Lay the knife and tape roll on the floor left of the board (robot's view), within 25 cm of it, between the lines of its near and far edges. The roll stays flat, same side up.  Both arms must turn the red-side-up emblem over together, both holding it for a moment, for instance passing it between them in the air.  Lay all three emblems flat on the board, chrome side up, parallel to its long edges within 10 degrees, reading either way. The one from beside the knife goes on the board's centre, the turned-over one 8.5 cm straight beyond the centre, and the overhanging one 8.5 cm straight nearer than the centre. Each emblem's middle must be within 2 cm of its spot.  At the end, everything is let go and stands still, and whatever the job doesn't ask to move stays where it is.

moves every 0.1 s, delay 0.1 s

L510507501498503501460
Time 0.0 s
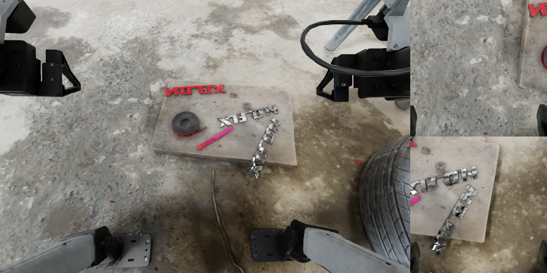C564 R569564310502588547600495504098 L432565308499590544600499503098

L520513502497507502460
L530519504495510503473
L532520504496510503491
L533520504496510504500
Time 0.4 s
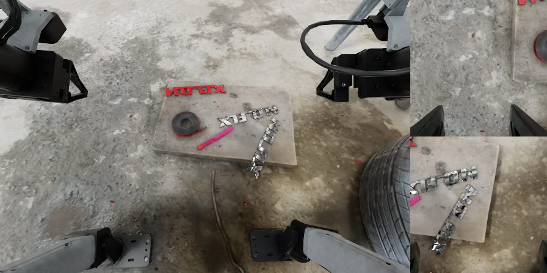C564 R569564310502588547600495504098 L440570308503592539600500492052

L520514503497505503500
L520513504497505503500
L524517506496507503500
L532524506495509504500
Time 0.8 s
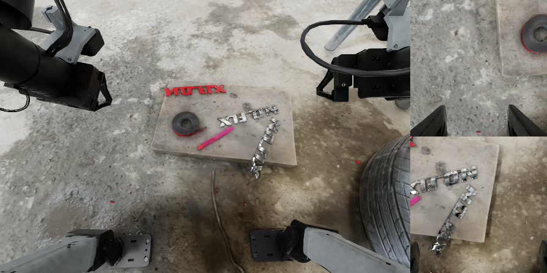C564 R569564310502588547600495504098 L451576309505594534598502478050

L522518505496506503500
L521517504496506503500
L525518506496507503500
L533523506495510504500
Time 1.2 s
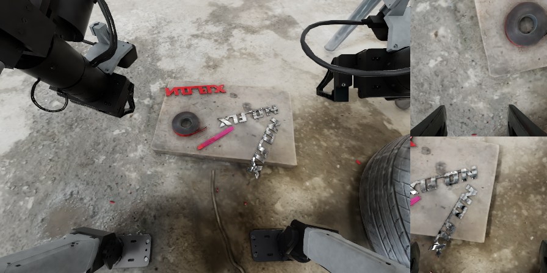C564 R569564310502588547600495504098 L461583310506596528594504467050

L523518505496506503500
L522517504496506503500
L525518506497508503500
L533523507495511504500
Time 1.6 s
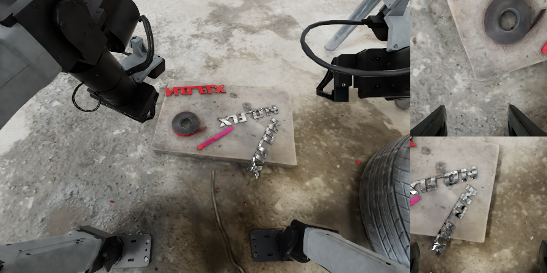C564 R569564310502588547600495504098 L469588310506597522590504458050

L524518505496507503500
L524517505497508503500
L527515507498510503500
L535519508496512503500
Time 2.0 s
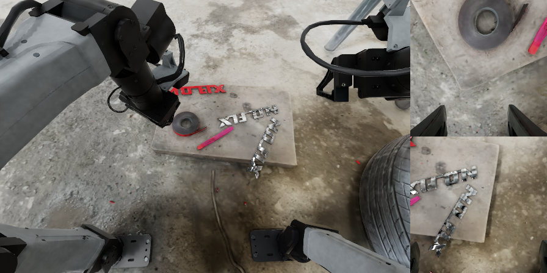C564 R569564310502588547600495504098 L478596310504599514585504448050

L526513509498509503500
L527509511500509501500
L532507513501511500500
L539512513499513501500
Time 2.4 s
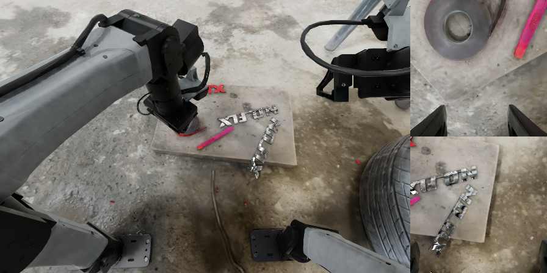C564 R569564310502588547600495504098 L487603310501600506579503438050

L530509511499510501500
L529510510499510501500
L531508510499510500500
L533510509498511500500
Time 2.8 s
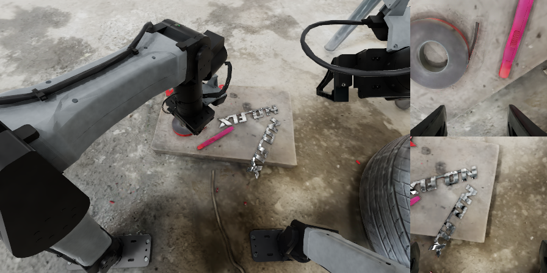C564 R569564310502588547600495504098 L496609312499600503571502430050

L528509508498510500500
L523506506499508500500
L521503506500507499500
L520502505500506498500
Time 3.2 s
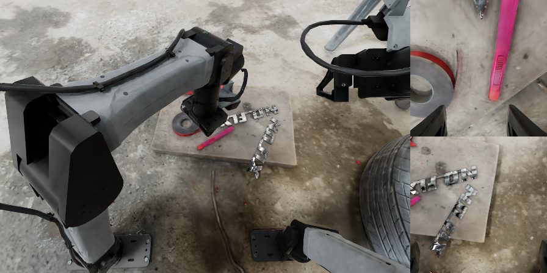C564 R569564310502588547600495504098 L504614314497600499564502423050

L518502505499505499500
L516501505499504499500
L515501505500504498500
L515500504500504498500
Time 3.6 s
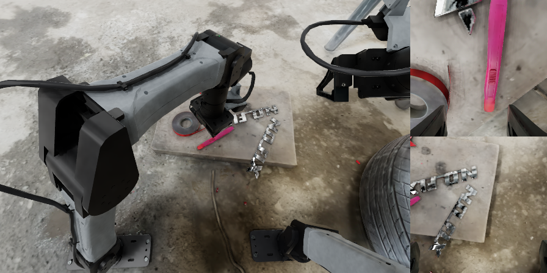C564 R569564310502588547600495504098 L508616314495600498560501420050

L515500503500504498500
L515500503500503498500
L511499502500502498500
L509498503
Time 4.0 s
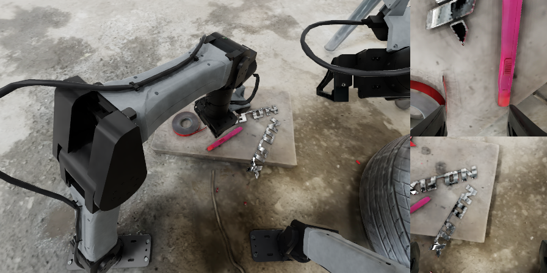C564 R569564310502588547600495504098 L510618314494600497557501418050

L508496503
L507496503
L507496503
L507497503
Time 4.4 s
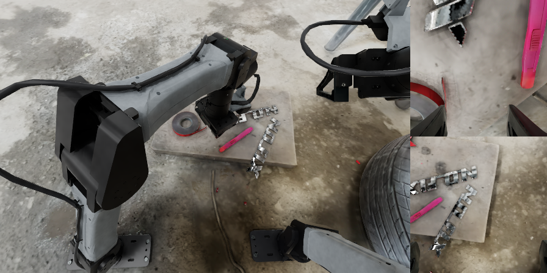C564 R569564310502588547600495504098 L510618315495600497557501418050

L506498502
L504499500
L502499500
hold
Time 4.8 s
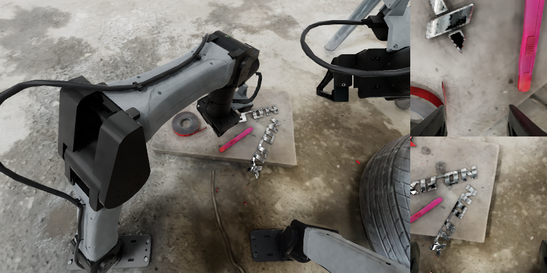C564 R569564310502588547600495504098 L512617315496600497557500418050

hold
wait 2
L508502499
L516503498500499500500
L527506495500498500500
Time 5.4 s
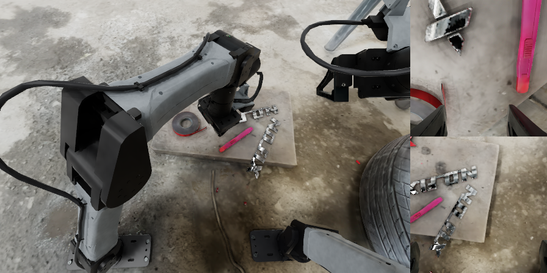C564 R569564310502588547600495504098 L513617315497600498556500417050

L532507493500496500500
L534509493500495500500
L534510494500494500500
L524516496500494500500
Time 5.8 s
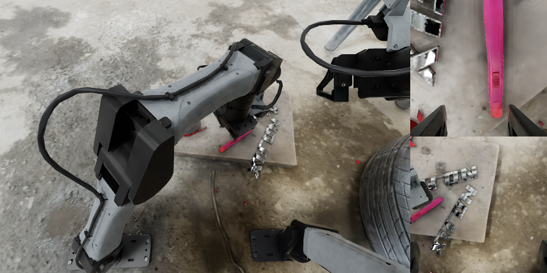C564 R569564310502588547600495504098 L524620313497600498556500417050

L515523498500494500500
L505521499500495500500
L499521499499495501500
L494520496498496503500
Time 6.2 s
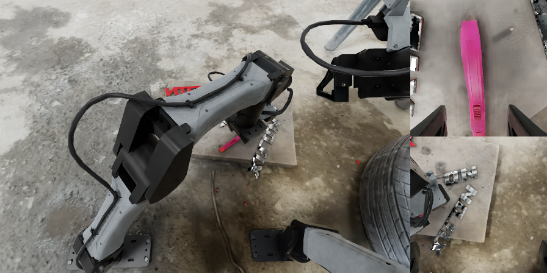C564 R569564310502588547600495504098 L530624312498600499558500418050

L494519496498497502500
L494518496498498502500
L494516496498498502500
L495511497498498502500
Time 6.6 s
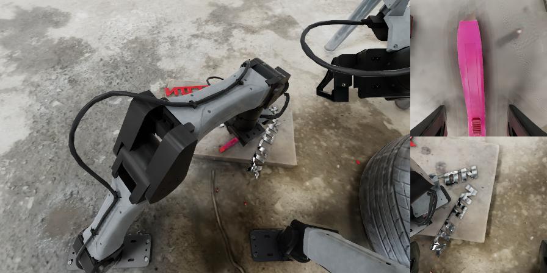C564 R569564310502588547600495504098 L530628312498600498558500419050

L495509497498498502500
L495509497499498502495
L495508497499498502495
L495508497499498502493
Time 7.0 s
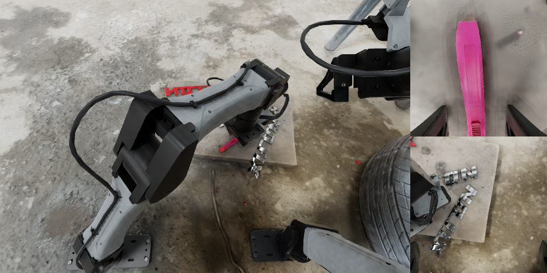C564 R569564310502588547600495504098 L530629312498600498558500419046

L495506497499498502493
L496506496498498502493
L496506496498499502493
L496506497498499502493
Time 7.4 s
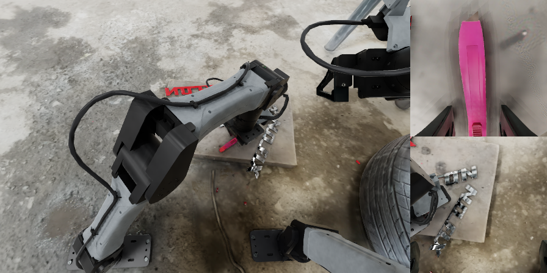C564 R569564310502588547600495504098 L530629312498600498560500420037

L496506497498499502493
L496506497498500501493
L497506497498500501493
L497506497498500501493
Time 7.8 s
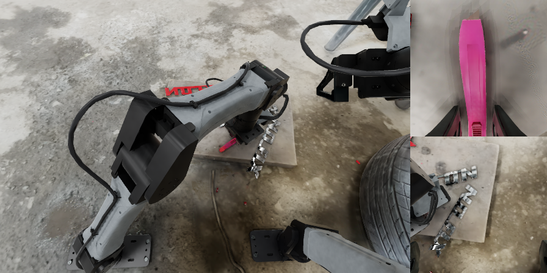C564 R569564310502588547600495504098 L530629312498600498560500420027

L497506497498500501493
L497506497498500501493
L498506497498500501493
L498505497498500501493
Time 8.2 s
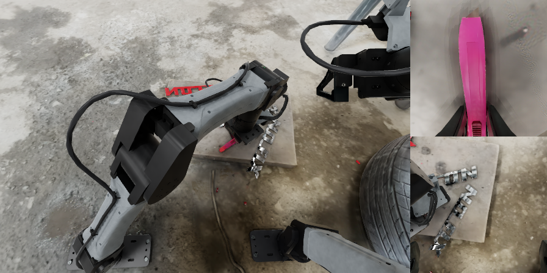C564 R569564310502588547600495504098 L530629312498600498560500420017

L499505497499500501493
L499505498499500501494
L498505498499500501495
L498505498498500501495
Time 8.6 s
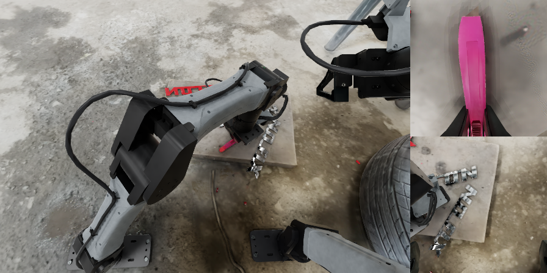C564 R569564310502588547600495504098 L530629312498600498560500420013

L498496498498500501506
L499487498
L501472499
L504458503
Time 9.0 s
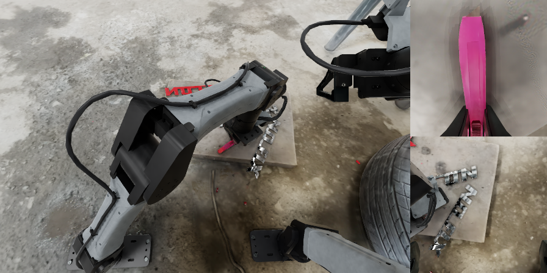C564 R569564310502588547600495504098 L527629309493599493560499420013

L510460510505500495500
L514465515509500493500
L511474513508500494500
L509477512507500495500
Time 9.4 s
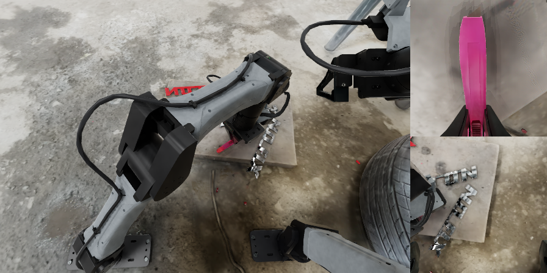C564 R569564310502588547600495504098 L527624309492599491560498420013

L508478512507500495500
L508478512507500494500
L507480510506500495500
L505484507505500497500
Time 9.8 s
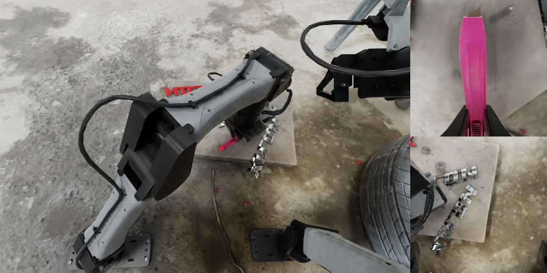C564 R569564310502588547600495504098 L529623310494600493560498420013

L503487505504500497500
L499492502
L499494500
L499494499
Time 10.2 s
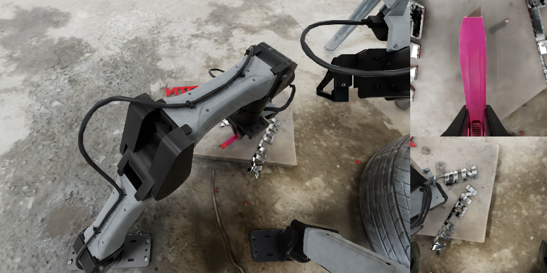C564 R569564310502588547600495504098 L530620311496600495560498420013

L499494500
L499494500
L499496500
L499498500
L498501499
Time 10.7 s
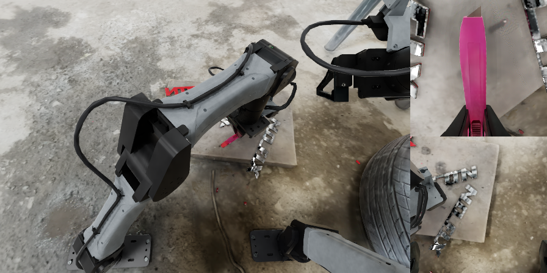C564 R569564310502588547600495504098 L530618311498600496560499420013

L498503499
L498503499
L499503499
L499503499
L500502499
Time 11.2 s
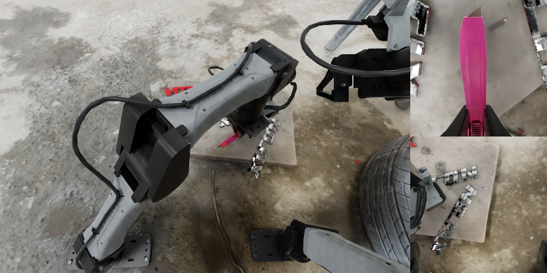C564 R569564310502588547600495504098 L530619311497600496560499420013

hold
hold
hold
L492501502
L484501503
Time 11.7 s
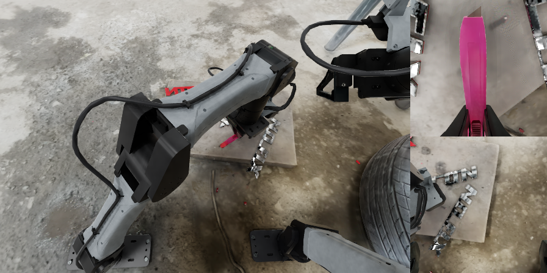C564 R569564310502588547600495504098 L529619311497600496560499420013

L472501506
L462498511
L461497511
L461498510
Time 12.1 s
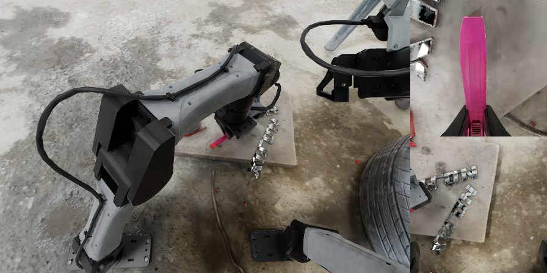C564 R569564310502588547600495504098 L518620312496600495562498422013

L461500509501503500500
L458502509501504500500
L471501508501504500500
L470500508501504500500
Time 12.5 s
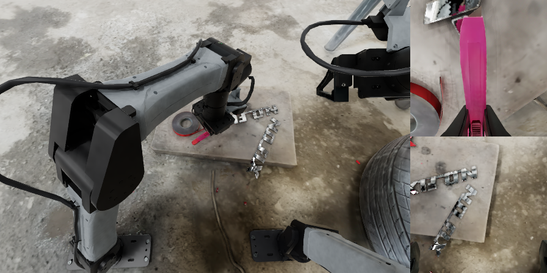C564 R569564310502588547600495504098 L507620315496600495562499422013

L468501508501503499500
L459502508
L470500508
L471500507500504499500
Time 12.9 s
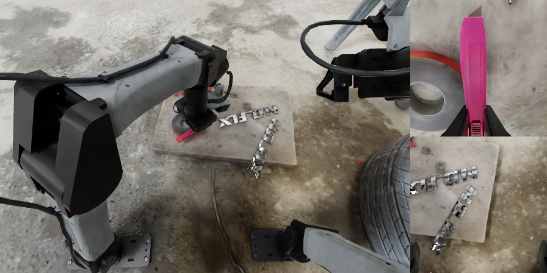C564 R569564310502588547600495504098 L494621317496600496563499422013

L469502507500504499500
L461503508500503499500
L471502507500503499500
L472501507501504499500
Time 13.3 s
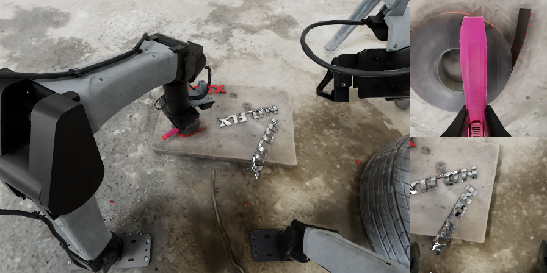C564 R569564310502588547600495504098 L485621319496600495563499422013

L469502507501504499500
L460503508500503499500
L471502507500503499500
L472502507500504499500
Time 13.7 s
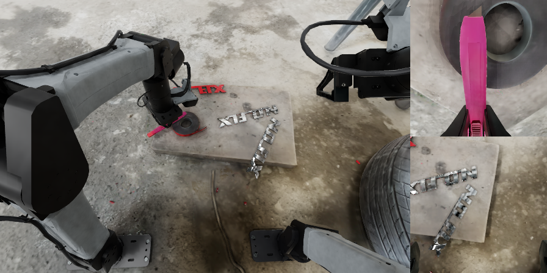C564 R569564310502588547600495504098 L474622321496600495563499422013

L469502507501504499500
L460503508501504499500
L470502506501503499500
L471503506500504499500
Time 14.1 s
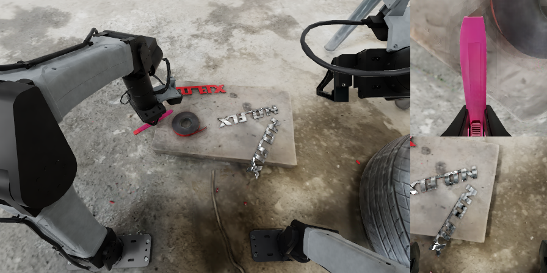C564 R569564310502588547600495504098 L463622324496600496563499422013

L469504506500504499500
L461506508500504499500
L471506506500503499500
L479516505500504499500
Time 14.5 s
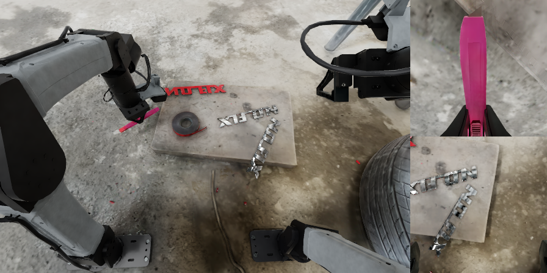C564 R569564310502588547600495504098 L452623326497600496563499422013

L485525504499504499500
L484529501498503499500
L484530500496503499500
L490526499496503499500
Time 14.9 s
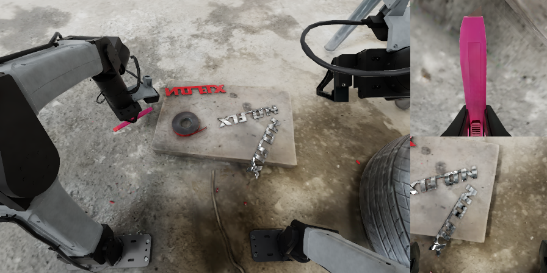C564 R569564310502588547600495504098 L446626328497600500562502421013

L495526498495502499500
L498526497495502498500
L498527498495501498500
L499526497495501499500
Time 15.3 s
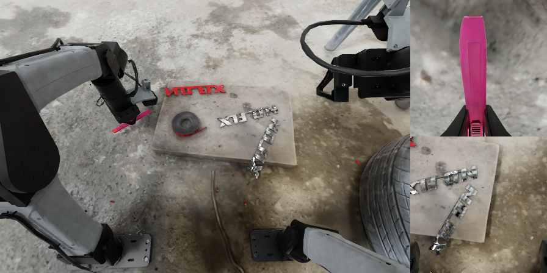C564 R569564310502588547600495504098 L445630328497600500561502421013

L499525497496501498500
L499524497496501498500
L500524496495501498500
L500523496495501498500
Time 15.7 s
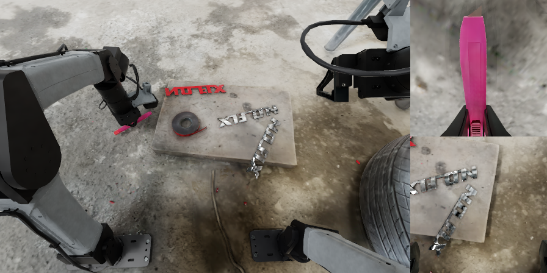C564 R569564310502588547600495504098 L444633328497600500561502420013

L500521497495501498500
L500518497496501499500
L500516497496501498500
L500515497496501498500
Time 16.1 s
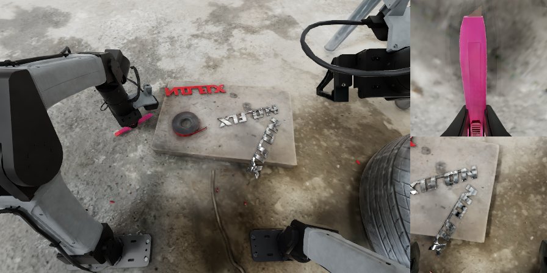C564 R569564310502588547600495504098 L444635328497600500560502420013

L500515497496501498500
L500515497496501498500
L500512498497501499500
L501507498
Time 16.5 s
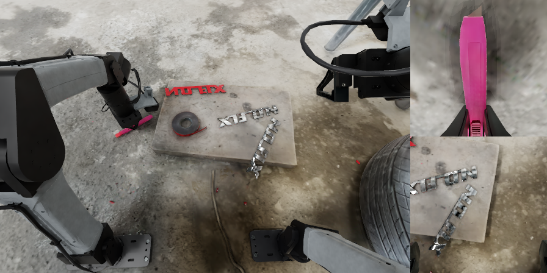C564 R569564310502588547600495504098 L444637328497600497560500420013

L501503500
hold
hold
hold
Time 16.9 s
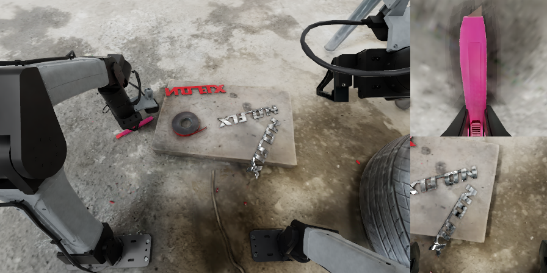C564 R569564310502588547600495504098 L444638327497600497559499420013

hold
hold
R498505503499504501481 L500498500500499500514
R496511506498507502481 L500496500500499500508
R492521512495514503491 L500493500500500500527
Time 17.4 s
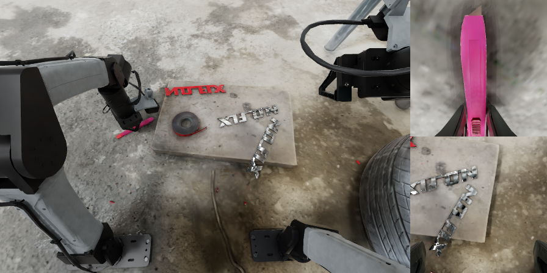C564 R568565311502588547600496502080 L444639327497600497559499420024

R490528515493519505500 L500490500500500500522
R490533518491524506500 L500483502501500500511
R491534518491526506500 L500476504
R491533517492527505500 L500464508503500500500
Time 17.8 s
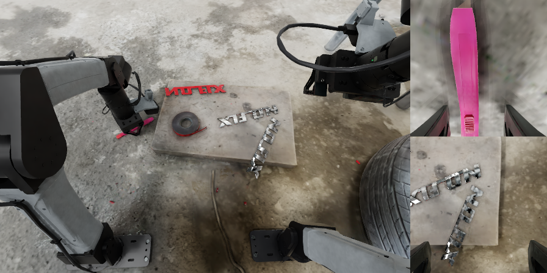C564 R565572315505591540599500488080 L444638325498600493559496420045

R491533516492528505500 L499454512505499500500
R492532516492528505500 L505450515507499500500
R492532517492528505500 L510448515508499500500
R491532517492528505500 L522454515509499500500
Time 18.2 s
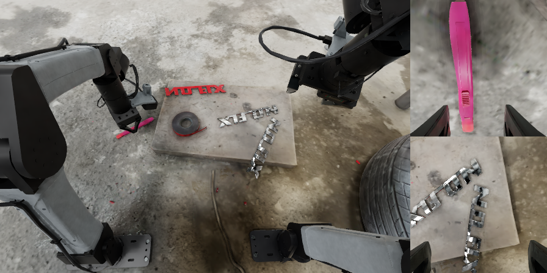C564 R562583321508595530593503463080 L444631325498599489560492420045

R490532517493527505500 L533460515509499500500
R489530518494527505500 L542468514508498500510
R489528518494527505500 L544472512507497500510
R488527519494527505500 L542477512507496500505
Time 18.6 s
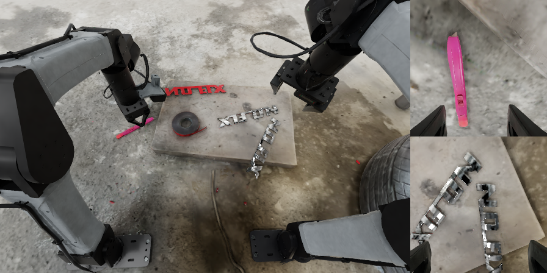C564 R560594325509598518580503441080 L454624327497600492558495419053

R487524522496527505500 L542481511505495500500
R486522523497527505500 L542484510504495500500
R485522524497526506500 L542488510503495500500
R488514518499519505500 L529491507502496500500
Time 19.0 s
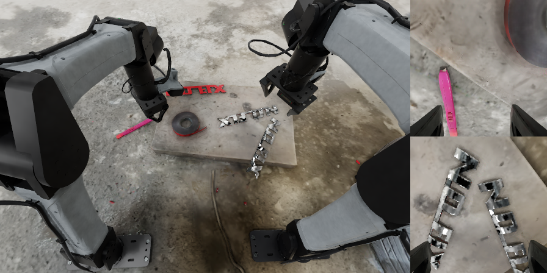C564 R558604329509599506562499422080 L467620329497600495559498419055

R487513517499517505500 L526491507502496500500
R487510517499515504500 L525490507502496500500
R487513518498514504500 L525489508503496500500
R489512513498511504500 L523490505503497500500
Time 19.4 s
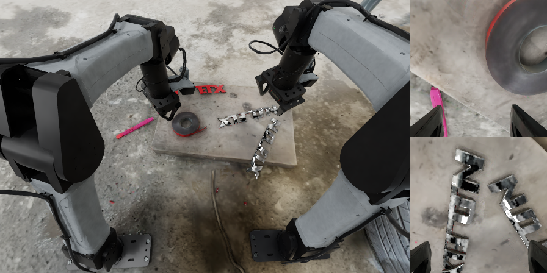C564 R556611334506600501546498411080 L476620330497600495561498421055

R490509510499510503500 L519491505502498500500
R490506510500509503500 L516491505502498500500
R490506511500508503500 L515491505503498500500
R490507511499506503500 L515491504503498500500
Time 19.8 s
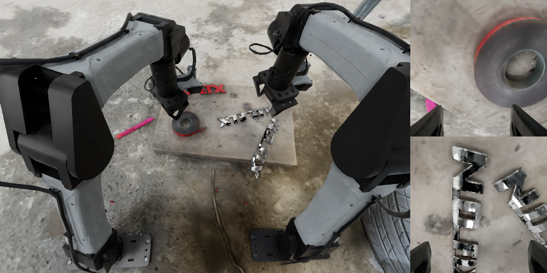C564 R555614335504600498537497407080 L480619331497600495562498422055

R491507511500506502500 L515491504
R491506511500506502500 L514491504
R491506510500505502500 L514492504
R492504509500504502500 L511491504
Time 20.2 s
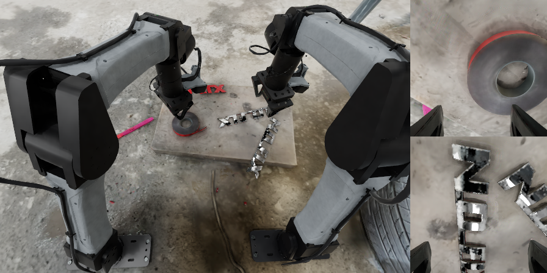C564 R554616336503600496532496405080 L482619331497600495562498422055

R493502507 L509491504
R493500507 L506491503
R494499507 L506492503
R494500506 L506492503
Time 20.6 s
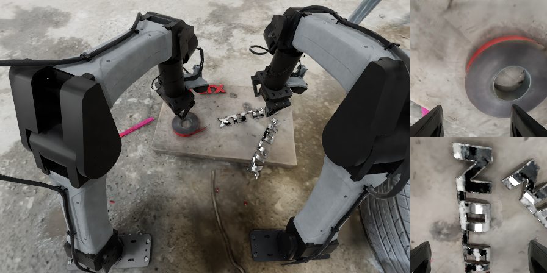C564 R553617337502600496529496404080 L483619331497600495563498422055

R495501503 L506492503
R497500502 L505494502
L502496501
L500498501
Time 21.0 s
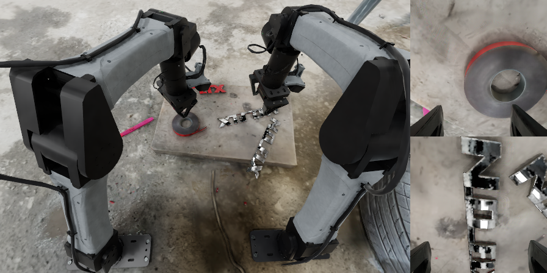C564 R552617338501600497529496404080 L485618332498600497563499422055

L499498501
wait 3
R501505499 L499507499
R501509499 L498515498
R502516496 L497526494
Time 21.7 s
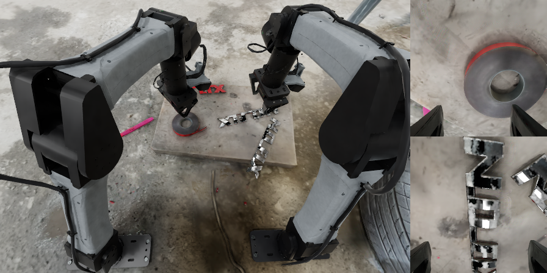C564 R552617339501600498529497404080 L485618332498600497563499423055

R503524492 L495533490
R504527488496500500500 L495527490
R505526487497500500500 L496519492
R504523489497500500500 L496513494
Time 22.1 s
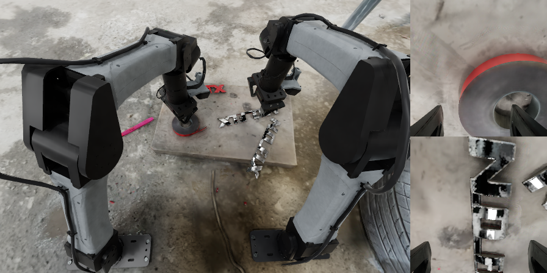C564 R552622340501600499529499404080 L485627331498600497563499423055

R504520489497500499500 L497512494
R504516491 L497511494
R505516490497500499500 L497510494
R505515490497500499500 L496508494
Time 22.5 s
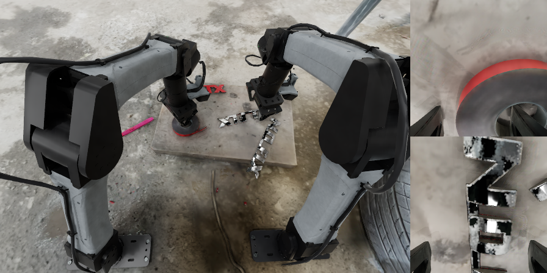C564 R552627339501600499529499404080 L485629331498600497563499423055

R504514491497500499500 L497508494
R504512491497500499494 L497508494498500500494
R505511491496500499494 L497508494498500500494
R505510490496500499489 L496508494498500500489
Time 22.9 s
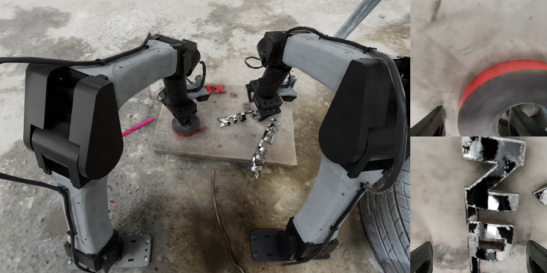C564 R552628339501600500529500404076 L485629332497600498563500423051

R504510491496500499489 L497508493498500500489
R504508491497500499489 L497508494497501501489
R505508491497500499489 L497507494497501501489
R504507493498500499489 L497507495497501501489
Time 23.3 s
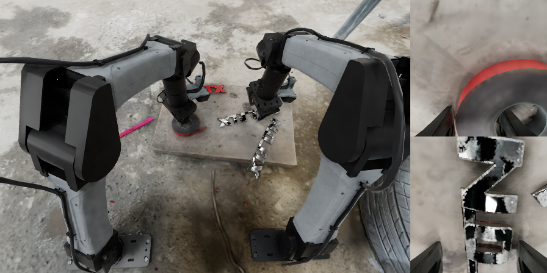C564 R552629338501600498529498404059 L485629331498600499563500423035

R503504496499500500489 L497507495497501501489
R503504496499500500489 L498507495497501501489
R504503496499500500489 L498507496497500501489
R503503496499500500489 L498507496497500501494
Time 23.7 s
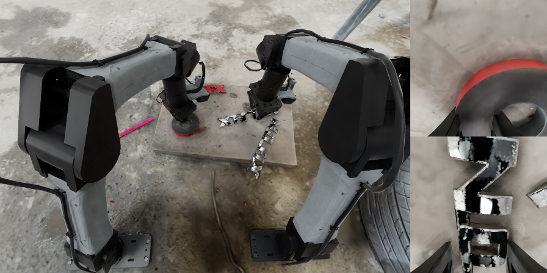C564 R552630338501600498529497404043 L485629331498600499563500423025

R502503497499499500489 L498507496497501501494
R502503497499499500489 L498507496497501501494
R501503497499499500494 L498507496497501501504
R501503497499499500494 L498507496
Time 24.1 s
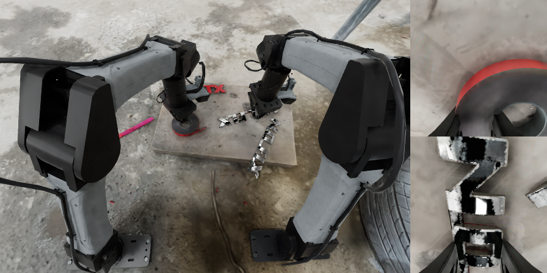C564 R552630338501600498529497404036 L485629331498600499563500423025

R501499498499499500494 L498499496
R499495499499499500504 L498490496
R499490500 L499479498
R498486503 L501470502
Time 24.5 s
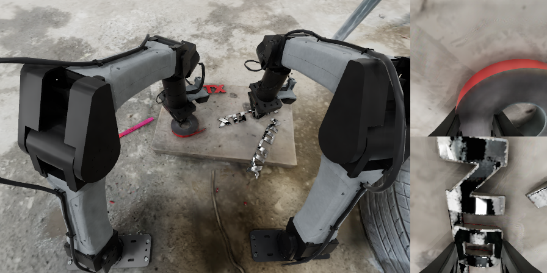C564 R552630337501600497529497404036 L484629329497600495563498422025

R498483505 L504465511505500498500
R497482511503500500500 L506467515507500498500
R498480511504500500500 L505475513506500498500
R498479510504500500500 L504479513506501498500
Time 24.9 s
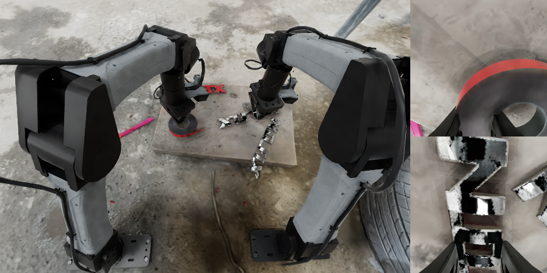C564 R552627336501600494529494405036 L483623328495600492563497423025

R499478510504500500500 L504483511505500498500
R499478511504501500500 L504484511505500498500
R499478511504500500500 L504484511506500498500
R499479510504500500500 L503485511505500498500
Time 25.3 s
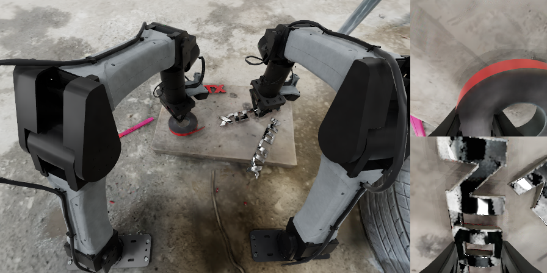C564 R552624336501600494529493405036 L483623328496600492563497423025

R499480509504500500500 L503487509504500498500
R499482509504501500500 L502490506503501499500
R499484509504500500500 L501495502
R499486509504500500500 L500498500
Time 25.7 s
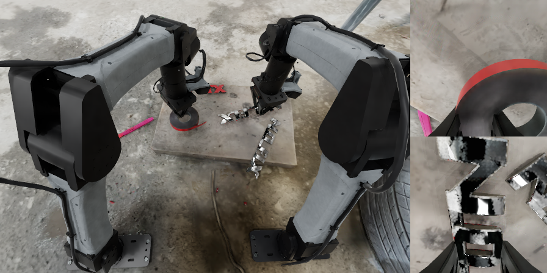C564 R552622336501600493529493405036 L484620330497600496563499422025

R499487509504501500500
R499487509504501500500
R499488508504500500500
R499491506504500500500
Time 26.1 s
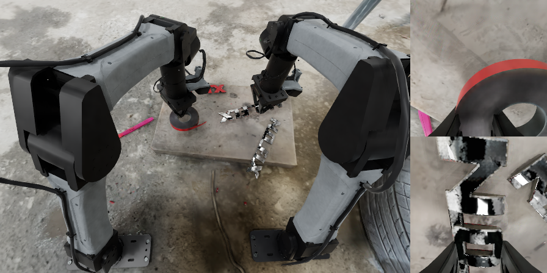C564 R552620337501600495529495405036 L484620330497600496563499422025

R500494503
R500495503
R500495503
R500495502
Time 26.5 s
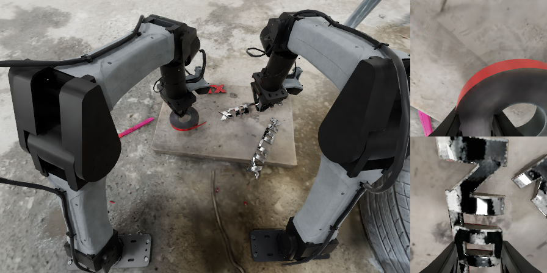C564 R552620338501600496529496405036 L484620330497600496563499422025

R500496501
R500496500
R500496500
R500497500
R500497500
R500497500
R499497499
hold
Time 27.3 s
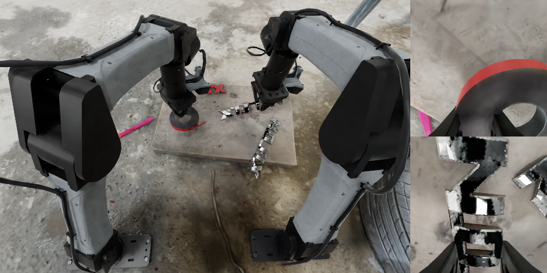C564 R552619338501600497529497404036 L484620330497600496563499422025

hold
hold
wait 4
R498501499499502500500 L491500505
R495502498499504500500 L482501511
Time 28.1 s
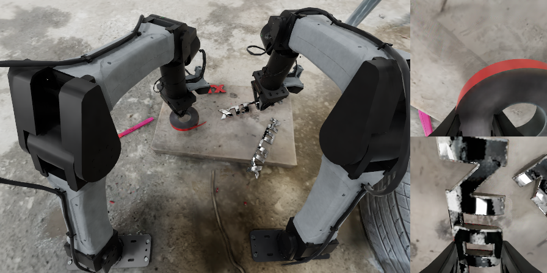C564 R552618338501600497530497405036 L484619330497600496563499422025

R491502498500506500500 L471503518
R489502496500508500500 L463505524
R489502495499509500500 L464507524
R489502493499510500500 L464512524
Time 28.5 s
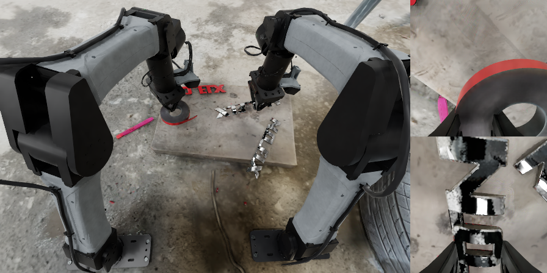C564 R548618338501600498525497403036 L476617336498600499564500423025

R488503493499511500500 L464519523496502501500
R488504492498512500500 L464522523496502501500
R487505491498512500500 L463522523496502501500
R487507490498513500500 L462520523496502500500
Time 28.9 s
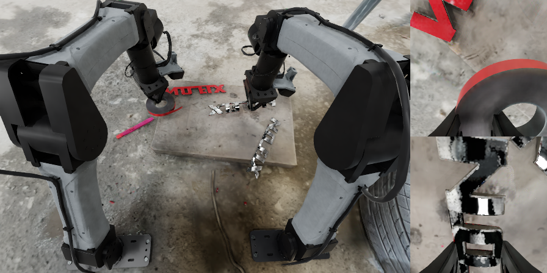C564 R543617337501600498515498401036 L463618344498600500564501423025

R488507490498512500500 L463520523497502500500
R487509490498513500500 L461522518497502500500
R487511491498513500500 L459524512496502500500
R488513490498513500500 L460525508496502500500
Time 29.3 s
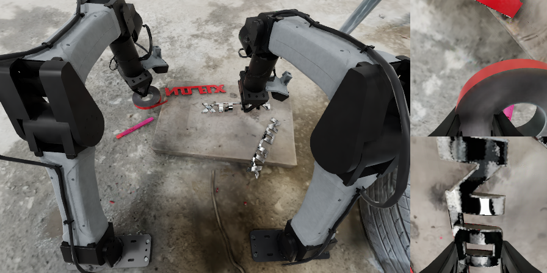C564 R538618335501600498504498400036 L450619350498600500564502423025

R491518491497511500500 L468533511496501500500
R495521492497508500500 L478538514496502500500
R497522493497506500500 L486540515496502500500
R499522492496505499500 L489538514496501500500
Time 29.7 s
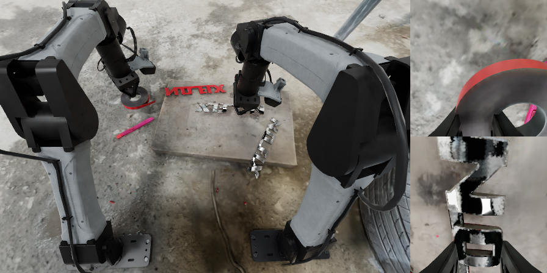C564 R535621334500600499496499400036 L442624353498600498563500423025

R499519491496503499500 L490531511
R500518492496502499500 L491528509
R501518493496501499500 L493527508
R502518493496501499500 L495527508
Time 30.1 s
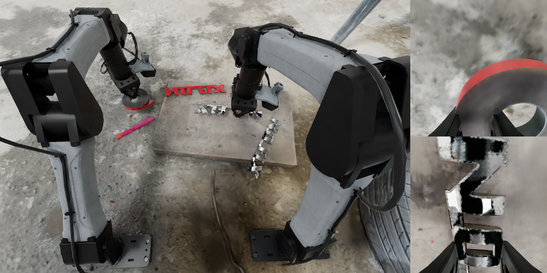C564 R535623334500600500493500400036 L441629356498600498563500422025

R502518493496501499500 L495528507
R502519492496501499500 L495528506
R502519493496500499500 L495528507
R502518492495500499500 L495527506
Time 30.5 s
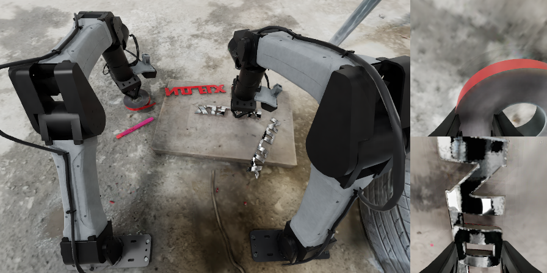C564 R535625334500600500492500400036 L441632357498600498562500422025

R502516493496500499500 L495525505
R502516493496500499500 L495522503
R503516492495500499500 L495520503
R502515492495500499500 L495519503
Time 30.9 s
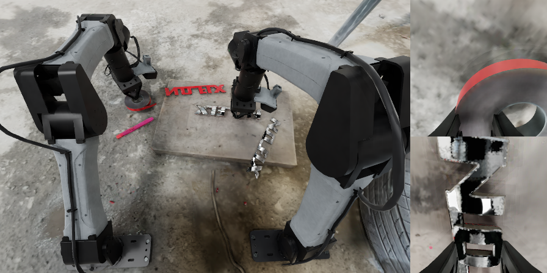C564 R535625334500600500492500400036 L441633358498600497562500422025

R502514493495500499500 L495520503
R502513494496500499500 L495520502
R501511495497500499500 L496518500
R501510497497500499500 L498511500
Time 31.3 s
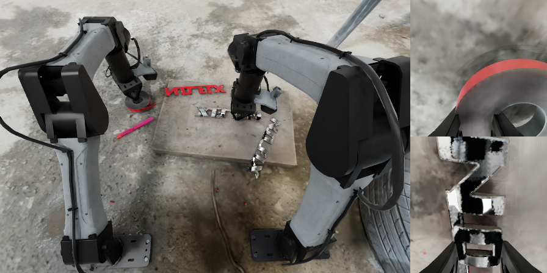C564 R535627333500600498492498400036 L440638358498600495563498422025

R501506499 L499503501
R500503500 L500498502
L500498501
hold
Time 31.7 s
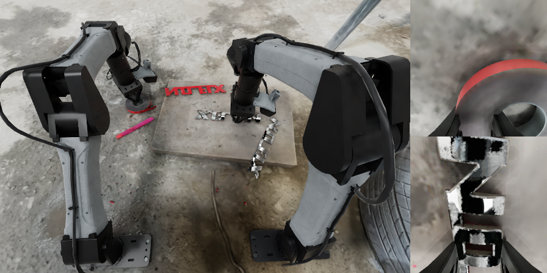C564 R535629332501600496492496400036 L439639359498600495563498422025

hold
hold
R500497501500500500514 L501498499500500500514
R500496501500500500508 L501497499500500499508
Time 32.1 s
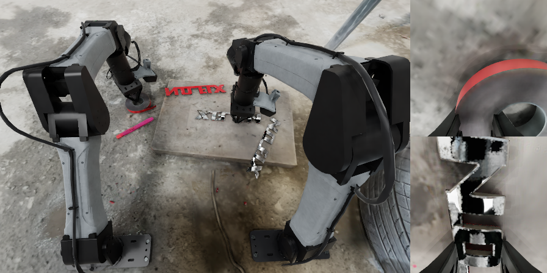C564 R535629332501600496492496400040 L439638359498600496563498422030

R499493502501500501533 L500494499500500500516
R499490502501500501528 L500491499500500500511
R499473502501500501514 L501480494501500500507
R499456504 L501470487
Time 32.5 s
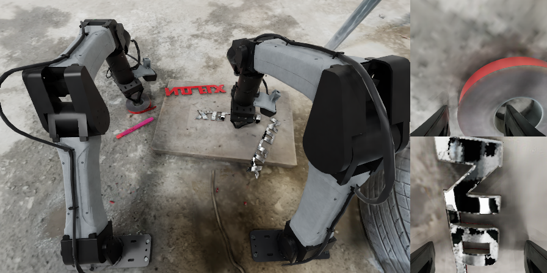C564 R536629331502600494492494400073 L439638359498600496563499422046

R502456506505494502500 L505460480501501498500
R506464504506487503500 L508448477502502497500
R510472498505484502500 L509448479503502497500
R514476496505479503500 L522460486505506492500
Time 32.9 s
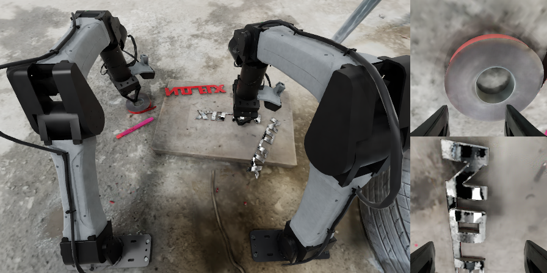C564 R536621330502600492499492400073 L440629355498600496562498422046

R519480492505476502500 L536473490506510487500
R523487487503473502500 L546484495505514483500
R523490486503471502500 L553486501506515480500
R522492488503470502506 L556486503507516479533
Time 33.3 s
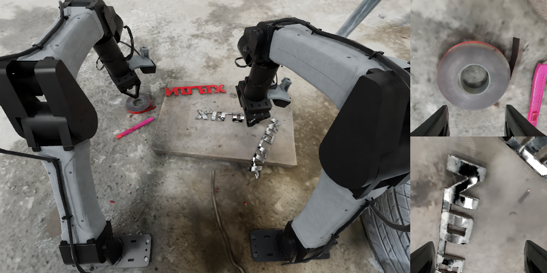C564 R541619327502600493524493403073 L448622354509600501555495416046

R521491488503470502506 L556485503508516479533
R521491488503469502500 L555485501507517479515
R521491488504469502500 L555484499507517478500
R521492488504469502500 L556484501507517478500
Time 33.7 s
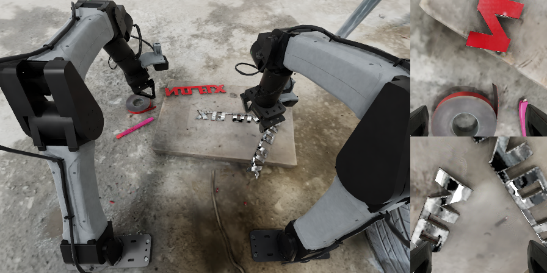C564 R547619323503600493547493412079 L460621356525597505542494410079

R521492488504469502500 L556485501507517478500
R515492492503477501500 L543488499505512483500
R513492493503479501500 L540490502504511484500
R512493493503481501500 L537493502503510485500
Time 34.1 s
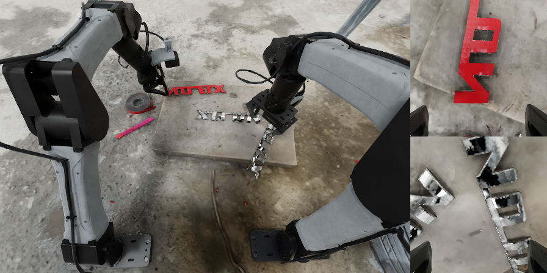C564 R551619320503600494570494429079 L473618358542590507528494404079

R514493493504482501500 L537494504503511486500
R512492496504486501500 L532498502502509488500
R510492496504488501500 L529498500501508489500
R510492496504489501500 L526498499501507490500
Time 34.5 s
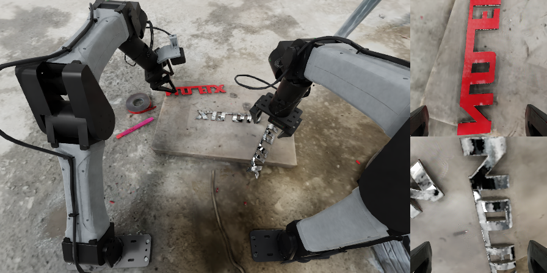C564 R554620318503600494579494439079 L479617360550586507521495402079

R509492496504490501500 L525497501501506491500
R509492498504491501500 L524497500501506492500
R508493498504492501500 L523498499501506492500
R508493498503493501500 L522498499500506492500
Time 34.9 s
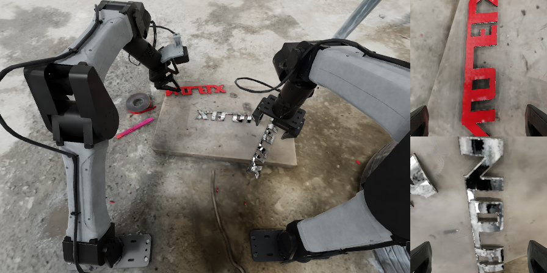C564 R555620317503600495584495446079 L483616361555583506517496401079

R507493497503494501500 L521498499500505492500
R506492498503495501500 L520499498500505493500
R505492498504496501500 L517500495499504494500
R504492499504498501500 L515500496499503495500
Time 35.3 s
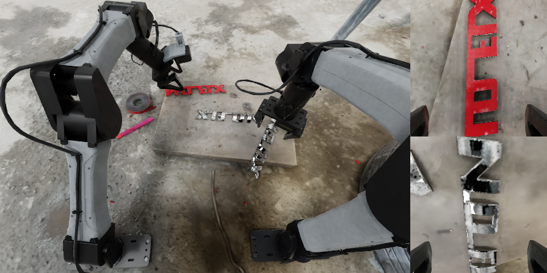C564 R556620316503600495587495451079 L486616361558581506514498401079

R504492499504499501500 L513500496498503496500
R504492500503500501500 L512501496498503496500
R504493500503500501500 L512501496498503496500
R502494500 L512501495498502496500
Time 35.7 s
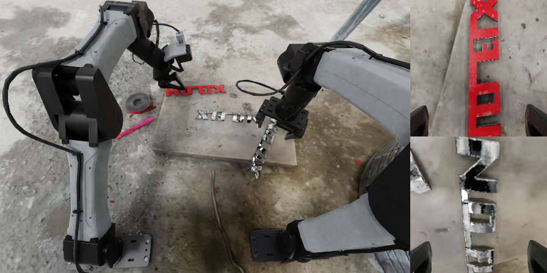C564 R557619316503600496588496452079 L487616362559581507513499401079

R500496500 L510500495498502497500
L507500495498501498500
L502501498
L500502499
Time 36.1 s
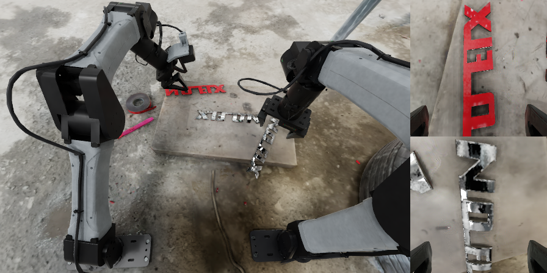C564 R557618316502600498588497453079 L489615361561579505511497401079

L499502499
L498502499
L498502499
L499502499
L499502499
L499502499
L499502499
hold
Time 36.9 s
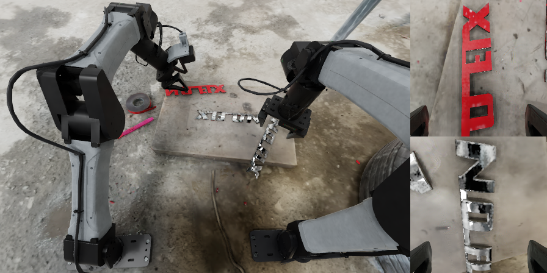C564 R558618316502600498588497452079 L490615361562579504511497401079

hold
R500508500 L500508500
R499515500 L501515499
R499524498 L501523498
R498528497 L502522498
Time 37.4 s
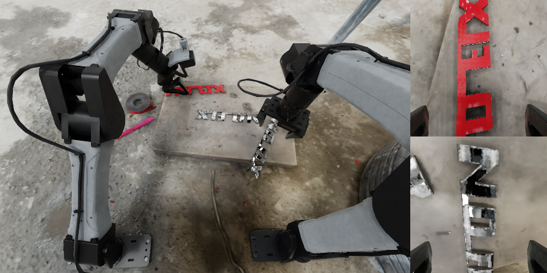C564 R557620317502600500588498452079 L490621360561579502511495401079

R498526496 L502514498
R498524496497500499500 L502504500
R498521496496500499500 L503502500
R499519496496500499500 L503505499
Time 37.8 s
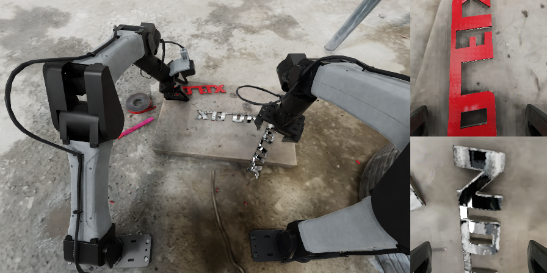C564 R557626317502600501588499452079 L490627360562578503511495401079

R499516496497500500500 L502506499
R498515496497500500500 L502508498
R498513496497500500494 L502508498499499502494
R498511497497500500494 L501508498499499502494
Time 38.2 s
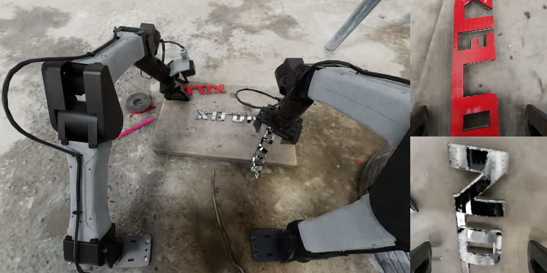C564 R557628317502600501588498452078 L490628360563577504511497401077

R498509496497500500489 L501507496498499502489
R498509496497500499489 L501507495498499502489
R498509497497500499489 L501507494497499503489
R499508497497500500489 L501507494497500503489
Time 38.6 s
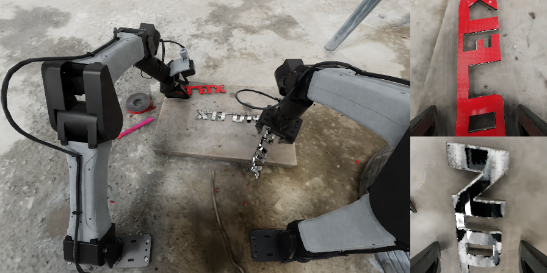C564 R557629317502600501588498452061 L490628361564577506511499401061

R499507497497500500489 L500506496498500503489
R499505498498500500489 L500506496498500503489
R499504499498500500489 L500506496498500503489
R498502498498500500489 L500506496498500503489
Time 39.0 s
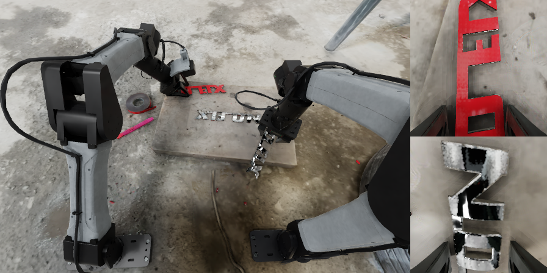C564 R558630316503600500588497452046 L490628361564577506511499401046

R498501498498500500489 L500506497498500502489
R499501498499500500489 L500505497498500501489
R499501499499500500489 L501505497498500501489
R499502498499500500494 L501505497498500501494
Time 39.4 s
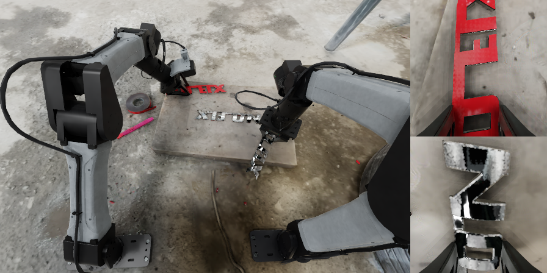C564 R558630316503600499588497452036 L490628361563577506511499401036

R499502498499500500494 L500505497498500501494
R499493498498500500494 L500496497498500501494
R499484498499500500504 L500488497498500501504
R499469501 L500473498
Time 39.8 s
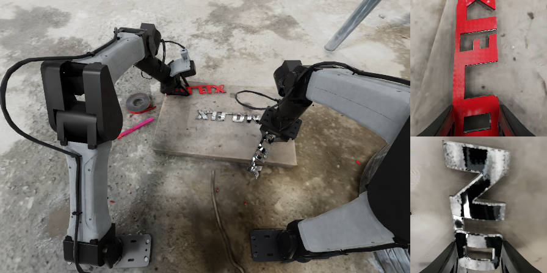C564 R558629315503600497588496452036 L490628359562578503511495401036

R498455507 L499458504
R498460515507500501500 L498461513507500499500
R498471516508500501500 L498467521511500497500
R498481511507500501500 L498477518509500496500
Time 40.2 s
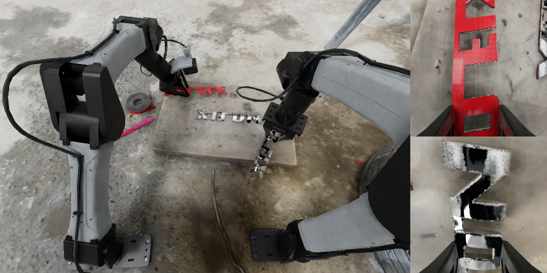C564 R558623314503600493588494452036 L490623356558581498511489401036

R498483509506500500500 L499479517509500495500
R498484509506500500500 L499480517509500495500
R499484509506500500500 L499480516509500494500
R498485508506500501500 L501482513507500495500
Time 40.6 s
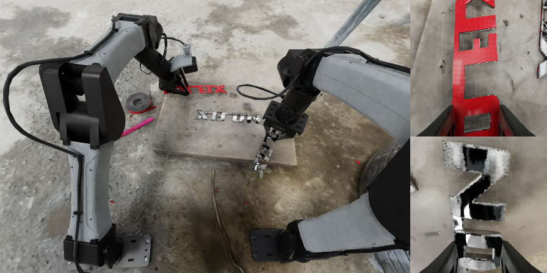C564 R558622315503600494588495452036 L490622356558582499511491401036

R499489505504500500500 L500486510506500495500
R499495502 L499490507504500496500
L498494503502500498500
L499496502
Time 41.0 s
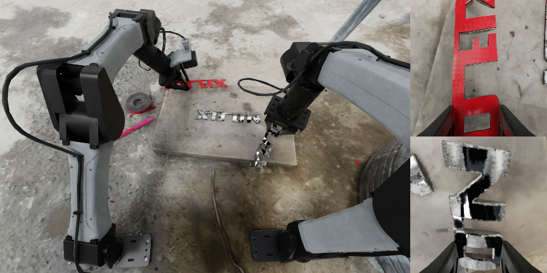C564 R557618316503600499588497452036 L491619359561579503511495401036

L500497501
hold
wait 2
R496501500500504500500
R492501499500508500500
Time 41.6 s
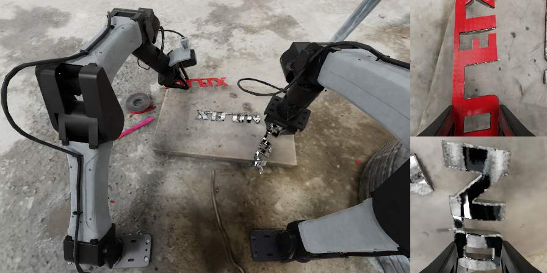C564 R557618316503600499587497452036 L490618359562579503511496401036

R487501499500516500500
R483501499500522500500
R481502499500527500500
R481502499500530501500
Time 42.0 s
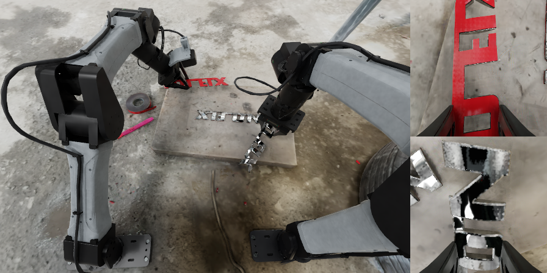C564 R552618316503600499579497438036 L490618359562579503511496401036

R482502499500531501500
R482502499499532500500
R481503499499531500500
R481503501500532500500
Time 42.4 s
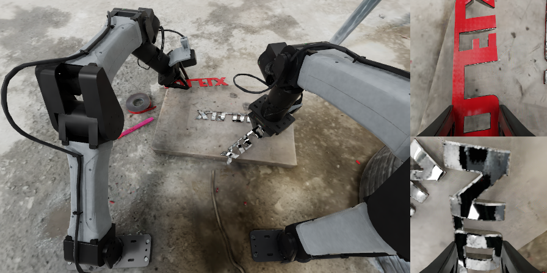C564 R547618315502600499561498421036 L490618360562579503511496401036

R482506499499532500500
R481506500498532500500
R481507500498532500500
R481507500498532500500
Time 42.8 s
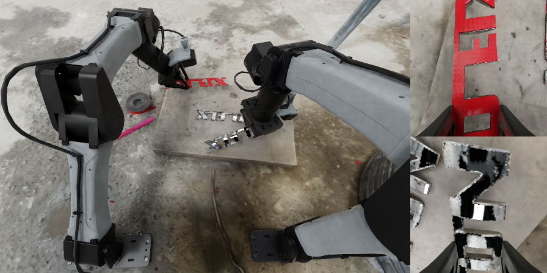C564 R539617314501600499532499405036 L490618360562579503511496401036

R481514499498532499500
R482518500498530499500
R488518501498523499500
R495520500497516499500
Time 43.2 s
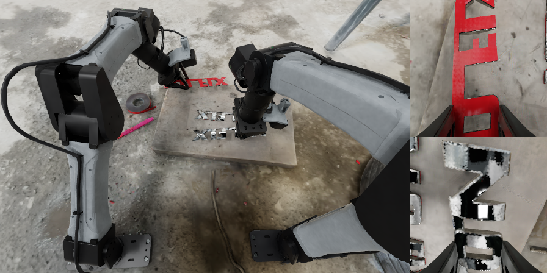C564 R534619313500600499509499400036 L490618360562579503511496401036

R500522499497510499500
R501525497497506498500
R503526493495503498500
R504527490494502497500
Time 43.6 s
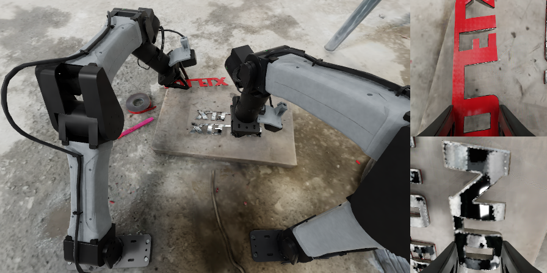C564 R532621315498600502498502400036 L490618360561579503511496401036

R504526491494501497500
R504526491494501497500
R504526491495501497500
R505523490495501497500
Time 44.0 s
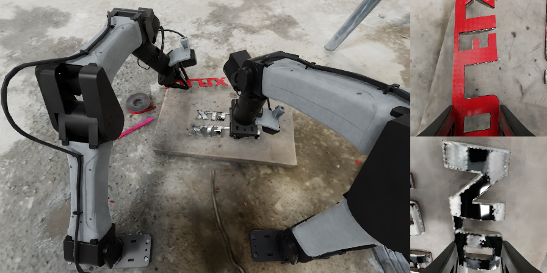C564 R532624315499600501497501400036 L490618360561579503511496401036

R505520490494500497500
R505518491495500497500
R505517491495500497500
R505516491495500497500
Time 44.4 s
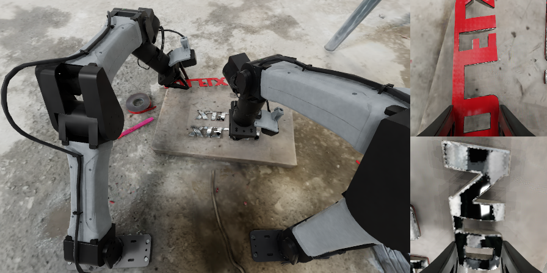C564 R532625314499600501496501400036 L490618360561579503511496401036

R505516491495500497500
R505514493496500498500
R503508496
R502503499
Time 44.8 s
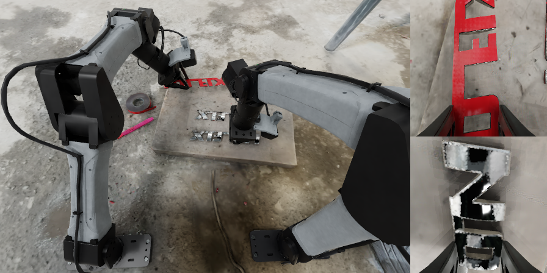C564 R532629312500600497496497400036 L490618360561579503511496401036

hold
hold
R501499501500500500514 L500498498498498497500
R501496501500500500508 L499496497497496495500
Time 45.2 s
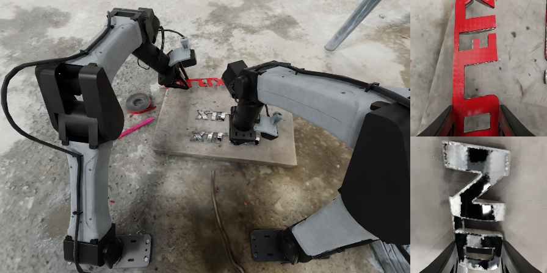C564 R532629312500600496496496400038 L490618360561579503511496401036

R501493501500500500533 L498492494493493491500
R501491501500500500528 L497488491489490487500
R500476502501500500514 L497483494488487484500
R499461505 L498480498488486483500
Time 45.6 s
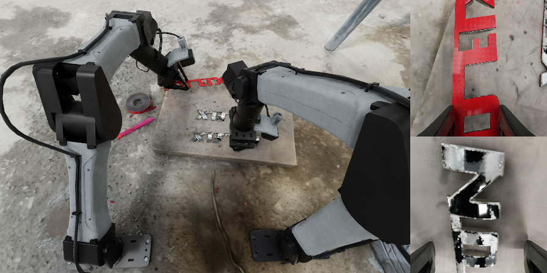C564 R533629311501600494496494400073 L490618359565576502516489402036

R497461511505500502500 L501482498490490486500
R490460523513497506500 L501484497489490485500
R486458528517493508500 L501483497489489484500
R488461525515493508500 L500486496490491487500
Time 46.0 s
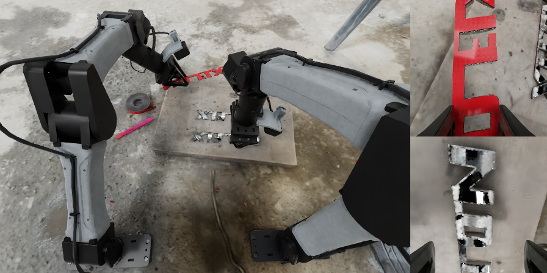C564 R532621313501600496498496400073 L490614360575566505526477406036

R485464528518491509500 L499484494488490486500
R482469531520489511500 L499482495488489484500
R480469533522487513500 L499481494486487482500
R481469529522486513500 L498480493485486481500
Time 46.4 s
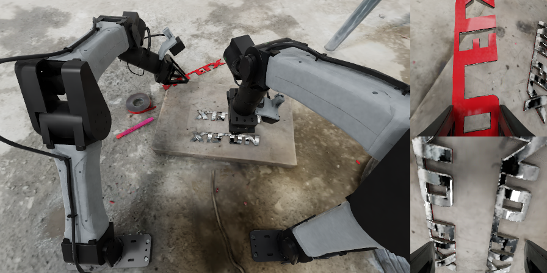C564 R528616322493599512505512401073 L489612361580559507531468411036

R482471525521485512500 L498480492483486481500
R484476521519485511500 L499480490482487480500
R486478520518485510500 L499481490481487480500
R487478520518485510500 L498482489480487480500
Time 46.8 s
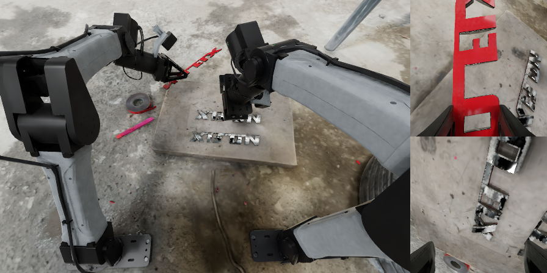C564 R520610334477591535516539409073 L488607362588545515537453420036

R487477520519485510516 L498483489478487480500
R487476520520485511516 L497484488477487480500
R487476518520484511508 L497486487476488480500
R487476517519484511500 L496488487475488480500
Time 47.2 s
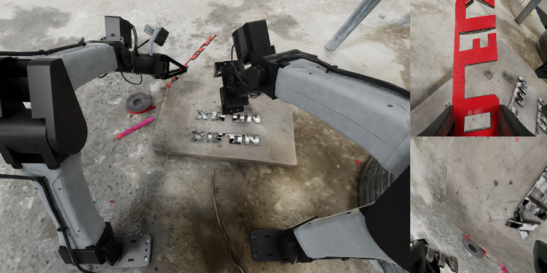C564 R516607343465580548521557421089 L488603362592533522538442428036

R486475517519484510500 L496489487474488480500
R485476517519484510500 L496491487473488480500
R485481518519484510500 L495492488472488480500
R485487518517484509500 L495494489472488480500
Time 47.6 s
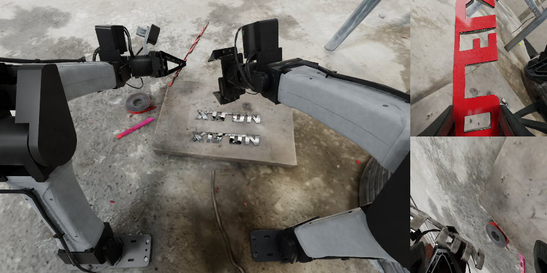C564 R511598353447558562522579443089 L488597361593518531534426441036

R485493517516484509500 L494495491472487480500
R484493517516484509500 L493496493473486481500
R485491517516484509500 L492496496474485482500
R485491517516484508500 L493495497475485482500
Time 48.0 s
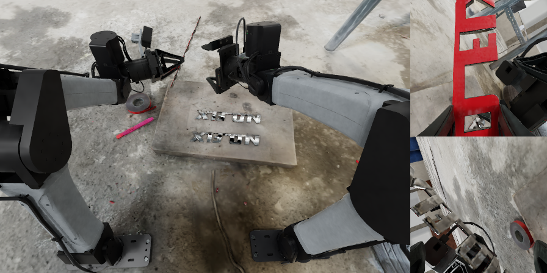C564 R506595361435542564520590461089 L487594360592508537526414456036

R484487519517484509500 L493494498477485482500
R483481522519484509500 L494493499479485482500
R484474524519485509500 L494493499481485483500
R486472521518486508500 L496494499483487485500
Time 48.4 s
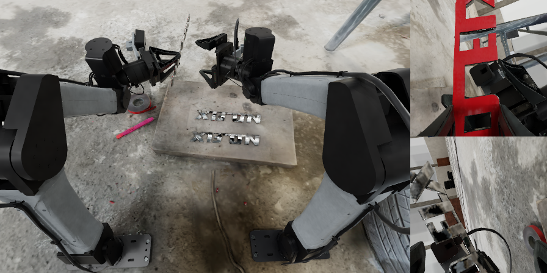C564 R500595369423522560514597482089 L485591360587501549514404477036

R489474518516488507500 L497495499486488487500
R493479511511491505500 L497497498490491490500
R495482510508493504500 L497499498491492492500
R496480510508494504500 L497499497492493493500
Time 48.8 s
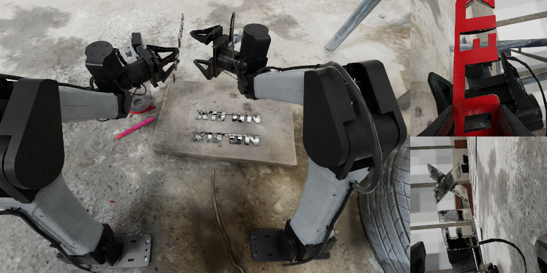C564 R496592373417512555510599494089 L484589360583499556507401487036

R497479512509495504500 L498498496494494494500
R498481511508495504500 L498498496495494495500
R499482511508495504500 L498499496495494495500
R499483511508495504500 L498499496495494495500
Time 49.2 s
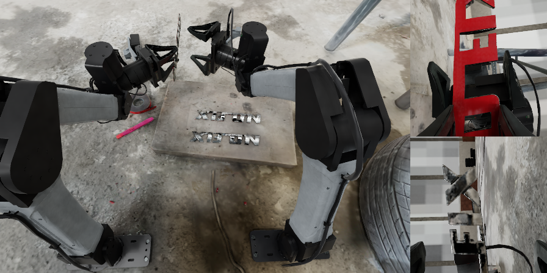C564 R494590376414505552506600501089 L484588360580498560502400493036

R499483510507496503500 L499499496496495495500
R500484507506497502500 L499500496497496496500
R501484505505498501500 L499501495497497497500
R502484504505498501500 L499502495498497498500
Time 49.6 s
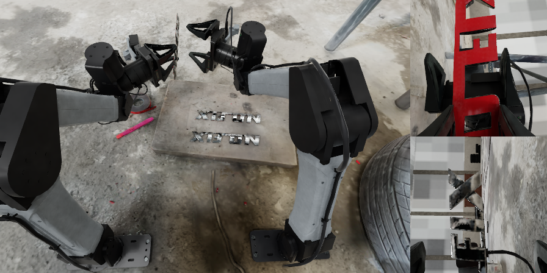C564 R493589378413502550505600504089 L483587361579497562499400496036

R503485504504499501500 L500502495498498499500
R503486504504499501500 L500502495
R503486505504499501500 L500501496
R503488504504499501500 L500501498
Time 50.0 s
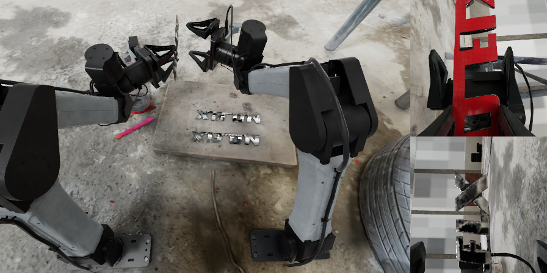C564 R493587378413501549504600506089 L483588359578497563499400497036

R502493502
hold
hold
hold
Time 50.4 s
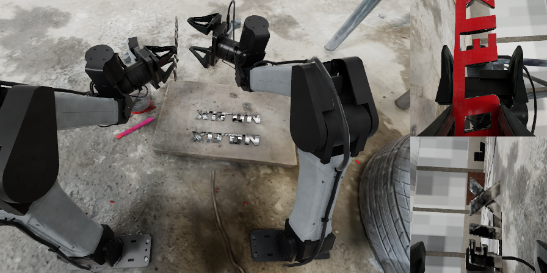C564 R494586379413499549504600508089 L483588359577497563499400497036

hold
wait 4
R491502499499499500500
R484504497498498500500
R484504497
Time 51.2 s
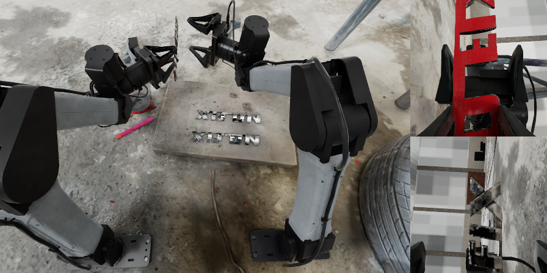C564 R494585379413499548503600508089 L483588359577497563499400497036

R481505495498498500500
R479505494498498499500
R480505495498498499500
R483504496
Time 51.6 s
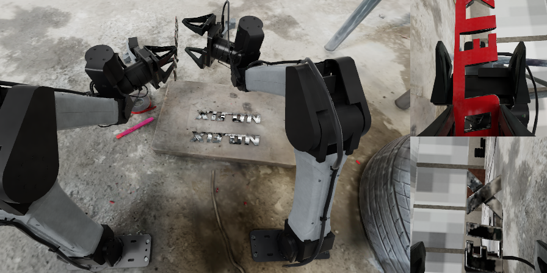C564 R489586378411499546503600507089 L483588359577497563499400497036

R485504497
R486504497498500499500
R488504497
R488503497
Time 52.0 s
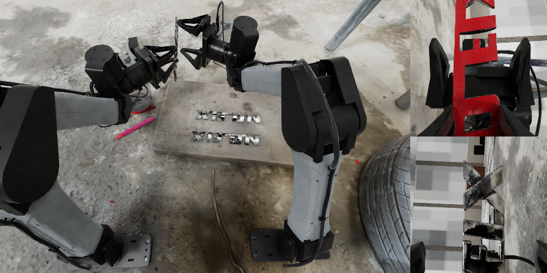C564 R486586377411500545503600507089 L483588359577497563499400497036

R488503497
R489503498499501500494
R491503498499501500494
R493503499499501500489
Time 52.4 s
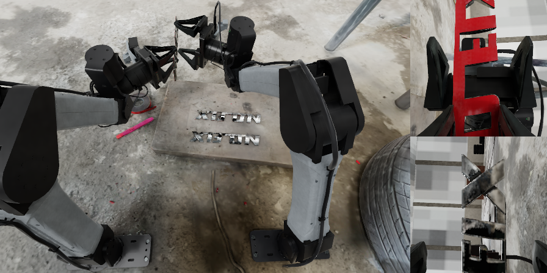C564 R485586377410500544503600506085 L483588359577497563499400497036

R494503499499501500489
R494502499499501499489
R494502499499501499489
R495502499499500500489
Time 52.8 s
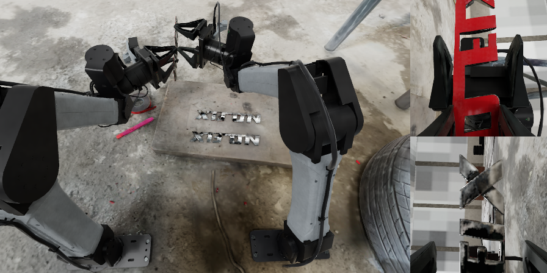C564 R484587377411500545503600506069 L483588359577497563499400497036

R497501499500500500489
R499501500500500500489
R500501500500500500489
R500500500500500500489
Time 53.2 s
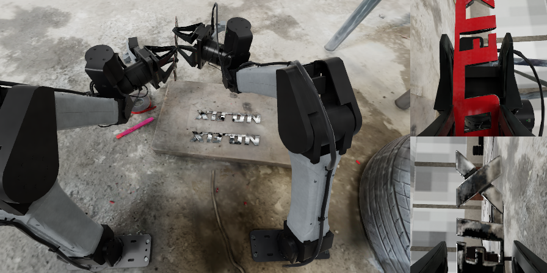C564 R483587377411500545503600505049 L483588359577497563499400497036

R500500500500500500489
R500500499500500500489
R500500499500500500489
R500500499500500500489
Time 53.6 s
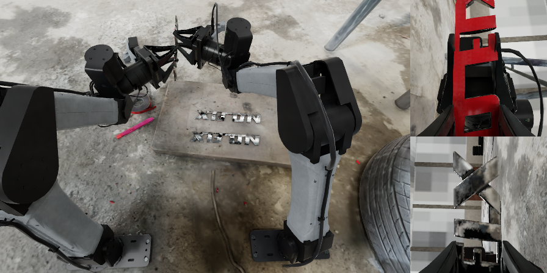C564 R483587377411501545503600505036 L483588359577497563499400497036

R500500499500500500489
R500500499500500500494
R500500499500500500494
R500500500500500500494
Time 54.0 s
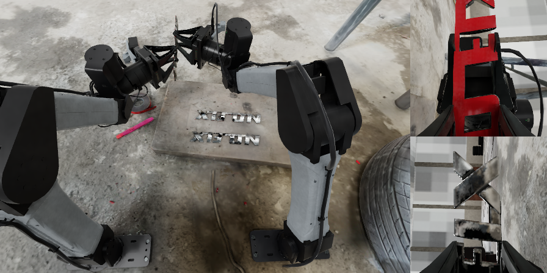C564 R483587377411501545503600505036 L483588359577497563499400497036

R500500500500500500504
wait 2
L500501500500500500540
L500501500500500500540
L500501500500500500525
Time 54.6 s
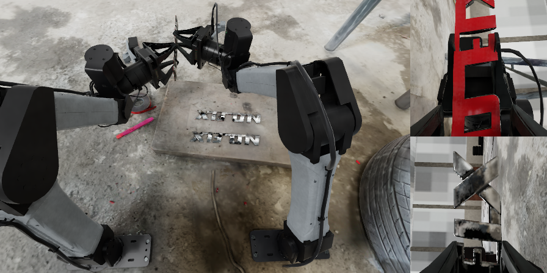C564 R483587377411501545503600505036 L483588359577497563499400497075

L500501500500500500505
hold
hold
hold
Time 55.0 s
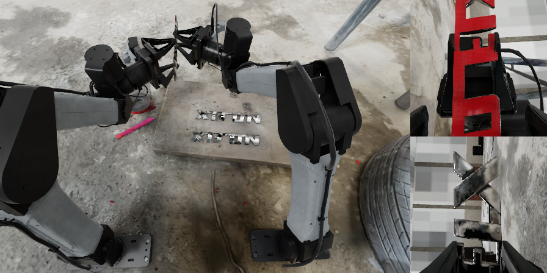C564 R483587377411501545503600505036 L483588359577497563499400497079

hold
R504503498503498497500 L486502493500500500518
R507505496505495494500 L473502486500499500518
R511508494508493491500 L463500480500498500509
R513507492511490490500 L458492478502496500500
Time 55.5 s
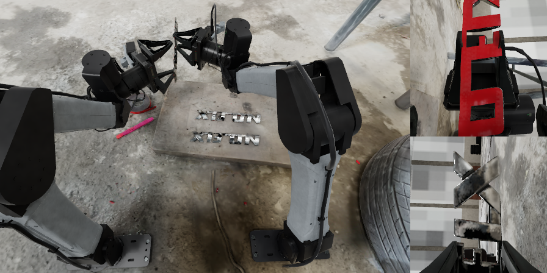C564 R482590376410504543508600506036 L477590356576498565499400499097

R517504493514489489500 L461489477502496500500
R519502494515489489500 L463490476502495500500
R517497493518488490500 L463490475501493500500
R516493493519487490500 L463490475501491500500
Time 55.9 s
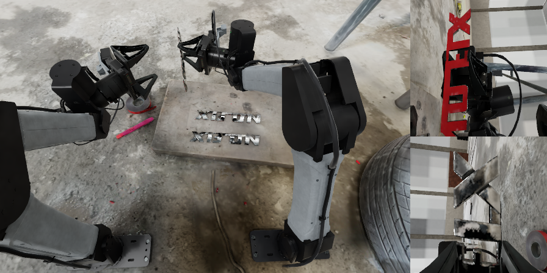C564 R487596374407513535519597513036 L464588349571497571499400498097

R515492492519487490500 L463489475501490500500
R516490493521487491500 L462491475501489500500
R516488493522487492500 L463493476500489500500
R517489493524485490500 L466494478499490500500
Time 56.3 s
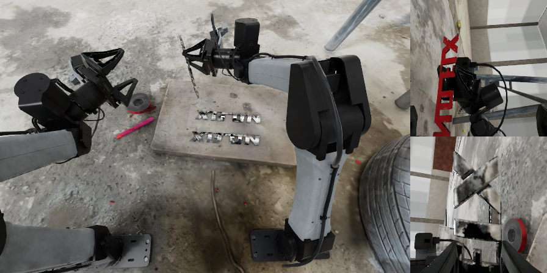C564 R489599372406522527528594521036 L453584341562496578499400495097

R519491493525483488500 L469495480499492500500
R520492494529482488500 L480496488500495500500
R520495496532481489500 L490499494
R520503497531480489500 L497502498
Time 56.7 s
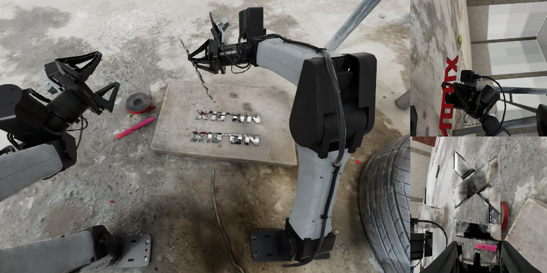C564 R494599368408535516538586535036 L445582336555496584500400495097

R520507498531480489500 L497502498
R521507498531480489500 L497501498
R522507497531481488500 L497501498
R523508495530482487500 L497501499
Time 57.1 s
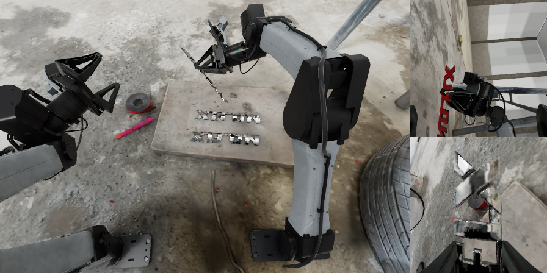C564 R498603364412547504541572557036 L444583336555496584500400495097

R523509492528482487500 L498500499
R524511492525483486500
R524510493524483486500
R525509496523484485500
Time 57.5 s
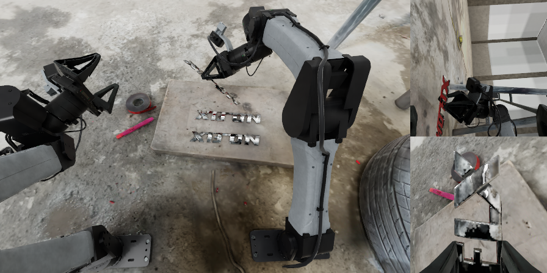C564 R503607358420560500538551577036 L444583336555496584499400496097

R525507498522484485500
R525505500521484485500
R525503501521484485500
R525502505521484485500
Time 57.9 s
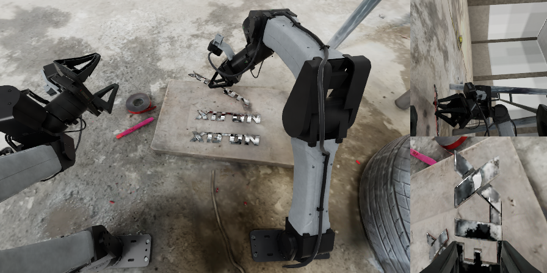C564 R509614356433574500529527592036 L444583336555496584499400496097

R525501506520485485500
R523506503519485485500
R520509500516487487500
R517508495513489489500
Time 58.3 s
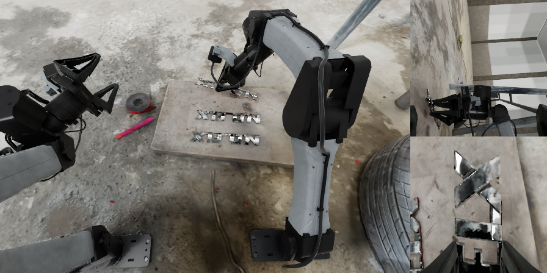C564 R514619357444583503519509598036 L444583336555496584499400496097

R511505494508493494500
R505499495506496497500
R501497496504498500500
R499495495
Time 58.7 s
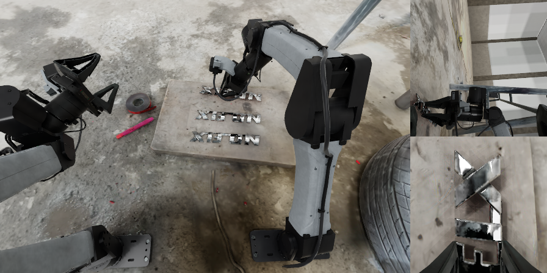C564 R517626357452587506513500599036 L444583336555496584499400496097

R497493494
R496493494
R495495494
R495497494
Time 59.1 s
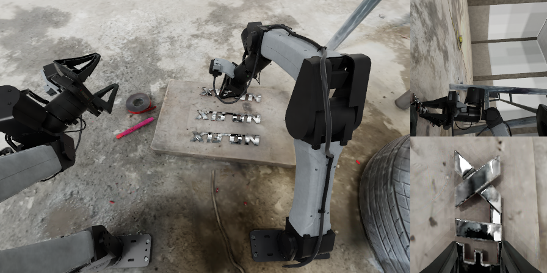C564 R517628358452587508512498599036 L444583336555496584499400496097

R496497493
R496497492
R496497492
R496497492
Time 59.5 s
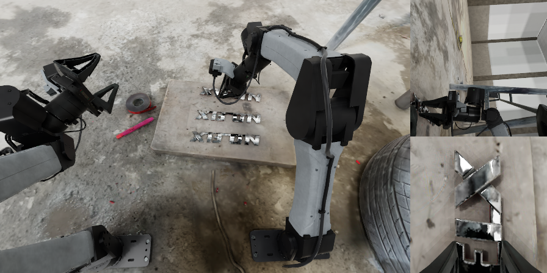C564 R517628358452587509512497599036 L444583336555496584499400496097

R496497492
R496497492
R496497492
R497497494
R498497496
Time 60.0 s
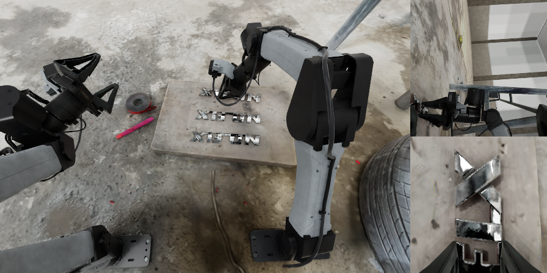C564 R517628357452587508512497599036 L444583336555496584499400496097

R498497497
R499497498
R499497499
R500497500
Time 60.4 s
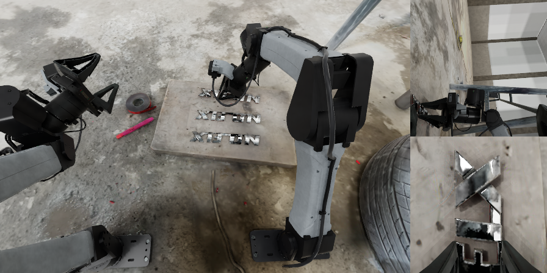C564 R516628356451587508511498599036 L444583336555496584499400496097

R500497501
R500497501
R500497501
R500497501
R500497501
R500497501
R501498501
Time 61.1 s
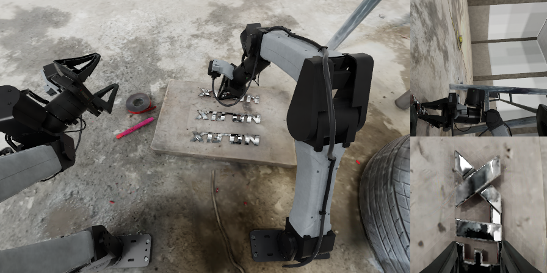C564 R516627356450586507511498599036 L444583336555496584499400496097

R501498502
R501498502
R501497502501500499514
R501496502501500499508
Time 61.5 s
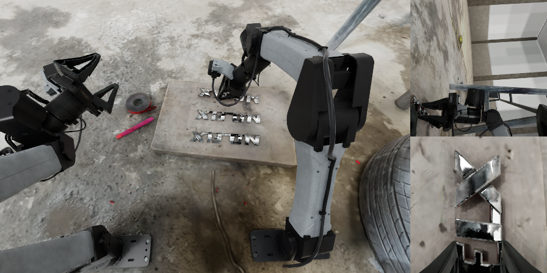C564 R516627356450586507511498599038 L444583336555496584499400496097

R501493503501500499533
R501490504501500499528
R505477506503500499514
R509465508504500500500
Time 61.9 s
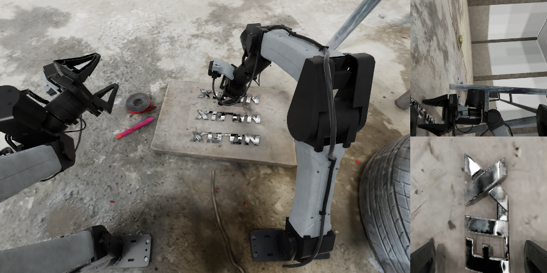C564 R516626354450587504511501599073 L444583336555496584499400496097

R521453505505502500500
R531446503506504500500
R543446499507508500524
R549449497507511500525
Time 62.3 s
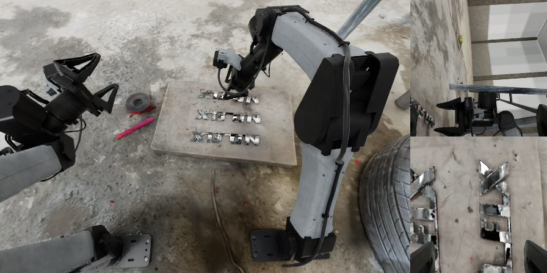C564 R521613351451587505514502599079 L444583336555496584499400496097

R549457491504511499512
R547468485500511499500
R532488491499507499500
R518501497499504499500
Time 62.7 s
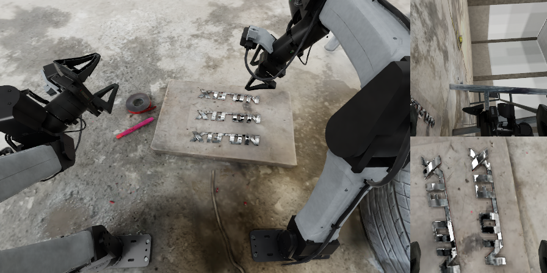C564 R535595348452586516526496597097 L444583336555496584499400496097

R508509499
R505511499497500499500
R505509501
R505508501
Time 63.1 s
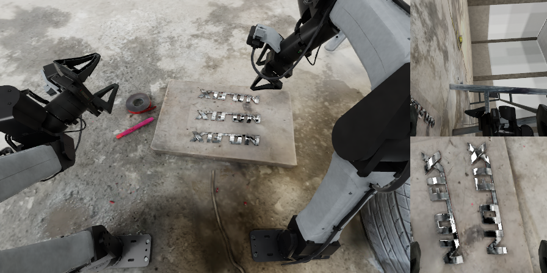C564 R537595347452586517527497596097 L444583336555496584499400496097

R504508502
R504508501
R504508501
R504508501
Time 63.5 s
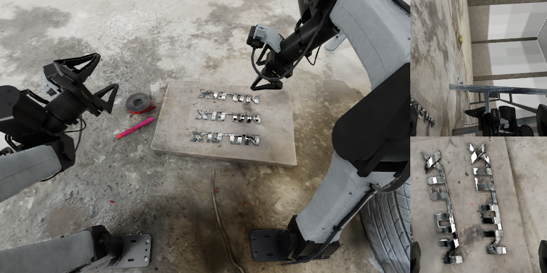C564 R538595347452586517527496596097 L444583336555496584499400496097

R503508501
R501507501
R501505501
R500502500
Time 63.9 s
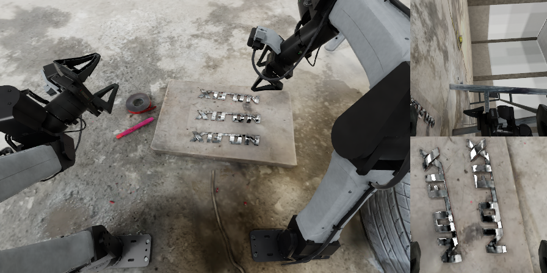C564 R538596347452587516527497596097 L444583336555496584499400496097

hold
hold
hold
hold
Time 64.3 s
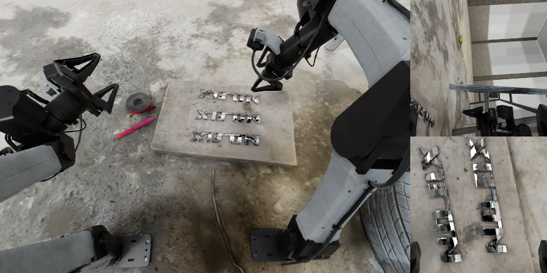C564 R538597347453587515527498596097 L444583336555496584499400496097

hold
hold
hold
hold
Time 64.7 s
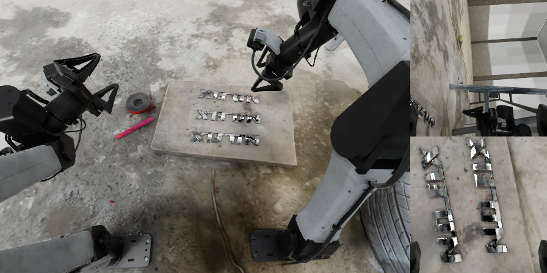C564 R538597347453587515527498596097 L444583336555496584499400496097

hold
hold
hold
hold
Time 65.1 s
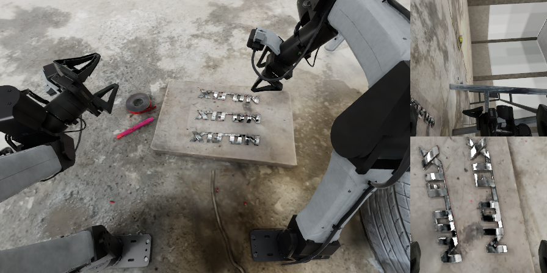C564 R538597347453587515527498596097 L444583336555496584499400496097

done
